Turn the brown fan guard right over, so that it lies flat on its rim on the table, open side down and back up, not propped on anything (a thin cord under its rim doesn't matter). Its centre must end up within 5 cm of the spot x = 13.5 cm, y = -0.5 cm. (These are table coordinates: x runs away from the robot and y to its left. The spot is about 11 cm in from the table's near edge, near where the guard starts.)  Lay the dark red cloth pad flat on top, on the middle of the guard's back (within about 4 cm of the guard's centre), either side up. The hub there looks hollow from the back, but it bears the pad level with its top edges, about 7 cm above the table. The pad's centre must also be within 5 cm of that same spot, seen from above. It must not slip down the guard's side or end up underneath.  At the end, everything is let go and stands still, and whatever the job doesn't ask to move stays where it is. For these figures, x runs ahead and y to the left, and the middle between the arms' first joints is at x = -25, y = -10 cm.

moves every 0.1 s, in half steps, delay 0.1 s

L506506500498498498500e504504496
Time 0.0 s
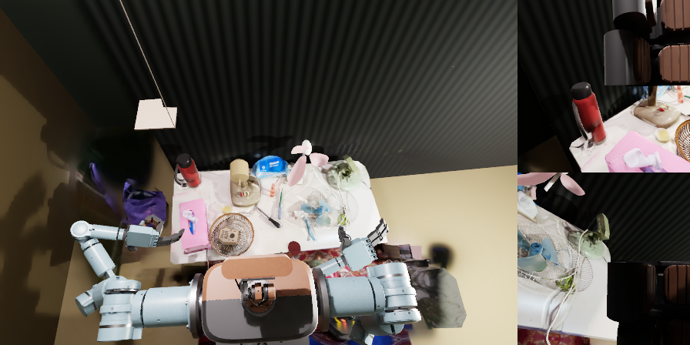C561 R598802349493563578400498493145e598798272 L389802357494537593600502505147e365788290

R504500500 L522516503496494492500e517514491
R504500500 L546536505493490484500e533526480
L568554506489484477500e552536467
L586568503484478471500e567542456
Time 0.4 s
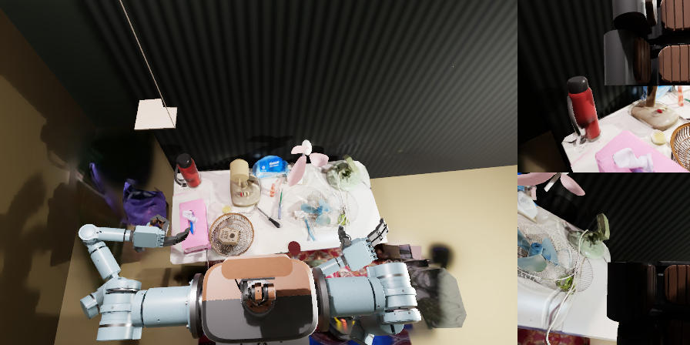C561 R598802349493563578400498493145e598798272 L398810358491542590599492514146e372792285

L600578496478474465500e581542442
L611584488474468463500e594538433
L617586480470462462500e604530424
L622584473464460462500e611518418
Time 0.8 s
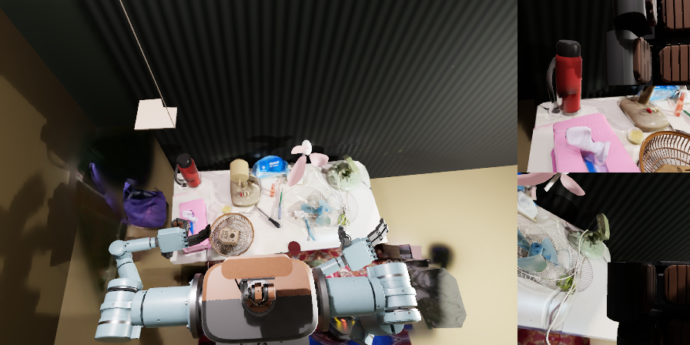C561 R598802349493563578400498493145e598798272 L421828356483561577587473541146e390799271

L620580465460458464500e613504420
L616574458458456466500e615490420
L611568454458456468500e612476426
L603558452457458472500e606466436
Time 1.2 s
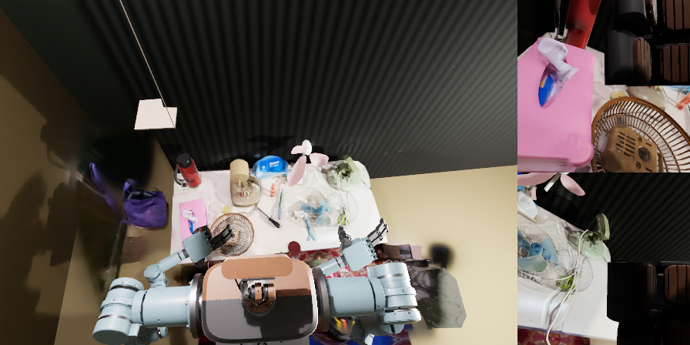C561 R598802349493563578400498493145e598798272 L445845348480586548560473575146e413798255

L593550451455462476500e597460445
L583540454459464478500e586456459
L568528460465468482500e574456468
L554520465471476484500e557462477
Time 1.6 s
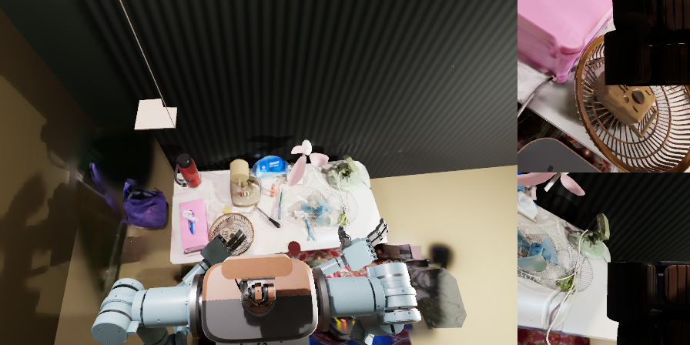C561 R598802349493563578400498493145e598798272 L462855337485598514534492594146e431790245

L539512476479482489500e541472488
L523506487486490493500e524482493
L508500496496496498500e508494498
L502496504
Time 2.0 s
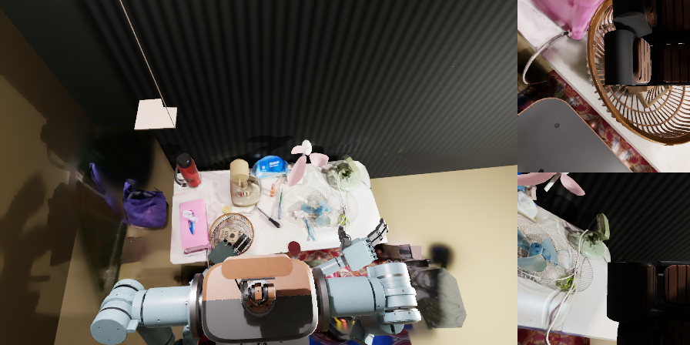C561 R598802349493563578400498493145e598798272 L467857333489599502526501597146e438785242

L502496504
L500498506
L500496506
L498496504
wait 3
L496508508500500500460
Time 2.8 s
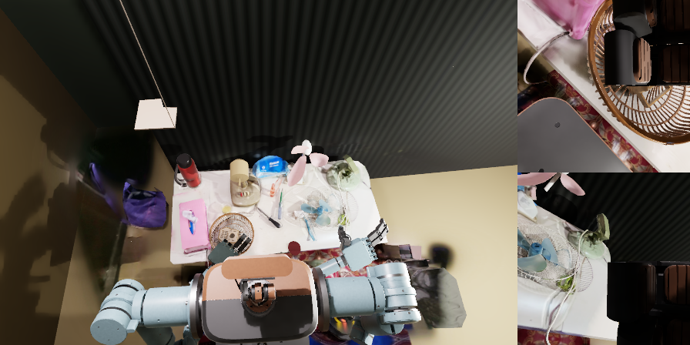C561 R598802349493563578400498493145e598798272 L468857333489599502526501597146e437786243

L491516516500500500460
L489516515500500500460
L493518510500500500460
L496520506500500500478
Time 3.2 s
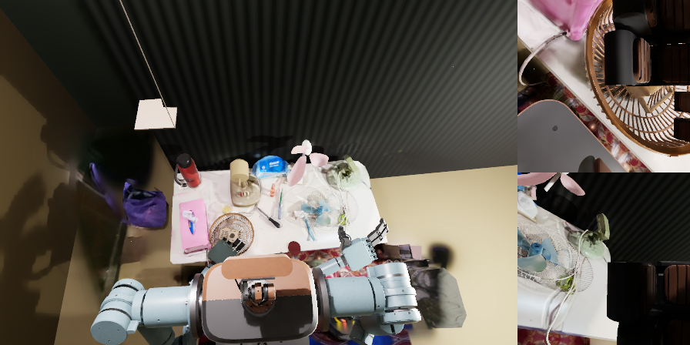C561 R598802349493563578400498493145e598798272 L466860336489599502526501597058e436788245

L498518504500500498492e483512509
L498514502e484510507
L500514502
L500514502
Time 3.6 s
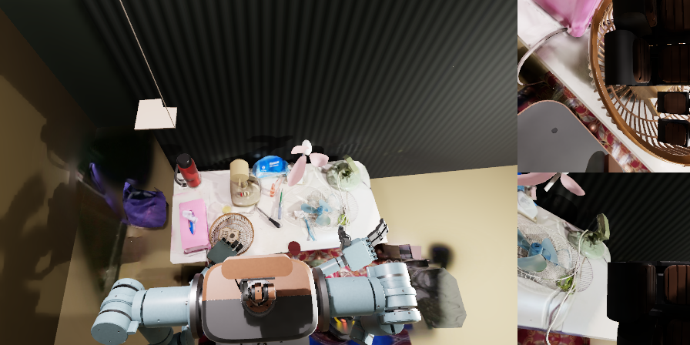C561 R598802349493563578400498493145e598798272 L466864337490599502526501597049e434789248

L500512502
L500512502
L500510502
L500510502
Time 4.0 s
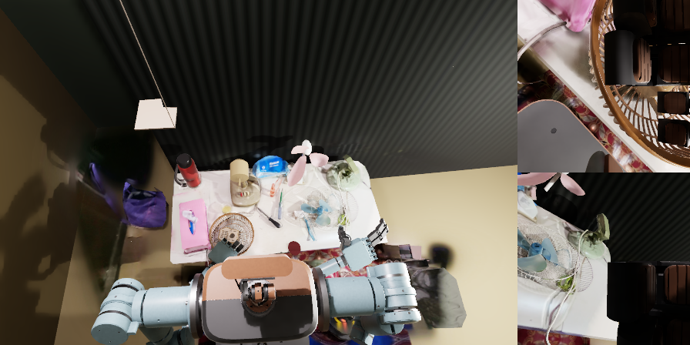C561 R598802349493563578400498493145e598798272 L466867337490599502526500597049e434790250

L498508502
L498506502
L500506502
L500506502
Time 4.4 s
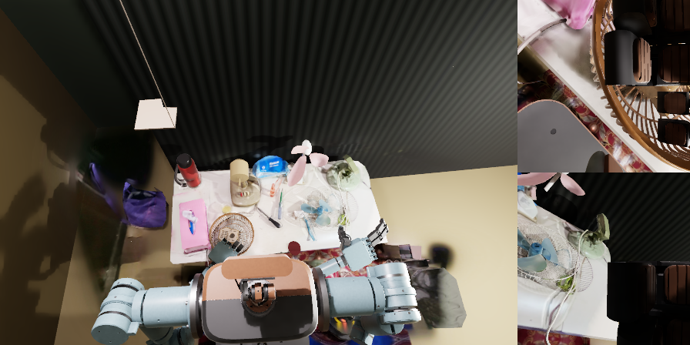C561 R598802349493563578400498493145e598798272 L466868337490599502526501597049e433791251

L500504502
L500504502
L500506502
L498504502
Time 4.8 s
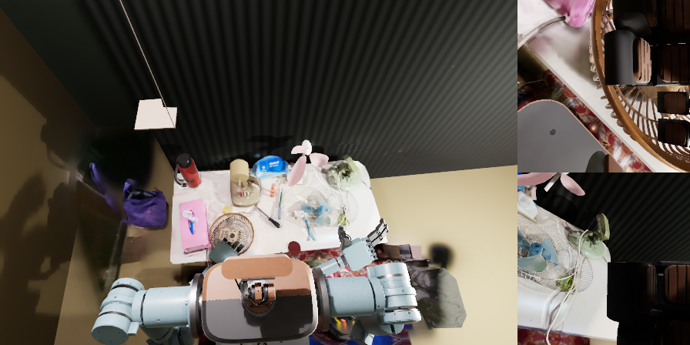C561 R598802349493563578400498493145e598798272 L466869338490599502526501597049e433791252

L500504502
L500504502
L500504502
L498504502
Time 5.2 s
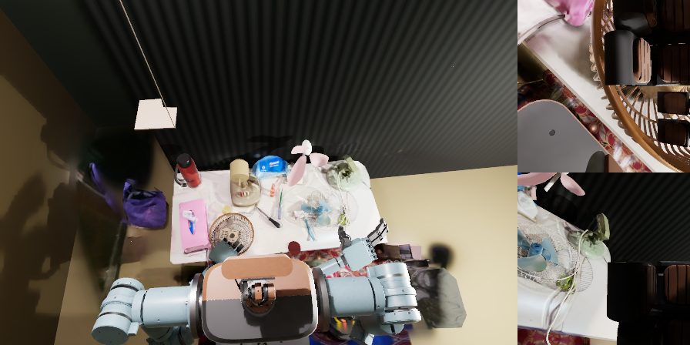C561 R598802349493563578400498493145e598798272 L466870338490599502526501597049e433792253

L498506502
L500506502
L500504502
hold
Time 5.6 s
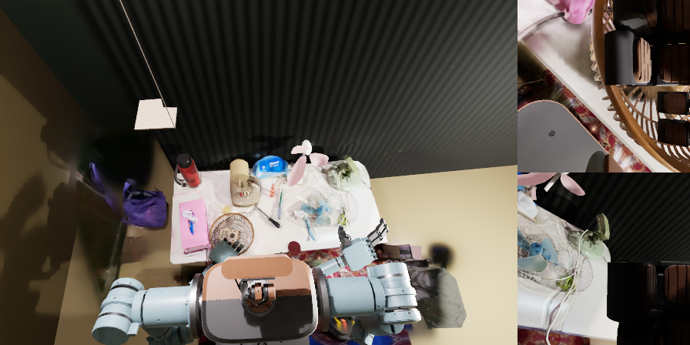C561 R598802349493563578400498493145e598798272 L466871338490600502526501597049e433792254

hold
hold
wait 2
L500502500500500500460
L500502500500500500460
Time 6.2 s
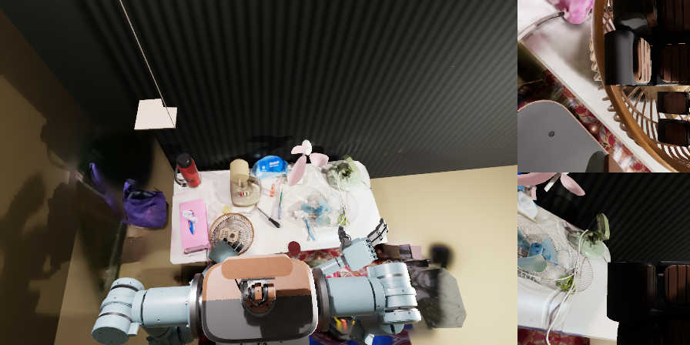C561 R598802349493563578400498493145e598798272 L466871338490599502526500597010e433792254

L500500500500500500490
L500500500500500500492
hold
hold
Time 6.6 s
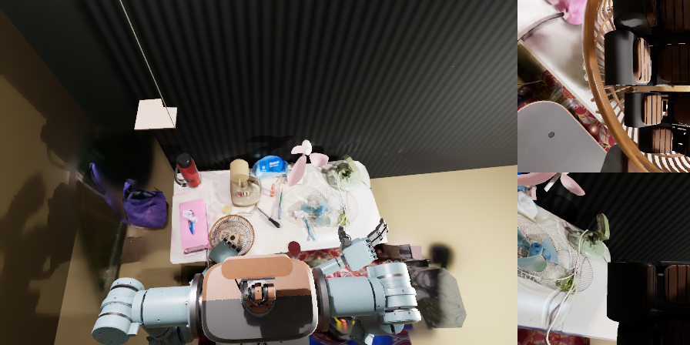C561 R598802349493563578400498493145e598798272 L466871338490599502526500597005e433792254

hold
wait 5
L504488502498502504499
L508478502496502506499
L510474503496500506499
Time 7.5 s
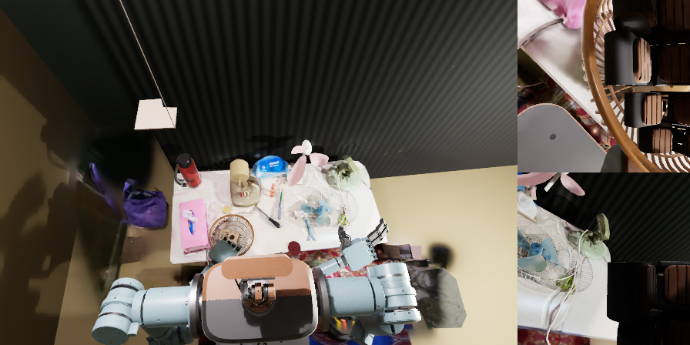C561 R598802349493563578400498493145e598798272 L466869339488599501526502596005e433791253

L510472503496500506499
L508472504496502506500
L508474504496502506500
L510474505496502506500
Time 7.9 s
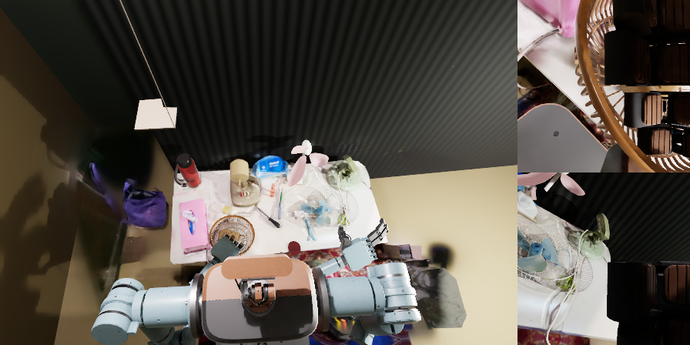C561 R598802349493563578400498493145e598798272 L468864340483599497527507596004e435789249

L510472505496502506500
L508472504496502506500e489498483
L508474504496502506500e485500485
L508474504498502506500
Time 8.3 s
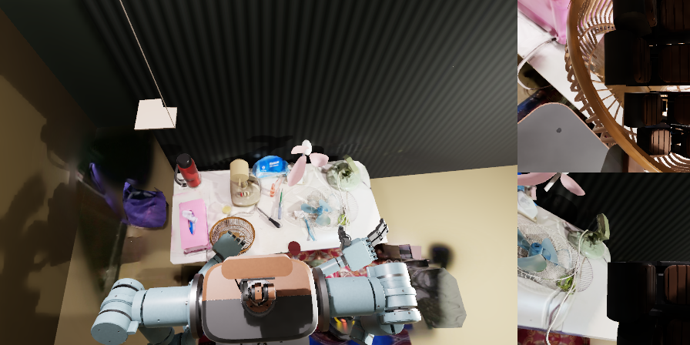C561 R598802349493563578400498493145e598798272 L470857341480598493527513595004e435788246

L510472505498502506500
L510474505496502506500
L508472506496502506500
L506472506496502506500
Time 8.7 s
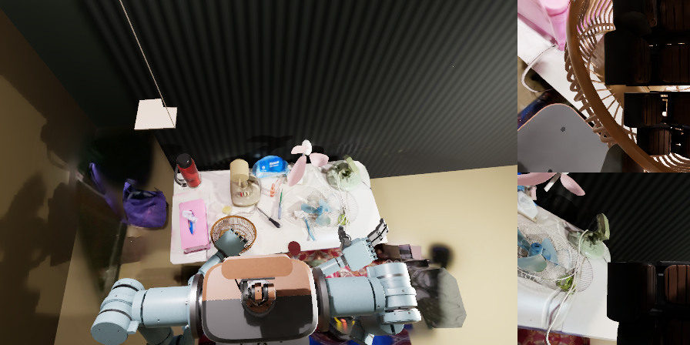C561 R598802349493563578400498493145e598798272 L472852342477597489528517595004e435787244

L504484504
L500496502
hold
hold
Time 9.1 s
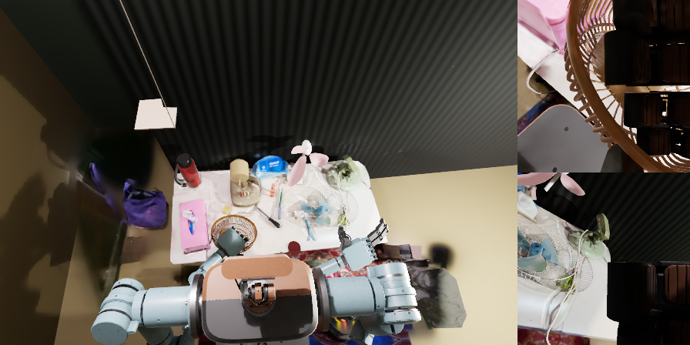C561 R598802349493563578400498493145e598798272 L472850342475596489528519594004e435787244

L500494502501504516500
L498490504502510532500
L496486508502512536500
L496484508502512536500
L498484508502514534500e526486509
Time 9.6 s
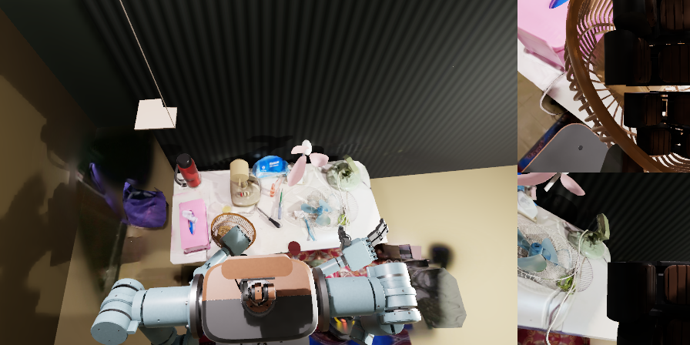C561 R598802349493563578400498493145e598798272 L471848343450586493530525592004e440784245

L498486506502514534500e520490509
L495488510504516534500
L498486508504516532500
L498486506504518532500
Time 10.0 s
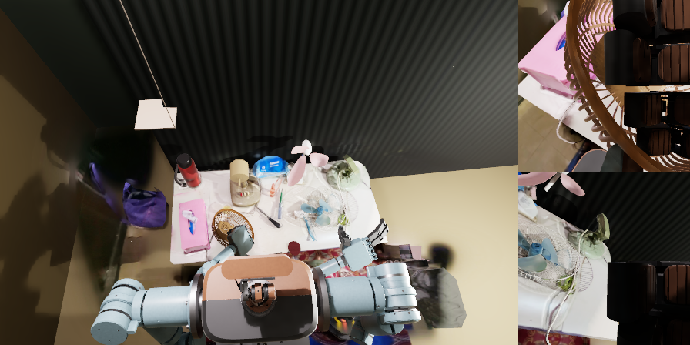C561 R598802349493563578400498493145e598798272 L470845344427568504534532588004e445781248

L498488506502520530500e503500512
L498490508502520530500e491510514
L493488512506522532500
L498490508506522530500
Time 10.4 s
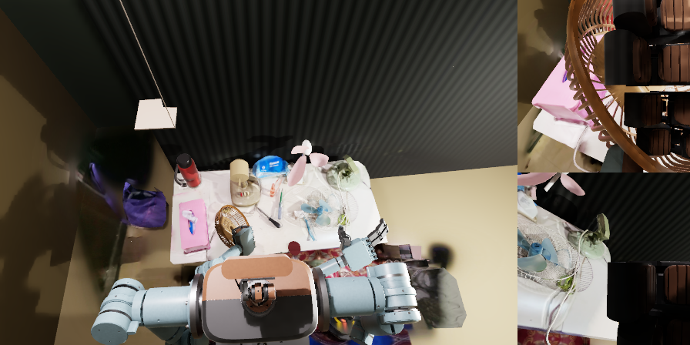C561 R598802349493563578400498493145e598798272 L469843345416551515539538584004e447781250

L498492506506524528500
L498494506507524526500e469526510
L496494508509524527500e461534512
L493492514512528529500
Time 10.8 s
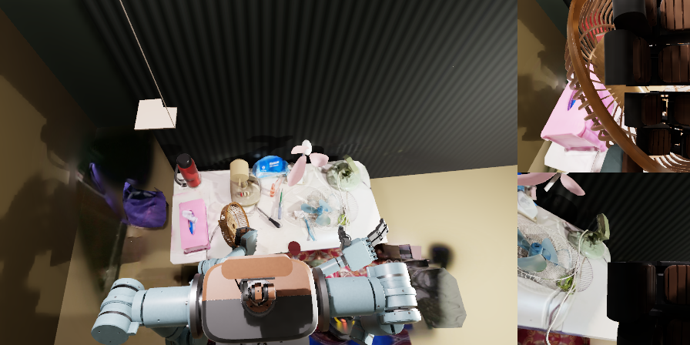C561 R598802349493563578400498493145e598798272 L468842347411532533545543578004e445783251

L496494508511526525500
L496498506511526525500
L496500508513528523500e454528507
L494500508515528523500e448532507
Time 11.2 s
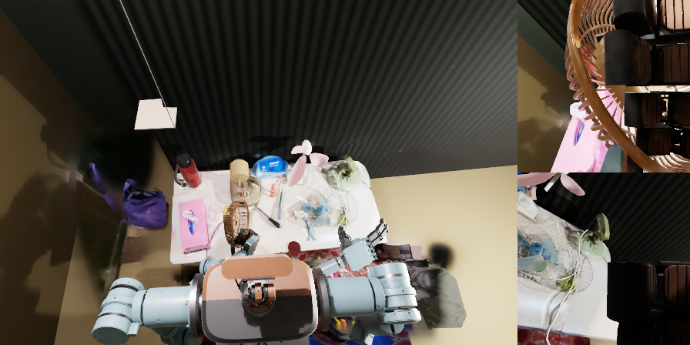C561 R598802349493563578400498493145e598798272 L468841348416513553552545572004e438787252

L491498510517526525500
L494500508515524523500
L493502510515524525500
L493502510515524525500
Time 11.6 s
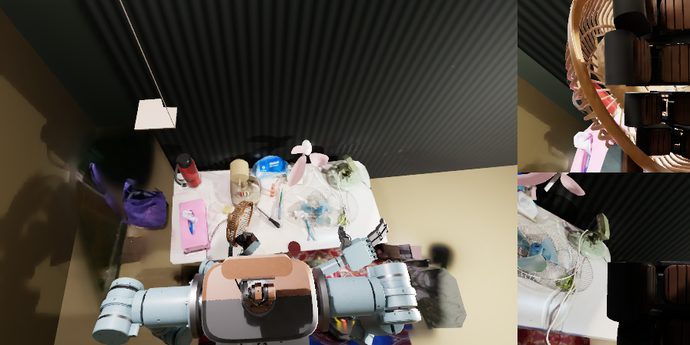C561 R598802349493563578400498493145e598798272 L466841350428491568557547567004e430791253

L493500510515524525500
L491500510515524527500
L491500510515522527500
L493500510514522529500
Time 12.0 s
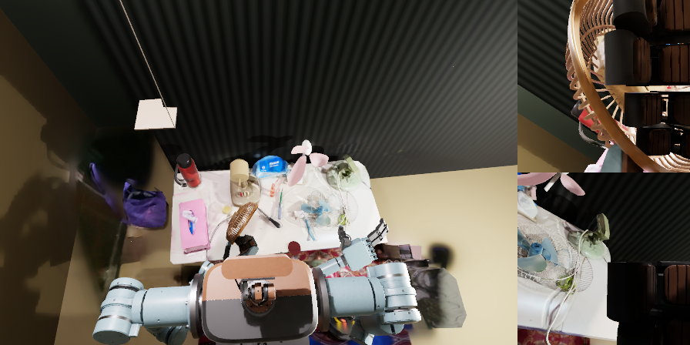C561 R598802349493563578400498493145e598798272 L465841352445470578559552562004e424794253

L493500510514522529500
L493500510512520529500
L493502510512520529500
L494500508510520529500
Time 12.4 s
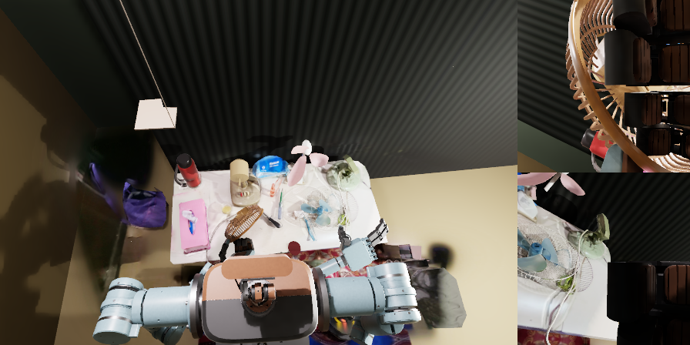C561 R598802349493563578400498493145e598798272 L464841355466452581557559558004e420795255

L494500508510520531500
L496500508510520531500
L496502506508520531500
L496504504508518531500
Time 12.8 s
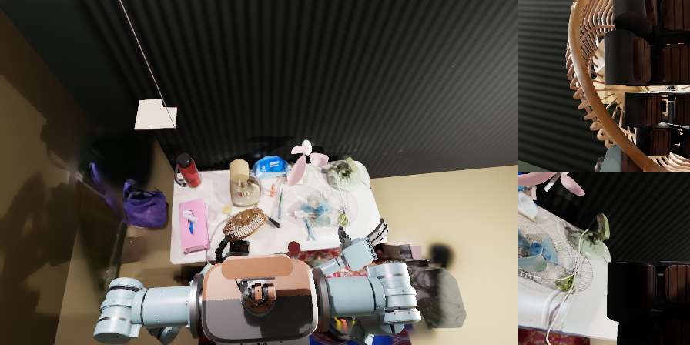C561 R598802349493563578400498493145e598798272 L463841356492441580551567554004e417796256

L494506506510516533500e498500500
L496510506510516533500
L498512504508514531500
L498508502505508518500
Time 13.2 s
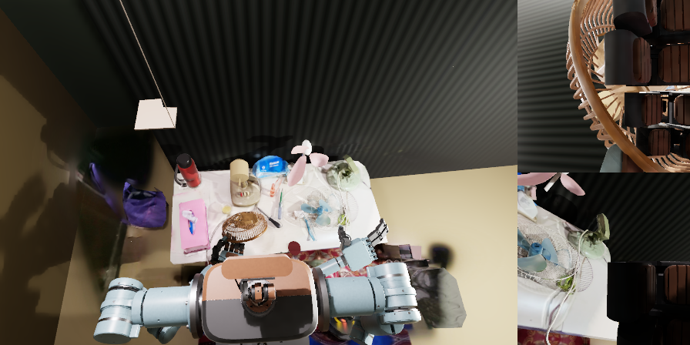C561 R598802349493563578400498493145e598798272 L461844357517437576539575554004e416796257

L498506502505506514500
L500508502505508518500
L500510502505508520500
L500506502503504514500
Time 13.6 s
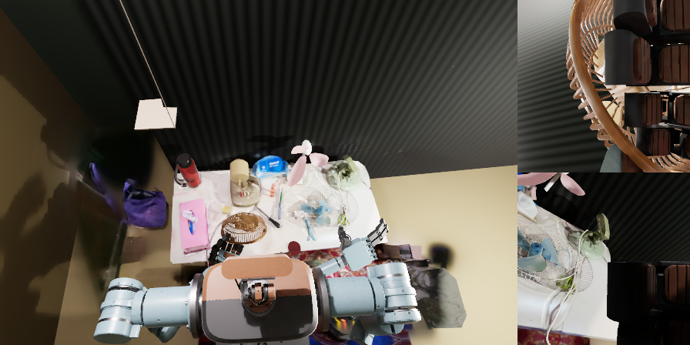C561 R598802349493563578400498493145e598798272 L461845357529437572533577555004e416796258

L500506500503504512500
L500506502503504512500
L500508502503502512500
L498506502503502512500
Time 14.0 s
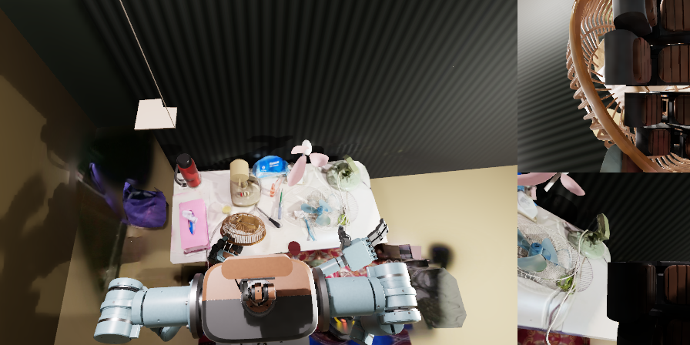C561 R598802349493563578400498493145e598798272 L461846358536438569527578556004e417796259

L500506500501504510500
L500504500502502508500
L500502500502502506500
L502504500502502506500
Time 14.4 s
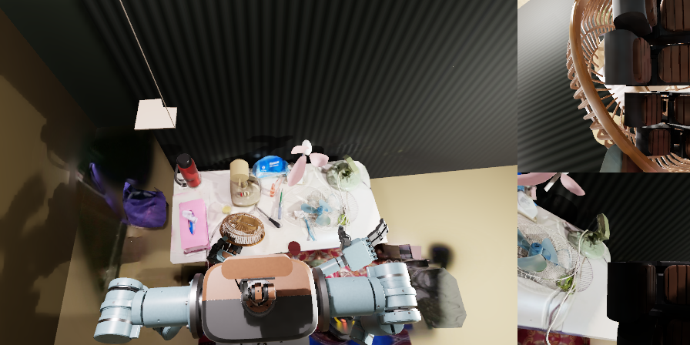C561 R598802349493563578400498493145e598798272 L461847358542440568523579556004e419796260

L500506500502500508500
L500504500500500508500
L500504502500502508500
L500504502502502508500
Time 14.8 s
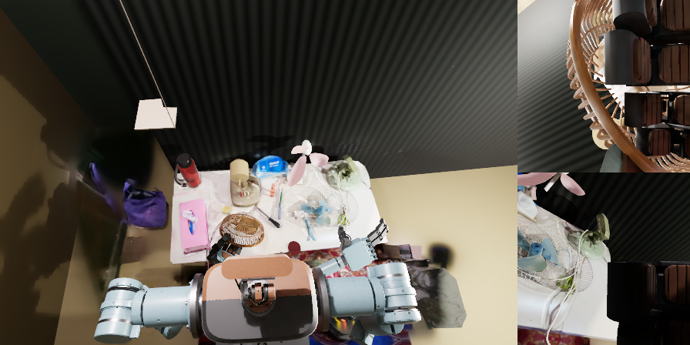C561 R598802349493563578400498493145e598798272 L461849358546442567518580557004e420796261

L500504500502502508500
L500504500502502508500
L500504500502500508500
L502504500502500508500
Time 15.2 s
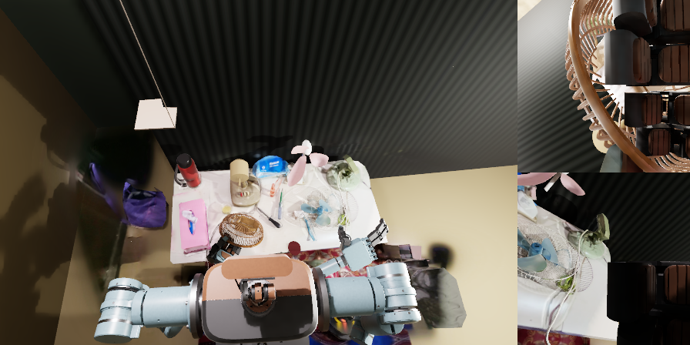C561 R598802349493563578400498493145e598798272 L461849358550444566514581558004e421796262

hold
hold
hold
hold
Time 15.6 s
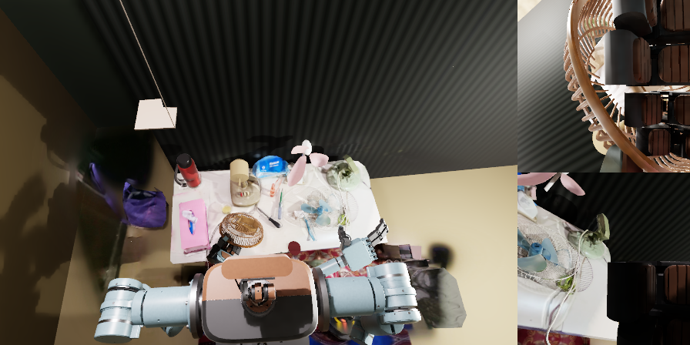C561 R598802349493563578400498493145e598798272 L461850358551445566513581558004e421796261

L502498492489502489540
L507496482475502477540
L501494476473498473527
L503492478475498475506
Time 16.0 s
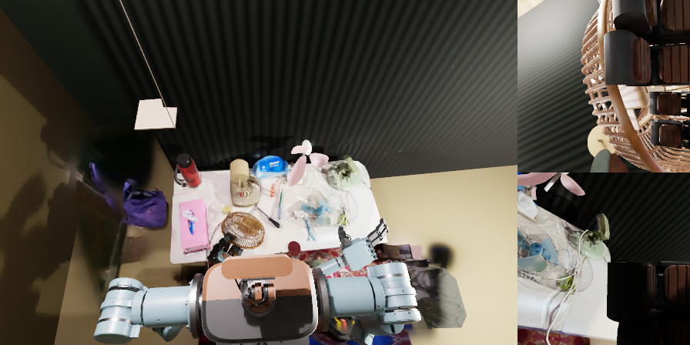C561 R598802349493563578400498493145e598798272 L463848355545448573524585546040e418796258

L501496488485498485500
L503496490487500485500
L505496486481500481500
L503496488485500483500
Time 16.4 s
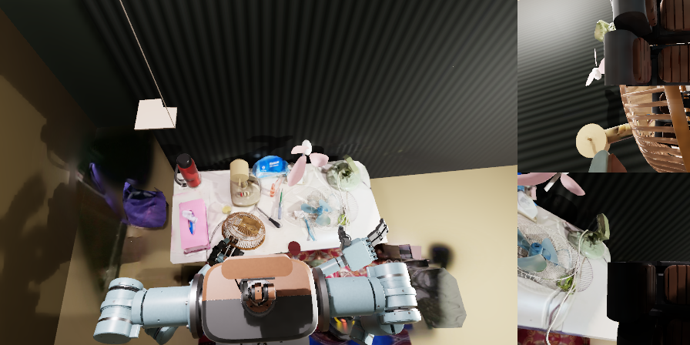C561 R598802349493563578400498493145e598798272 L464848351538453580536587534042e412797256

L503496490485500485500
L503496490483500485500
L503494490485500485500
L500496494490500491500
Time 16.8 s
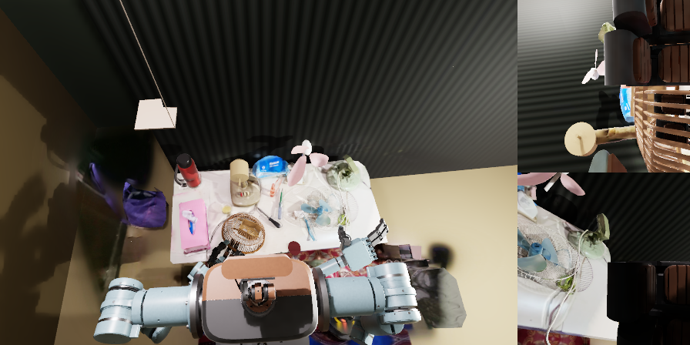C561 R598802349493563578400498493145e598798272 L465847349533459585546586523044e409798258

L500502502488498501500
L502506506482498505500
L504504508482498505500
L502504508486498505500
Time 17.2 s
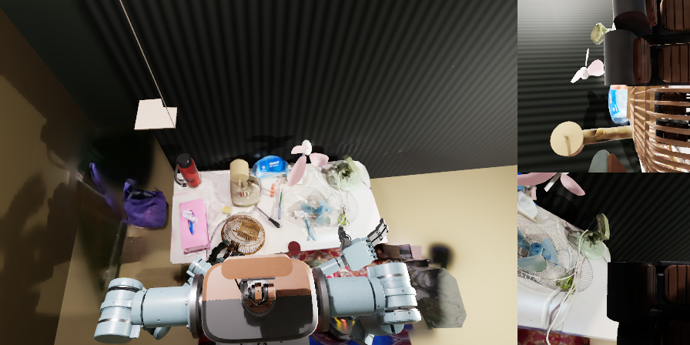C561 R598802349493563578400498493145e598798272 L465848349534470589543589513044e411798261

L502502508488498505500
L502502506488498505500
L502502506488498503500
L502504506488498503500
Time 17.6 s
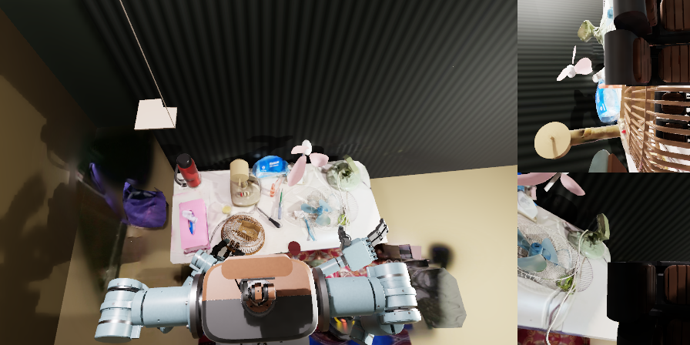C561 R598802349493563578400498493145e598798272 L465849350534480592540592505044e415798266

L502504506490500503500
L502502504492500504500
L500500504494498502500
L502500504494498502500
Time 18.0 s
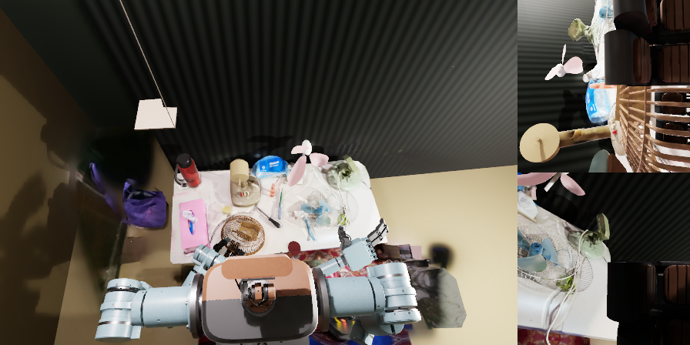C561 R598802349493563578400498493145e598798272 L465850351533487593538593499044e419797270

L500502504492500504500
L502504504490500503500
L500504504490498503500
L502502504492498504500
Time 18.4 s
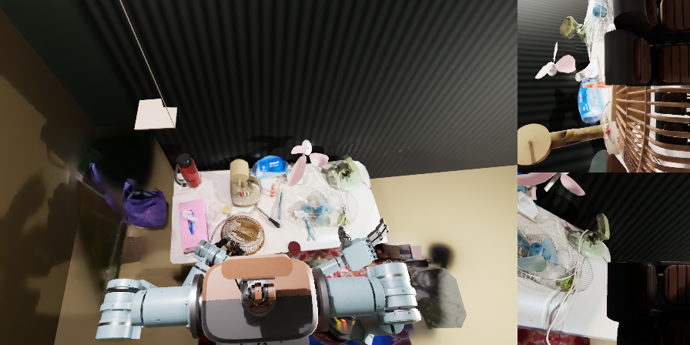C561 R598802349493563578400498493145e598798272 L465851352533495594535593493044e422796273

L502502506492498504500
L502502504490500503500
L500502504492500502500
hold
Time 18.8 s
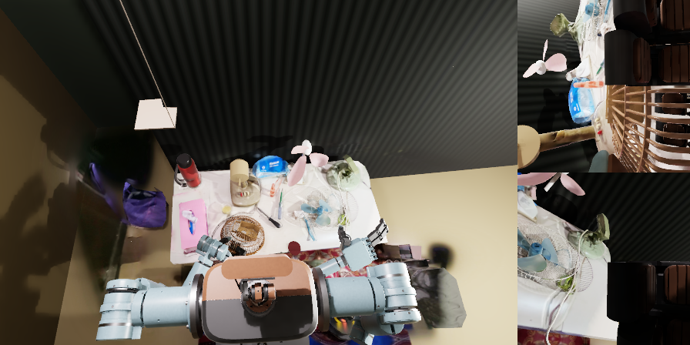C561 R598802349493563578400498493145e598798272 L465851353533502594533593487044e424795277

hold
hold
hold
R500500500500500500460 L498502500486496505540
R500500500500500500460 L496504498471494510540
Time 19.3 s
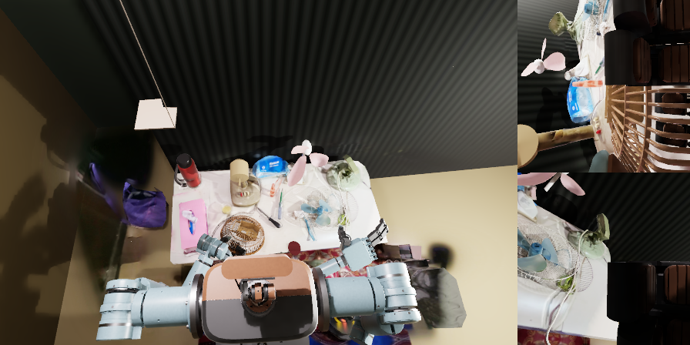C561 R598802349493563578400498493104e598798271 L465852352531511595531593480072e428793282

R500500500500500500487 L498502508469492508540
R500500500500500500494e481498473 L497506510471490508540
Re478496467 L495510514471488508540
R502504496 L497514518472486506533
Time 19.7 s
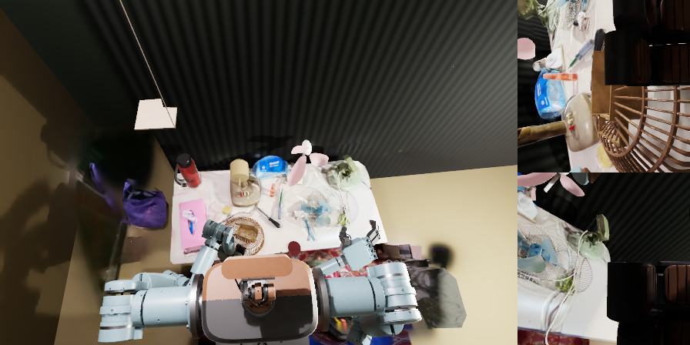C561 R598802349493563577400498493094e597798270 L464854353524531592527589463126e434787293

L495510514474488505518
L496506508478490503506e506454572
Re477496473 L494506504480492503500e498456566
Re477496473 L492508504482496505500
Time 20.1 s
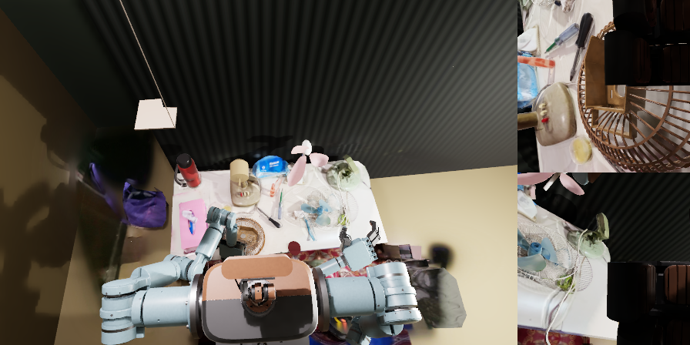C561 R599802350493562578400498493094e595797268 L463857355515548586528582450144e437779306

L492502492492498502500
L493494480
L490498471
L493498482502500500500
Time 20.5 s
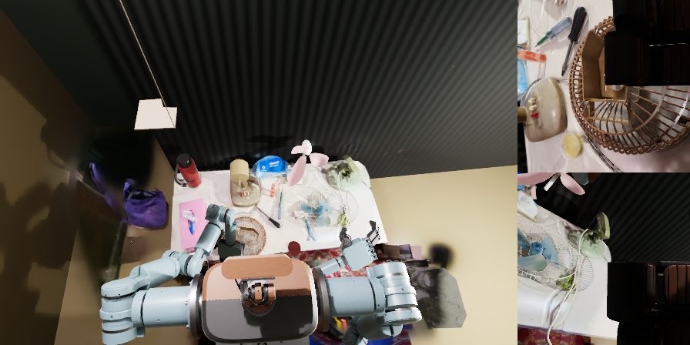C561 R599802349494563578400498493094e593797265 L461856352514551585528581448144e436778307

Re483496481 L495494486506500500500
Re481496481 L495488486506500498500
L495490484506500498500e477524479
L497490488506500500500e477520483
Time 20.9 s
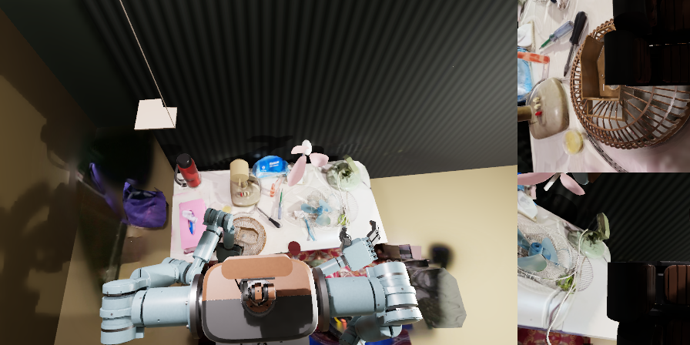C561 R599802349493563577400498493094e592797264 L460854349514547587529582451144e434783301

L495492490506500500500
L497492490
L498496492502500500500
L500494496504500498500
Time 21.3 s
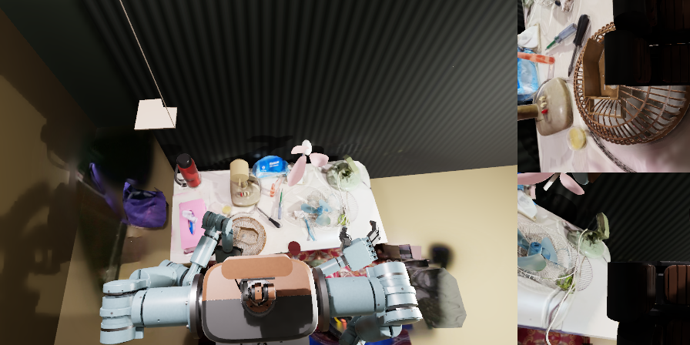C561 R599802349494563578400498493094e591796263 L459852347514544589529584454144e431786298

Re489496489 L498492494
Re487496489 L496492494502500500500
L498494496
L498494496504500500500
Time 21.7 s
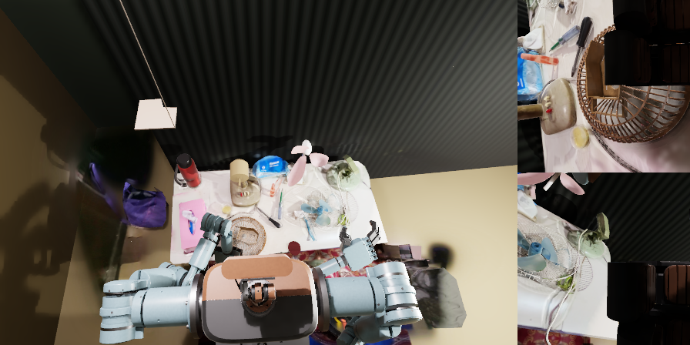C561 R599802349493563577400498493094e590796262 L459851346514542590529585456144e430788296

L498494496
L500496494
L500496496502500498500
L500496498
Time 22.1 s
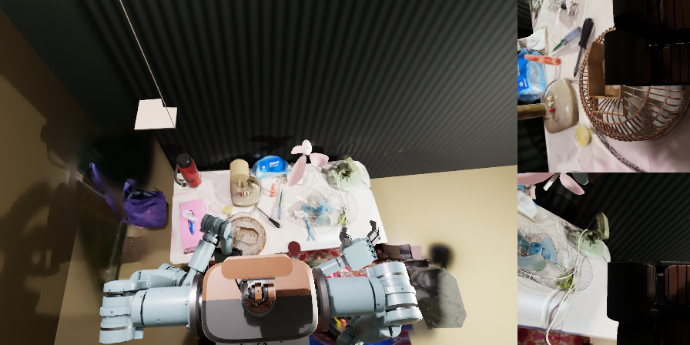C561 R599802349494563578400498493094e590796262 L459850345514540591530585457144e430788294

L498496498
L498496498
L498496496502500500500
L500496496
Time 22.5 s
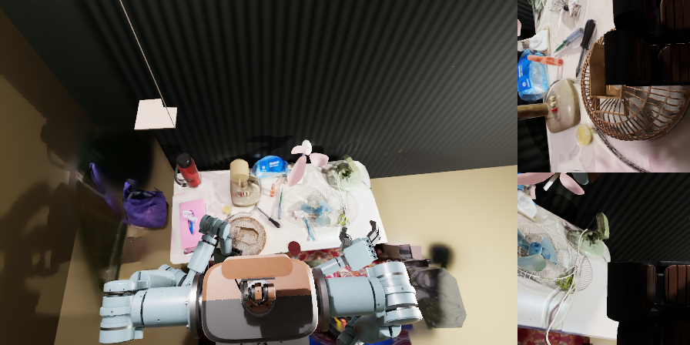C561 R599802349494563578400498493094e590796262 L459849345514539591530586458144e429789293

L500498498
Re490498493 L498496498502500500500
Re490498493 L498496498
L500496498
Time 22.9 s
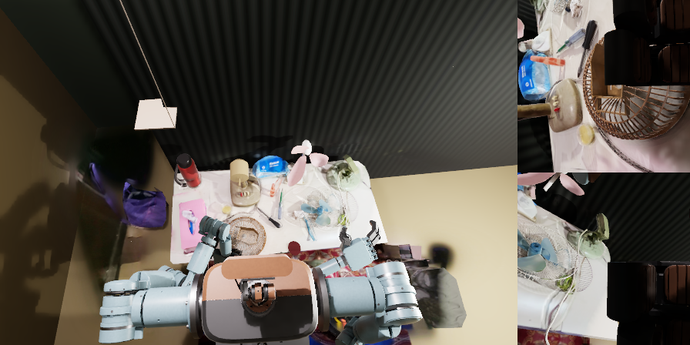C561 R599802349494563578400498493094e589796261 L458848344514538591530586459144e429790292

L500496498502500500500
hold
hold
hold
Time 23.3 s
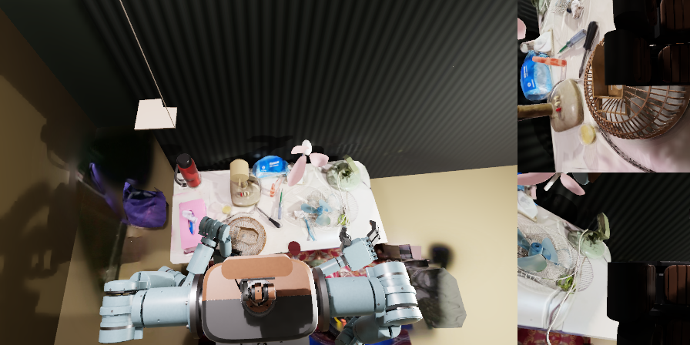C561 R599802349494563578400498493094e589796261 L458847344514538592530587460144e429790292

hold
hold
L500496502e496502502
L496484508506498500500e486502507
L491470514512496501500e473504515
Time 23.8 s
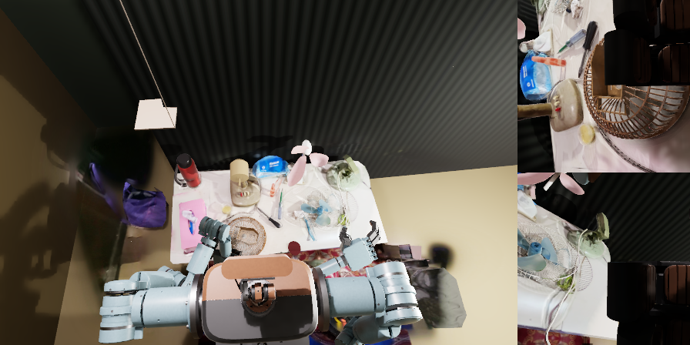C561 R599802349494563578400498493094e589796261 L458846344513536592530587461144e427790293

L487458515514496501500e463502524
L481450511514496501500e452500533
L474448503514496503500e444496539
L464448490512500507500e438492541
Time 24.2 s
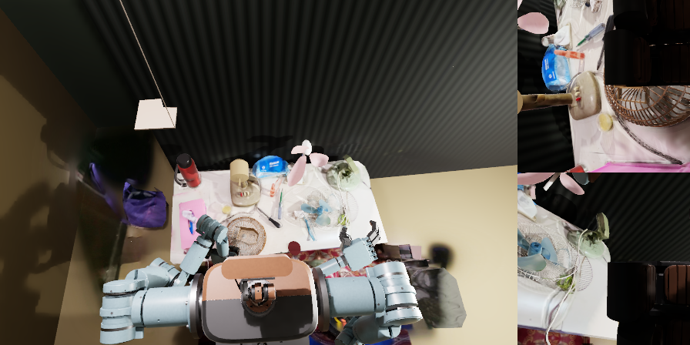C561 R599802349494563578400498493094e589796261 L454836346508527596531591471144e417790299

L453452479509502511500e434488542
L442460471507502512500e432482542
L430466464505504516500e432480538
L422470462503506518500e436476535
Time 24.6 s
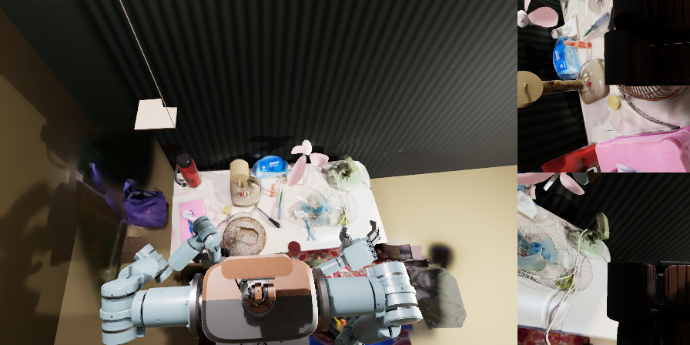C561 R599802349494563578400498493094e589796261 L442827339506523597523594476144e404787307

L422474464501504518500e442476529
L430478470501504518500e453478523
L443484479501504516500e465482518
L465490488501502510500e479488511
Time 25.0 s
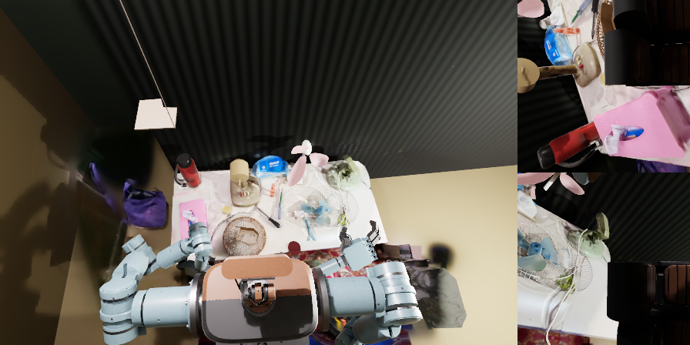C561 R599802349494563578400498493094e589796261 L428823332506524597510597476144e394783312

L488496495e492496504
hold
hold
hold
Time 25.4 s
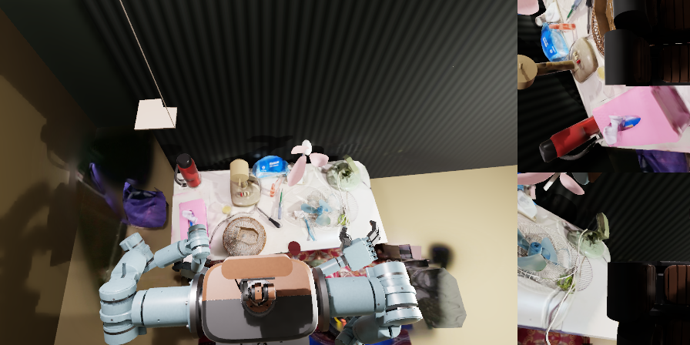C561 R599802349494563578400498493094e588796261 L426822331506523597508597476144e392782313

hold
R500506502498500502500e498500500
R502522506494500508500e494500502
R502544508489502515500e490500501
R501564510485502523500e486498501
R497584510480502529500e484498501
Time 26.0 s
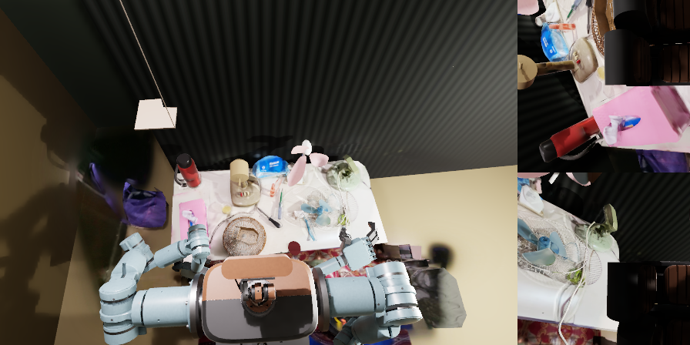C561 R599811351487568572401487494094e587796261 L426822331506523597508597476144e392782313

R492602506478504537500e480498501
R482614499476504545500e476496501
R470624490475506549500e474496501
R457628482475510555500e472496502
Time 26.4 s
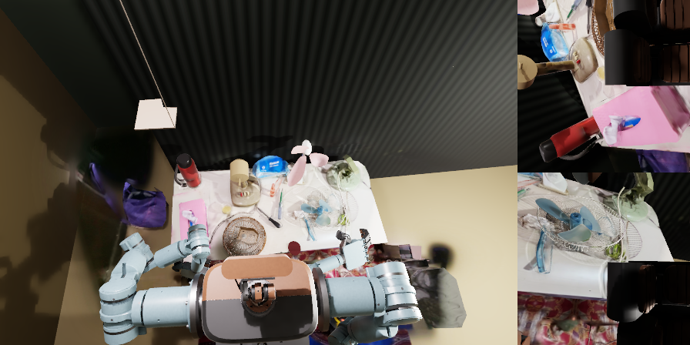C561 R595836351466572560410456503094e582795261 L426822331506523597508597476144e392782313

R441628473477512559500e472494502
R426622466479514561500e470494500
R410612459481516561500e470492500
R398596456483518561500e472492500
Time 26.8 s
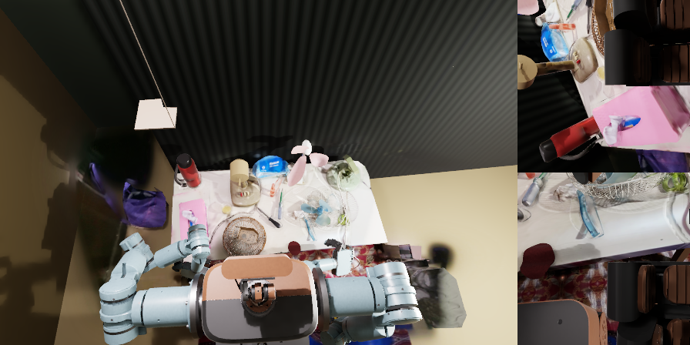C561 R580862344441560554440422521094e576794261 L426822331506523597508597476144e392782313

R392582456483520561500e472492500
R390566458485524557500e474492501
R394550462487524553500e476492501
R402534469489522547500e478492499
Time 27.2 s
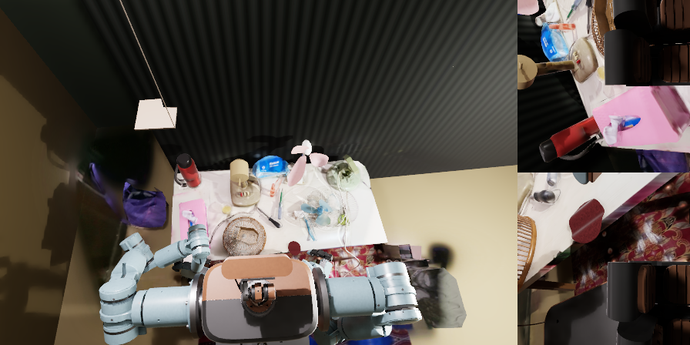C561 R554878334429535561488408538094e570792262 L426822331506523597508597476144e392782313

R413522473490520540500e480492501
R427514480492518532500e484494501
R447506487495514522500e490496499
R470502492497508512500e494498500
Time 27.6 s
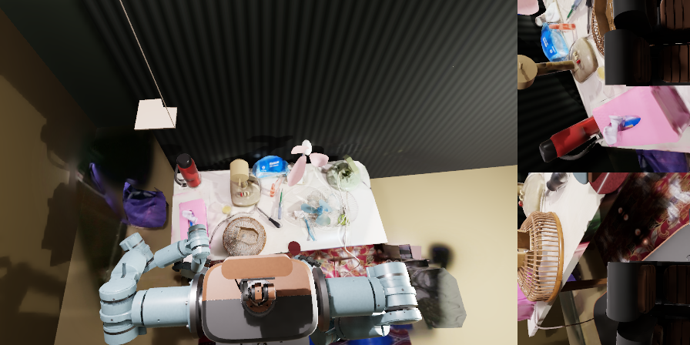C561 R541881330430524567511410543094e567791262 L426822331506523597508597476144e392782313

R490502497e498498500
hold
hold
hold
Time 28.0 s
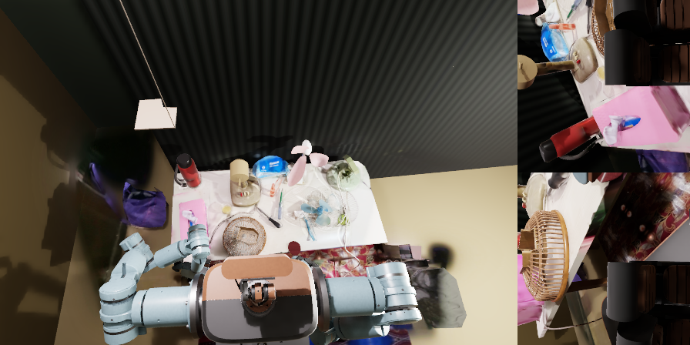C561 R539881330430523568513411543094e567791263 L426822331506523597508597476144e392782313

hold
R501502510498494498500
R505502520496490496500
R507502526496490496500
R505502522498490498500e528518536
R505502520498492498500e532516534
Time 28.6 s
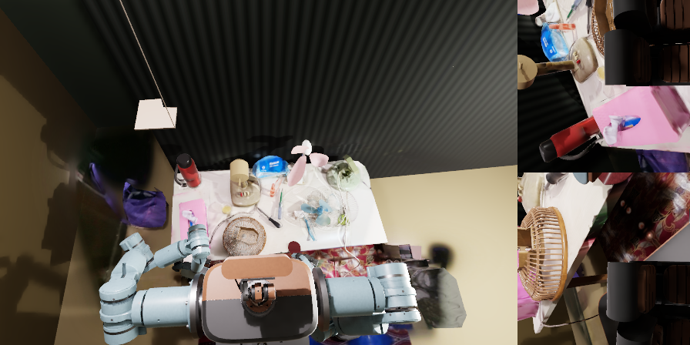C561 R539881334426525563509412546094e568792268 L426822331506523597508597476144e392782313

R509504519498492494500
R505502518498494496500
R503502514498494498500
R503502514498494498500e519508525
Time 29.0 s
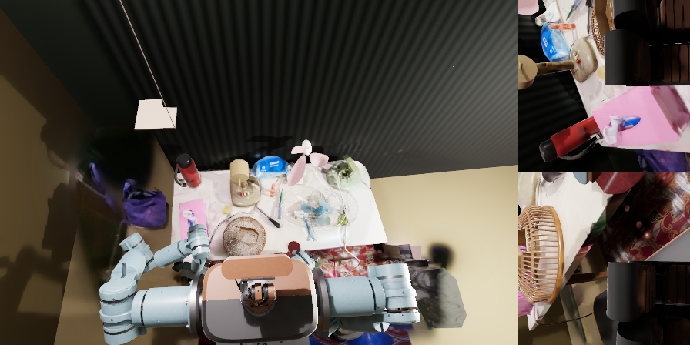C561 R541882337424528559504412547094e572794273 L426822331506523597508597476144e392782313

R501502512498494498500e523508527
R505500512500494498500
R504500508500496498500
R502502508
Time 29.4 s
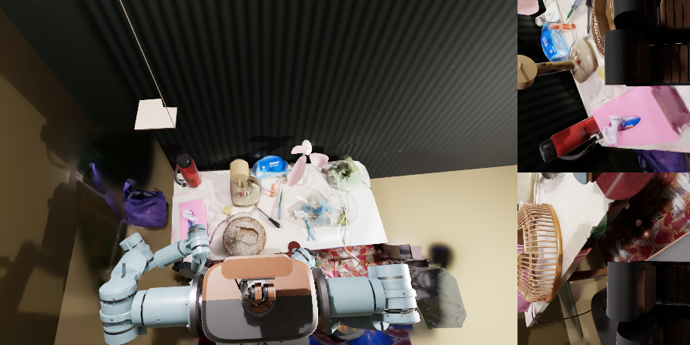C561 R541882339423530556501412548094e574795277 L426822331506523597508597476144e392782313

R502502508498496498500
R502500508e515504521
R502500508e517504519
R506502506500496498500
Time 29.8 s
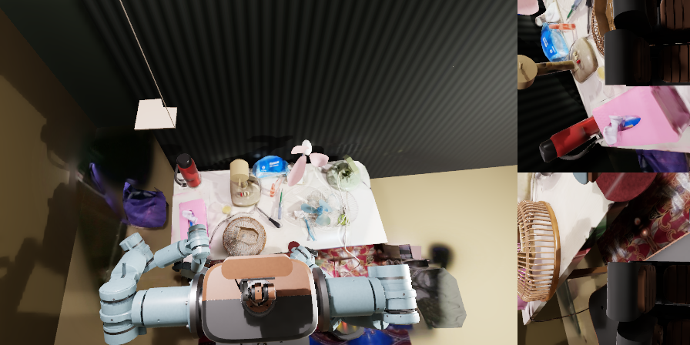C561 R542883340422531554499413550094e575796280 L426822331506523597508597476144e392782313

R502500506
R502500506498498498500
R502502504
R502500506500498500500
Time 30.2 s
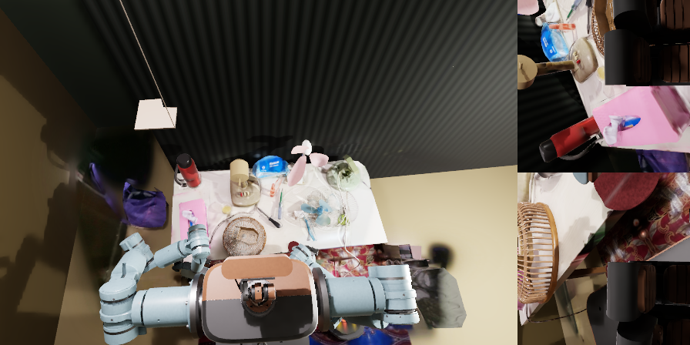C561 R542883342421533552497413550094e576796282 L426822331506523597508597476144e392782313

R502500504e513502513
R502500504500498498500e515502517
R502502506
R502502506498496498500
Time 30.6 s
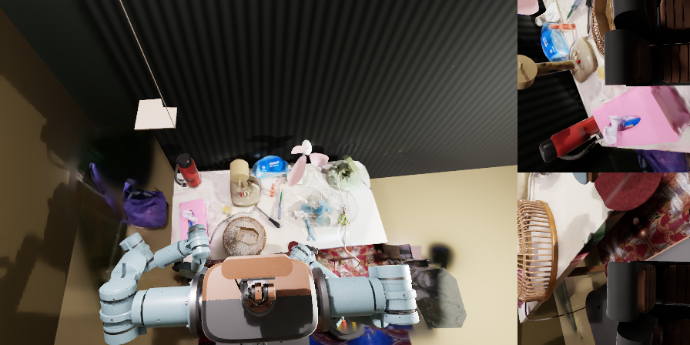C561 R542883342421533551496414550094e578796285 L426822331506523597508597476144e392782313

R502500504
R502500506
R500500504
hold
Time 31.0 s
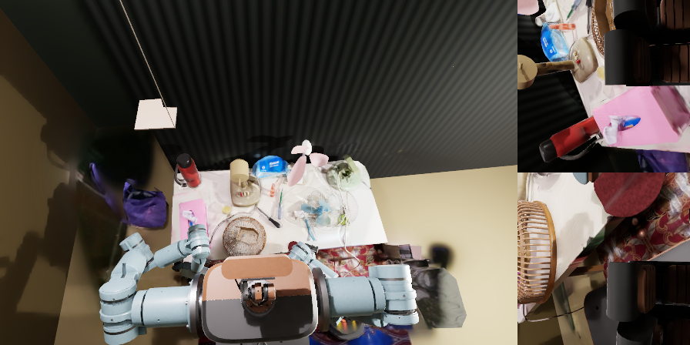C561 R543883343420534550495414551094e578796286 L426822331506523597508597476144e392782313

hold
hold
hold
R502500502500498500460
R504500506500498500460
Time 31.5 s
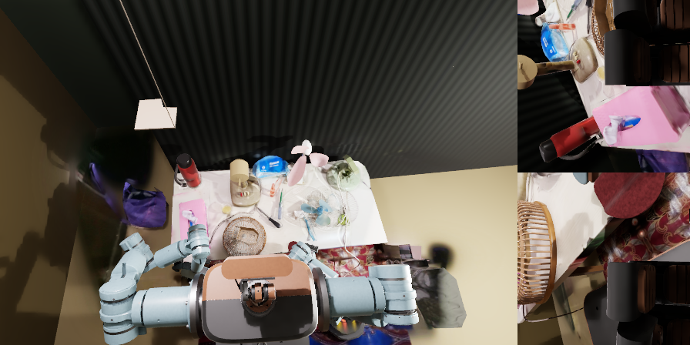C561 R542883344420534549495414551058e578796286 L426822331506523597508597476144e392782313

R502500504500500500460
R502500500500500500460
R500500500500500500485
hold
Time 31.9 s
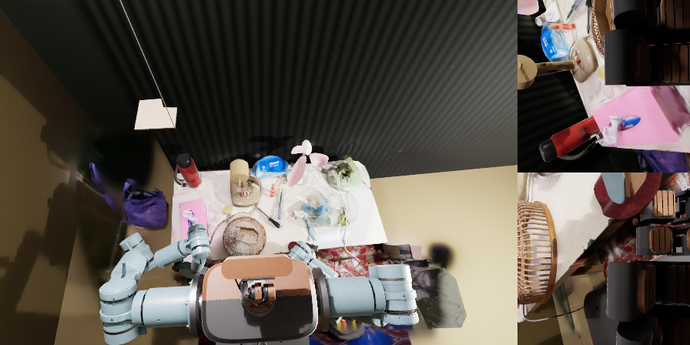C561 R543883344420534549494414551008e578796287 L426822331506523597508597476144e392782313

hold
hold
R500488500
R500476500
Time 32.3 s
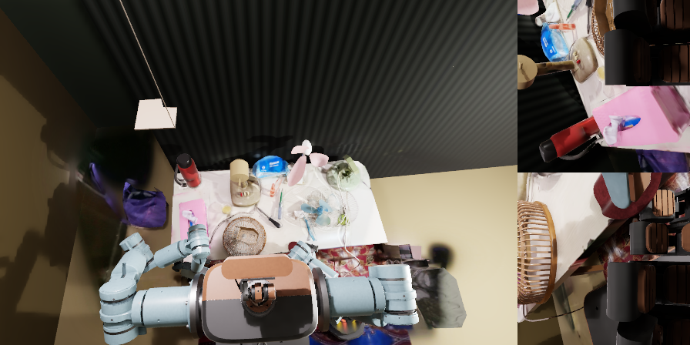C561 R543882344420534549494414551004e578796286 L426822331506523597508597476144e392782313

R500478500
R500480500502496502500
R500474500504492504500
R502472500504492506500e529506492
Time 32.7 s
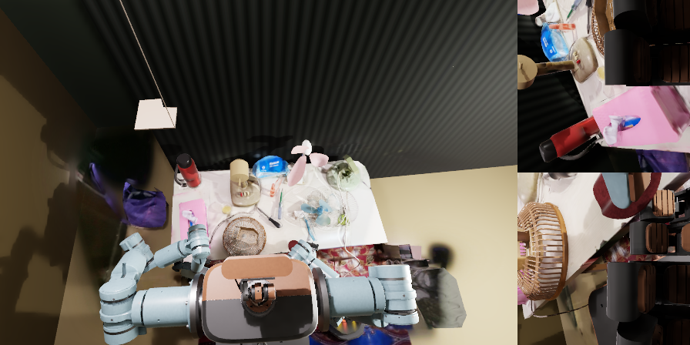C561 R543877344418532547494413549004e580796285 L426822331506523597508597476144e392782313

R500474500504492506500e528506496
R502484500502494504500
R502482500502492504500
R502476500504488506500
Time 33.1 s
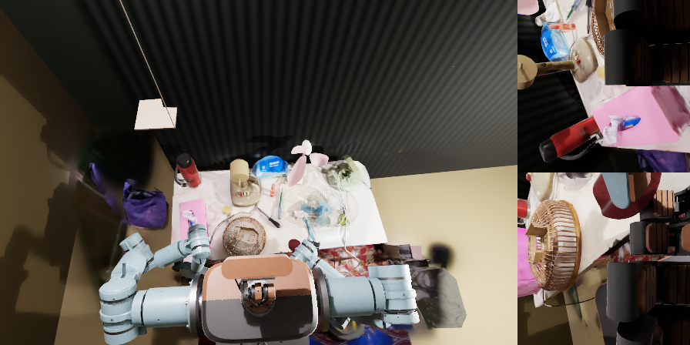C561 R543872344414528543495412547004e584797283 L426822331506523597508597476144e392782313

R502474500504488508500
R502474500504488508500
R502482500502494504500
R502494500
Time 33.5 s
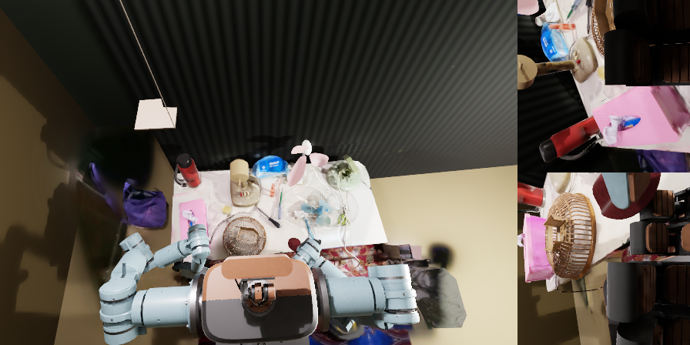C561 R543867345409522536496411545004e587798282 L426822331506523597508597476144e392782313

hold
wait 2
R494498506504496500500e500500502
R473492521510484503500e497498510
R448484539520470501500e493496524
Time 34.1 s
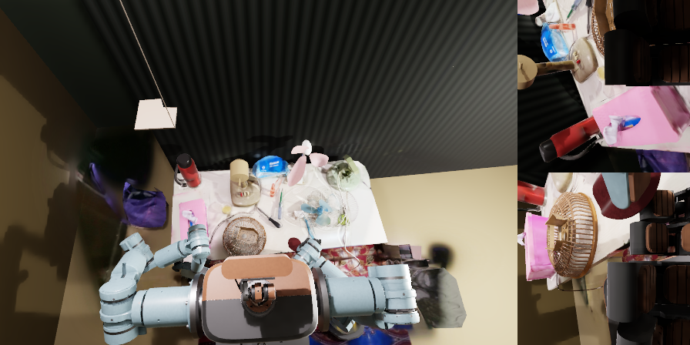C561 R541866346408521532494410542004e587798283 L426822331506523597508597476144e392782313

R425474556530458502500e488494535
R402466563538446500500e483492545
R388458564544434496500e479488553
R379452557548424493500e477484559
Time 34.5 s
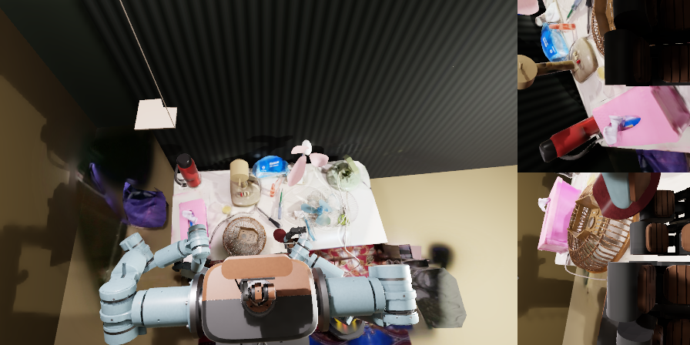C561 R520859358402517497482402511004e584796292 L426822331506523597508597476144e392782313

R375450549553418489500e475478561
R380454535557412483500e475474561
R389460524557408477500e473472561
R403470515558410471500e471468558
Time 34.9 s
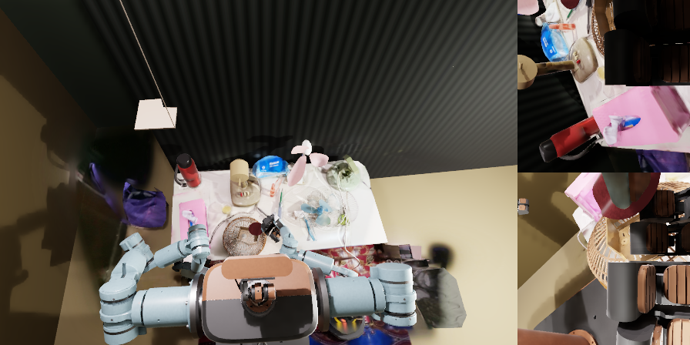C561 R494850366426541447482411457004e579791304 L426822331506523597508597476144e392782313

R421480510558412467500e471466552
R442494507556416463500e473466547
R460502508552424463500e476466543
R479506511546432460500e478468537
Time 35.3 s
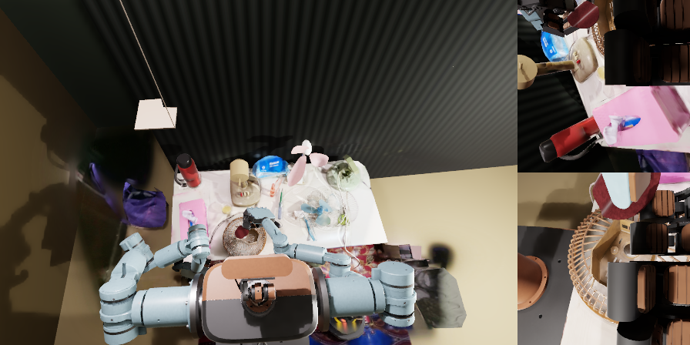C561 R481848367480578441503440420004e573784314 L426822331506523597508597476144e392782313

R493508516540442464500e480472529
R499508518532454470500e485476523
R503508516523466475500e487482515
R501502510513480487500e493490510
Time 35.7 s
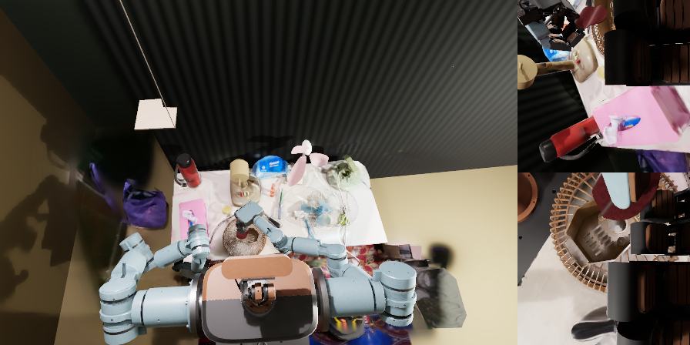C561 R480850370519590462522458412004e570780319 L426822331506523597508597476144e392782313

R502500504504494496500e500498504
hold
hold
hold
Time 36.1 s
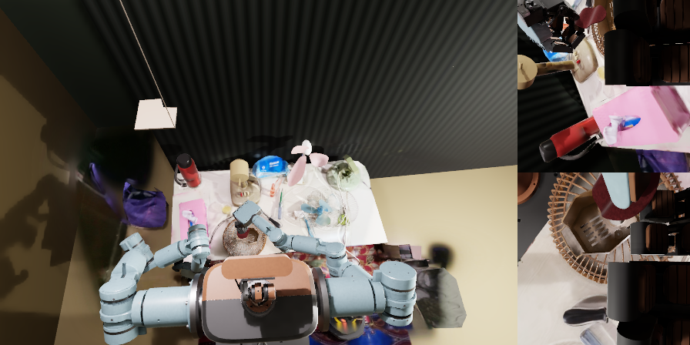C561 R480850370522591464525460412004e569778320 L426822331506523597508597476144e392782313

hold
R498502502e498500498
R496510502e490500495
R498522502502500502500e486500491
R500528500e485500489
R508528500500500496500e483498489
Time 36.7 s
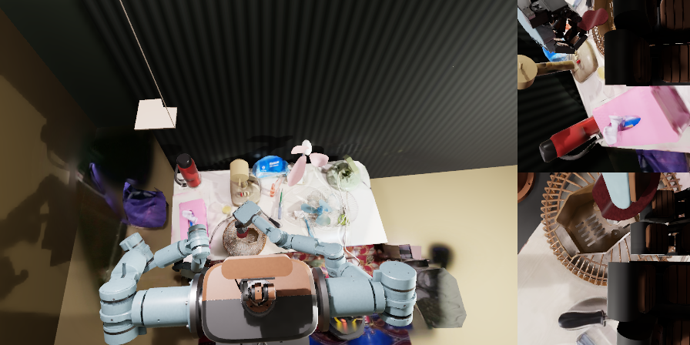C561 R480854371521591465524460411004e567778318 L426822331506523597508597476144e392782313

R506518500e486498493
R500508500e494498498
hold
hold
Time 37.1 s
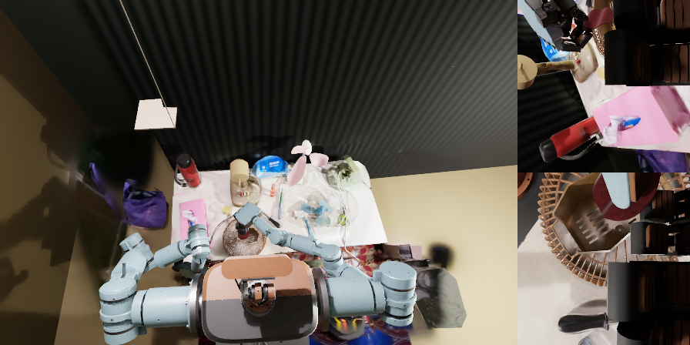C561 R480856370521591464524460412004e565778317 L426822331506523597508597476144e392782313

hold
hold
R500492498500500500540
R500484500500500500540
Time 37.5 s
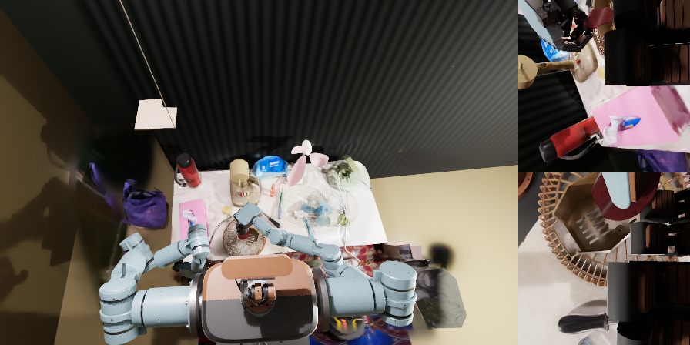C561 R480856371523591465524460411022e566778318 L426822331506523597508597476144e392782313

R498478498498500502540
R500476500500500500540
R498474498500502502540
R498474498498500502523
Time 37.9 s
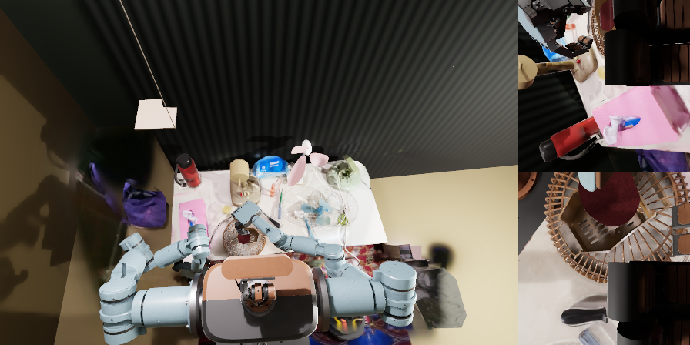C561 R480851370522591465524460412084e568779319 L426822331506523597508597476144e392782313

R500486500498500502508
R500496502
hold
hold
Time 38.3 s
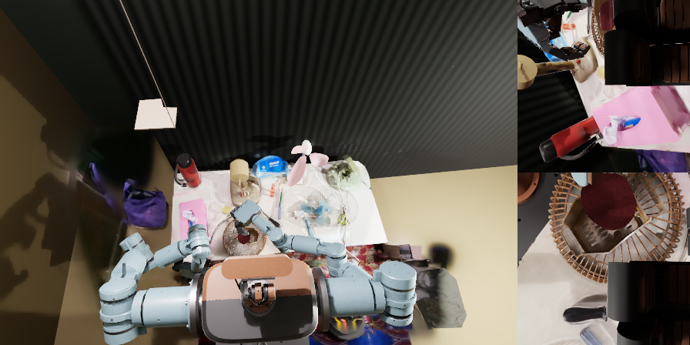C561 R480849370522591465525460412091e570779320 L426822331506523597508597476144e392782313

hold
R502498498e502500500
R506498496e510504503
R512500493e522506505
R521498487502498500500e534510506
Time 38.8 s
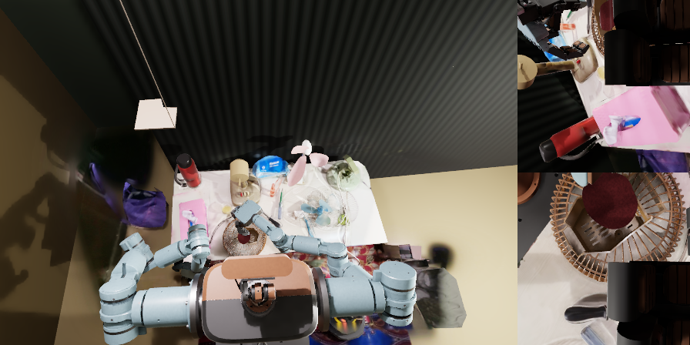C561 R481848370521591465525460412091e573780320 L426822331506523597508597476144e392782313

R529496484e546512507
R537494478e554514507
R545490474e560514505
R550484471e566512504
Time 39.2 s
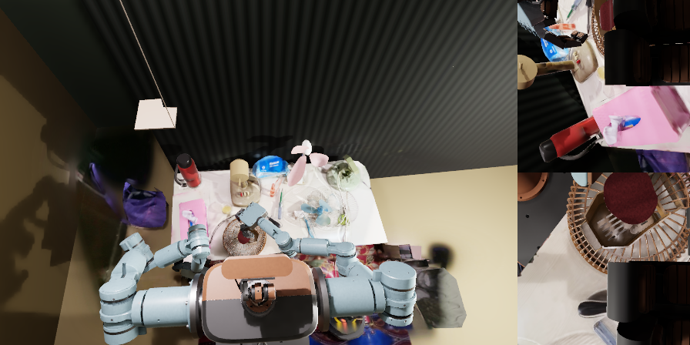C561 R489847365522592466526461412091e583782321 L426822331506523597508597476144e392782313

R554480469e570510504
R558478467e572506500
R562474465e572504498
R562470463e570502496
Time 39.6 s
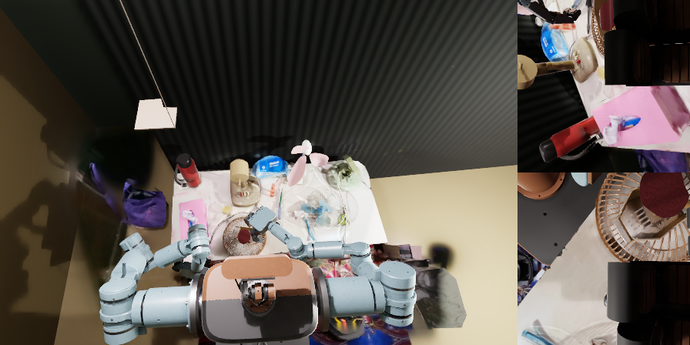C561 R500841358522592466526461412091e597784322 L426822331506523597508597476144e392782313

R562470465e566500494
R558470469e559498491
R552472473498502500500e550496493
R541476476e538496494
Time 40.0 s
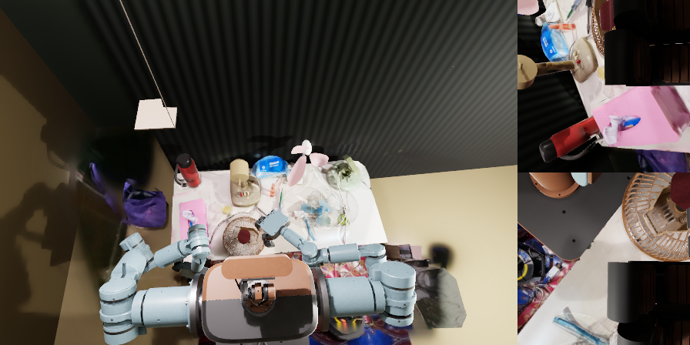C561 R512835351521591465525461412092e609784320 L426822331506523597508597476144e392782313

R531482482e528496494
R519490489e516498497
R506496496e506500498
hold
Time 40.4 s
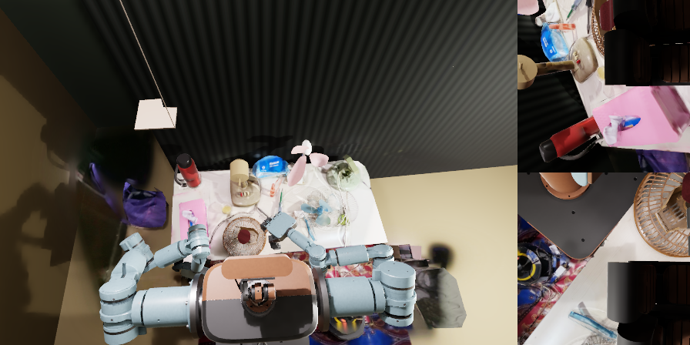C561 R517832349521591465525460412092e614783319 L426822331506523597508597476144e392782313

hold
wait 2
R496500502e496502500
R483502511506500502500e488508495
R467504522514500507500e479514489
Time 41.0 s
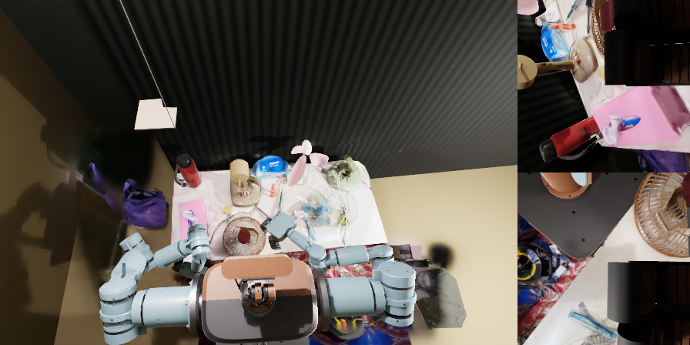C561 R516832350521592467525462411092e612784318 L426822331506523597508597476144e392782313

R454508528518496507500e469520482
R447514525522494505500e461522478
R443522517522492505500e455524474
R444530507520488501500e454524469
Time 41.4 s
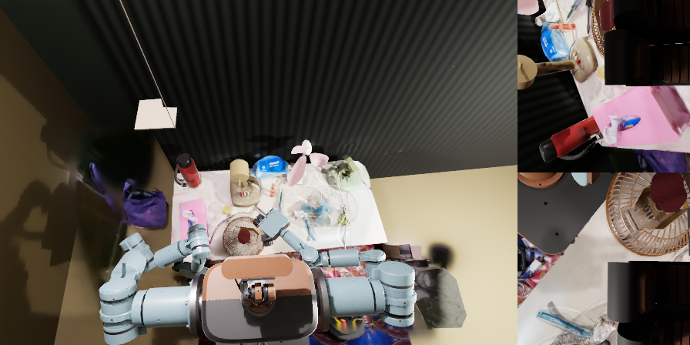C561 R504835355517597483531478407092e605788314 L426822331506523597508597476144e392782313

R446538497518486495500e452522469
R451546485516484493500e452518467
R459548478512486493500e458516470
R469548474509486490500e463512472
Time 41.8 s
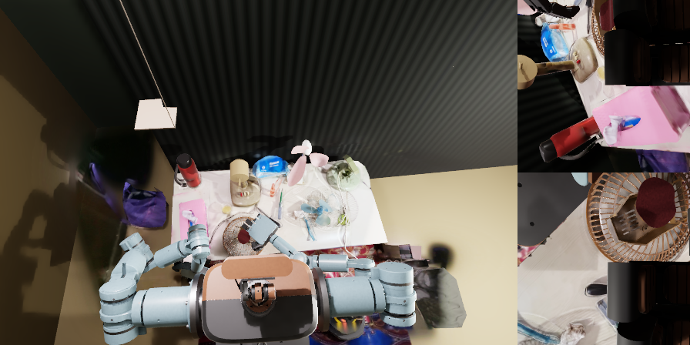C561 R494844353523597497540488409092e597792308 L426822331506523597508597476144e392782313

R479540477504488492500e473508478
R489524485502494494500e485504487
R496508494e492502496
hold
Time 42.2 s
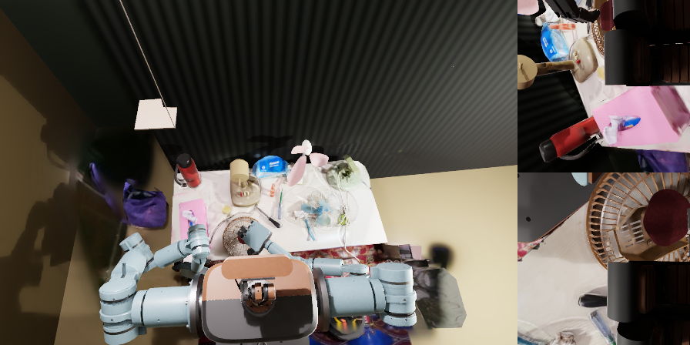C561 R491849350527596500544488411092e592793305 L426822331506523597508597476144e392782313

hold
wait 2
R500512500
R500524500
R500526500
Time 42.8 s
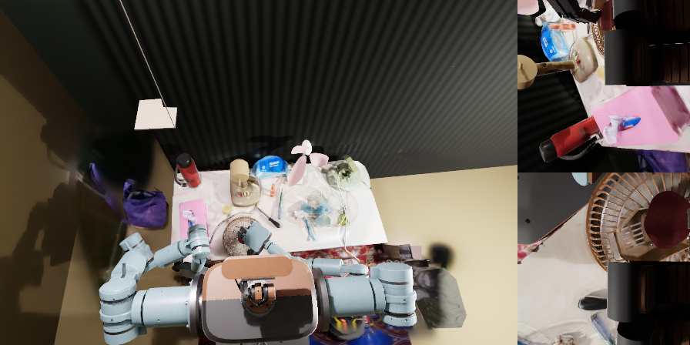C561 R491852349526596500544488411092e591793305 L426822331506523597508597476144e392782313

R500526502
R500528502
R502528502
R500516500
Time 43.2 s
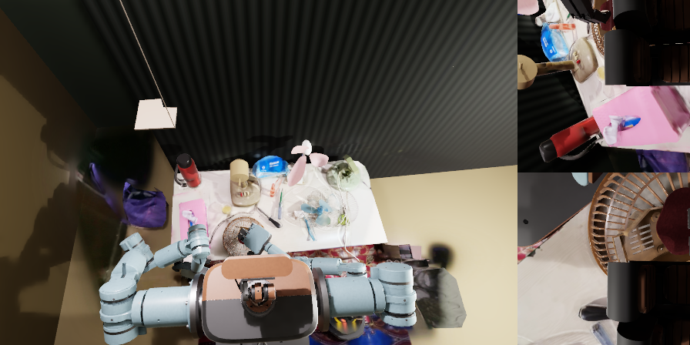C561 R491857349526597500544488411091e589792306 L426822331506523597508597476144e392782313

R496506506
R491502514
R489502517
R489502517
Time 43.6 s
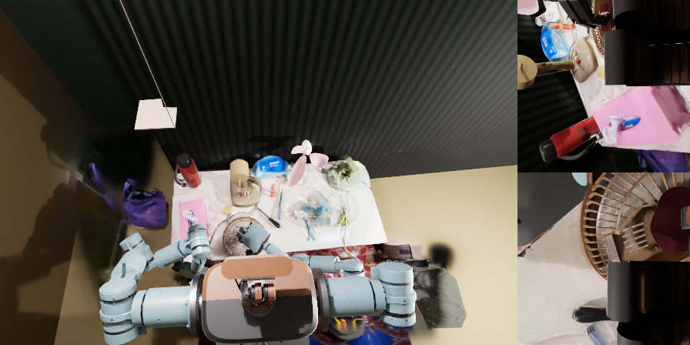C561 R489858352525597500544488411088e586791308 L426822331506523597508597476144e392782313

R491502518
R491502518
R495500510
R500500502500500500505
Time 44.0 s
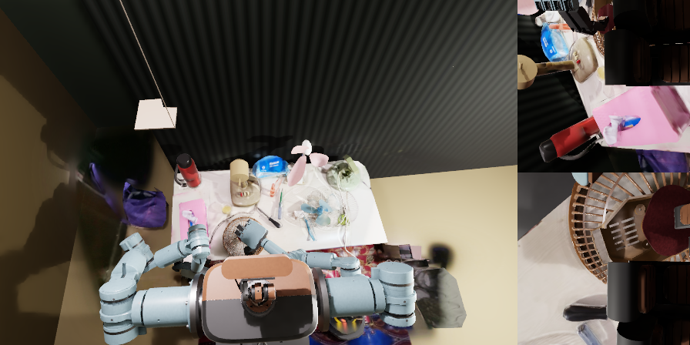C561 R487858355526597500545489411086e584790310 L426822331506523597508597476144e392782313

R500488500500500500505
R500476500500500500505
R500474500
R500484500
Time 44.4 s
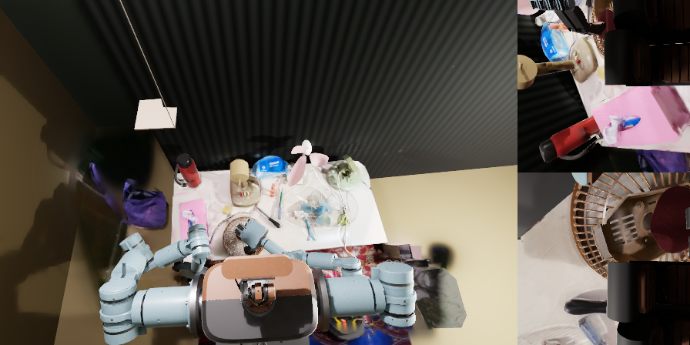C561 R487855355527596501545488411092e585790309 L426822331506523597508597476144e392782313

R500484498
R500476498
R498472498
R500484500
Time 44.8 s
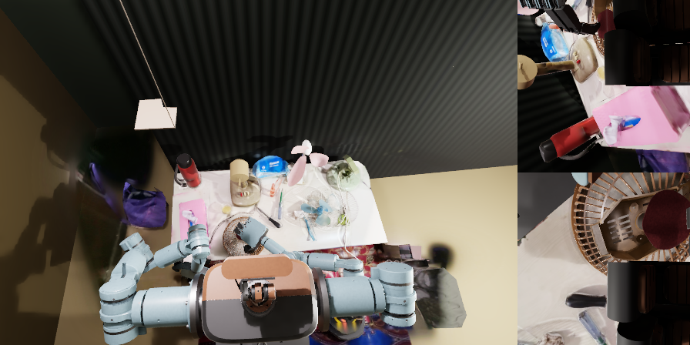C561 R488850355527596501544488411092e587791308 L426822331506523597508597476144e392782313

R498496498
hold
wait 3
R504498500e506500500
R516492499e520502499
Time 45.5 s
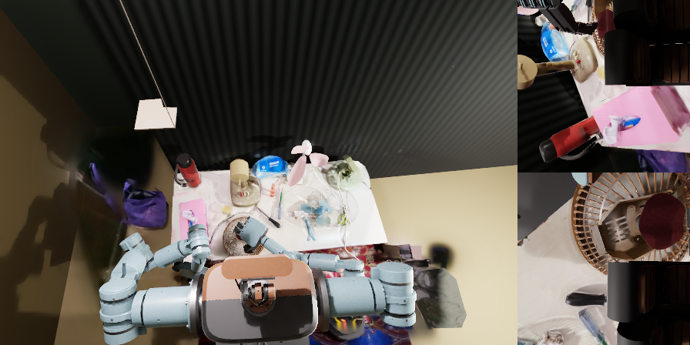C561 R488849355526596500545488411092e589791308 L426822331506523597508597476144e392782313

R532484496e538504498
R546478495e554504497
R556472493500502502500e564504496
R565466490e573500492
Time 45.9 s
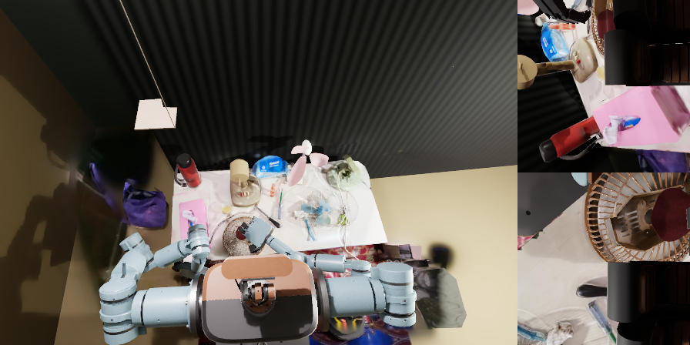C561 R496845353526597501545489411092e598792307 L426822331506523597508597476144e392782313

R571462486e575496490
R569460484e575492490
R565462484e567490490
R557466483e557490489
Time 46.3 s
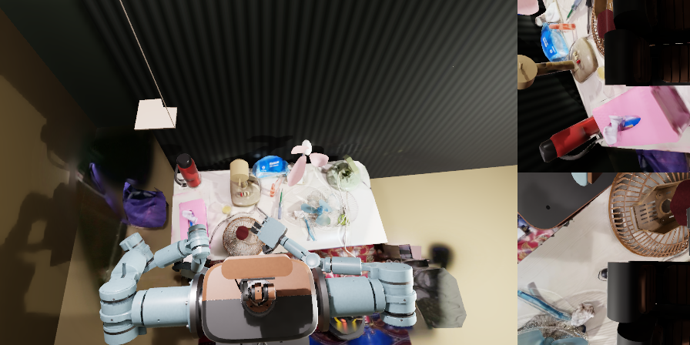C561 R511836350526597501545489411092e612791305 L426822331506523597508597476144e392782313

R543472486498500498500e543490490
R525484491e524494495
R508494496e510498499
hold
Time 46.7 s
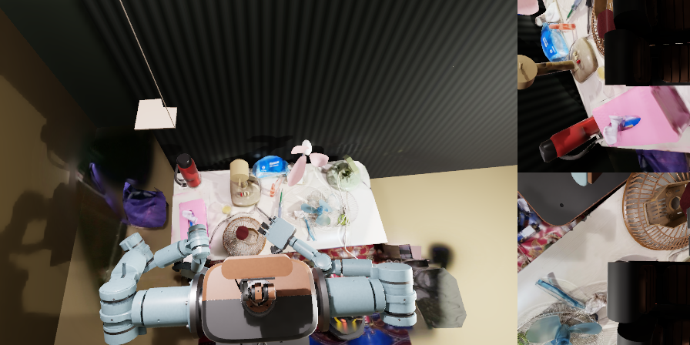C561 R516832348526596500545488411092e619790304 L426822331506523597508597476144e392782313

hold
hold
hold
hold
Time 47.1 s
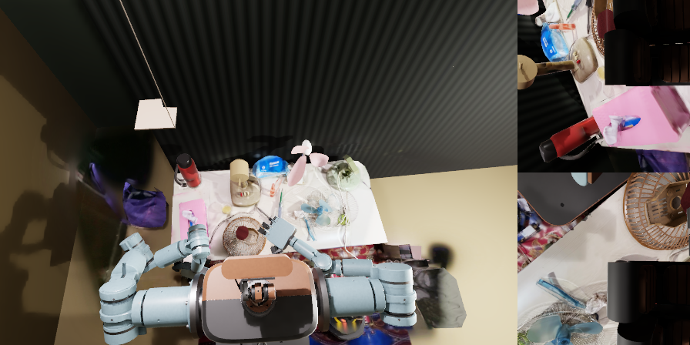C561 R516832348526596500545488411092e619789304 L426822331506523597508597476144e392782313

hold
hold
hold
hold
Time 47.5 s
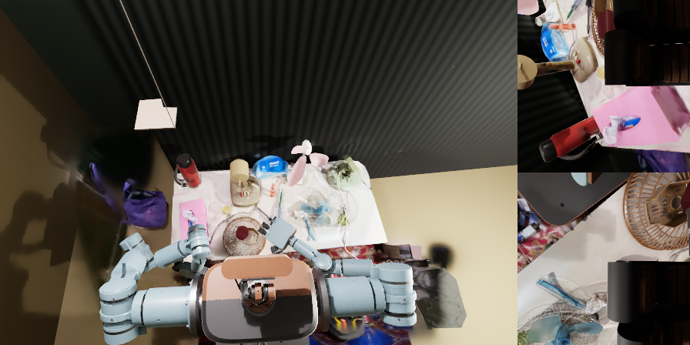C561 R516832348526596500545488411092e619789304 L426822331506523597508597476144e392782313

hold
hold
hold
hold
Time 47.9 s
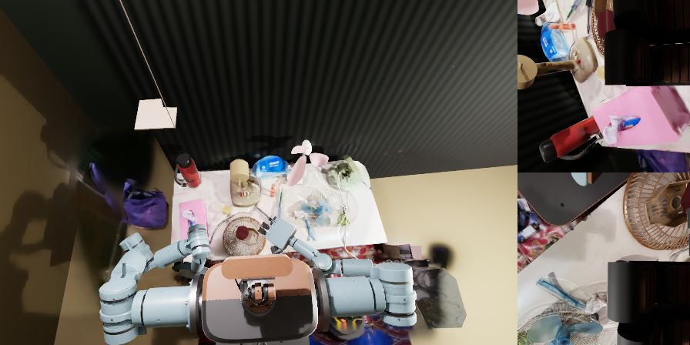C561 R516832348526596500545488411092e619789304 L426822331506523597508597476144e392782313

done
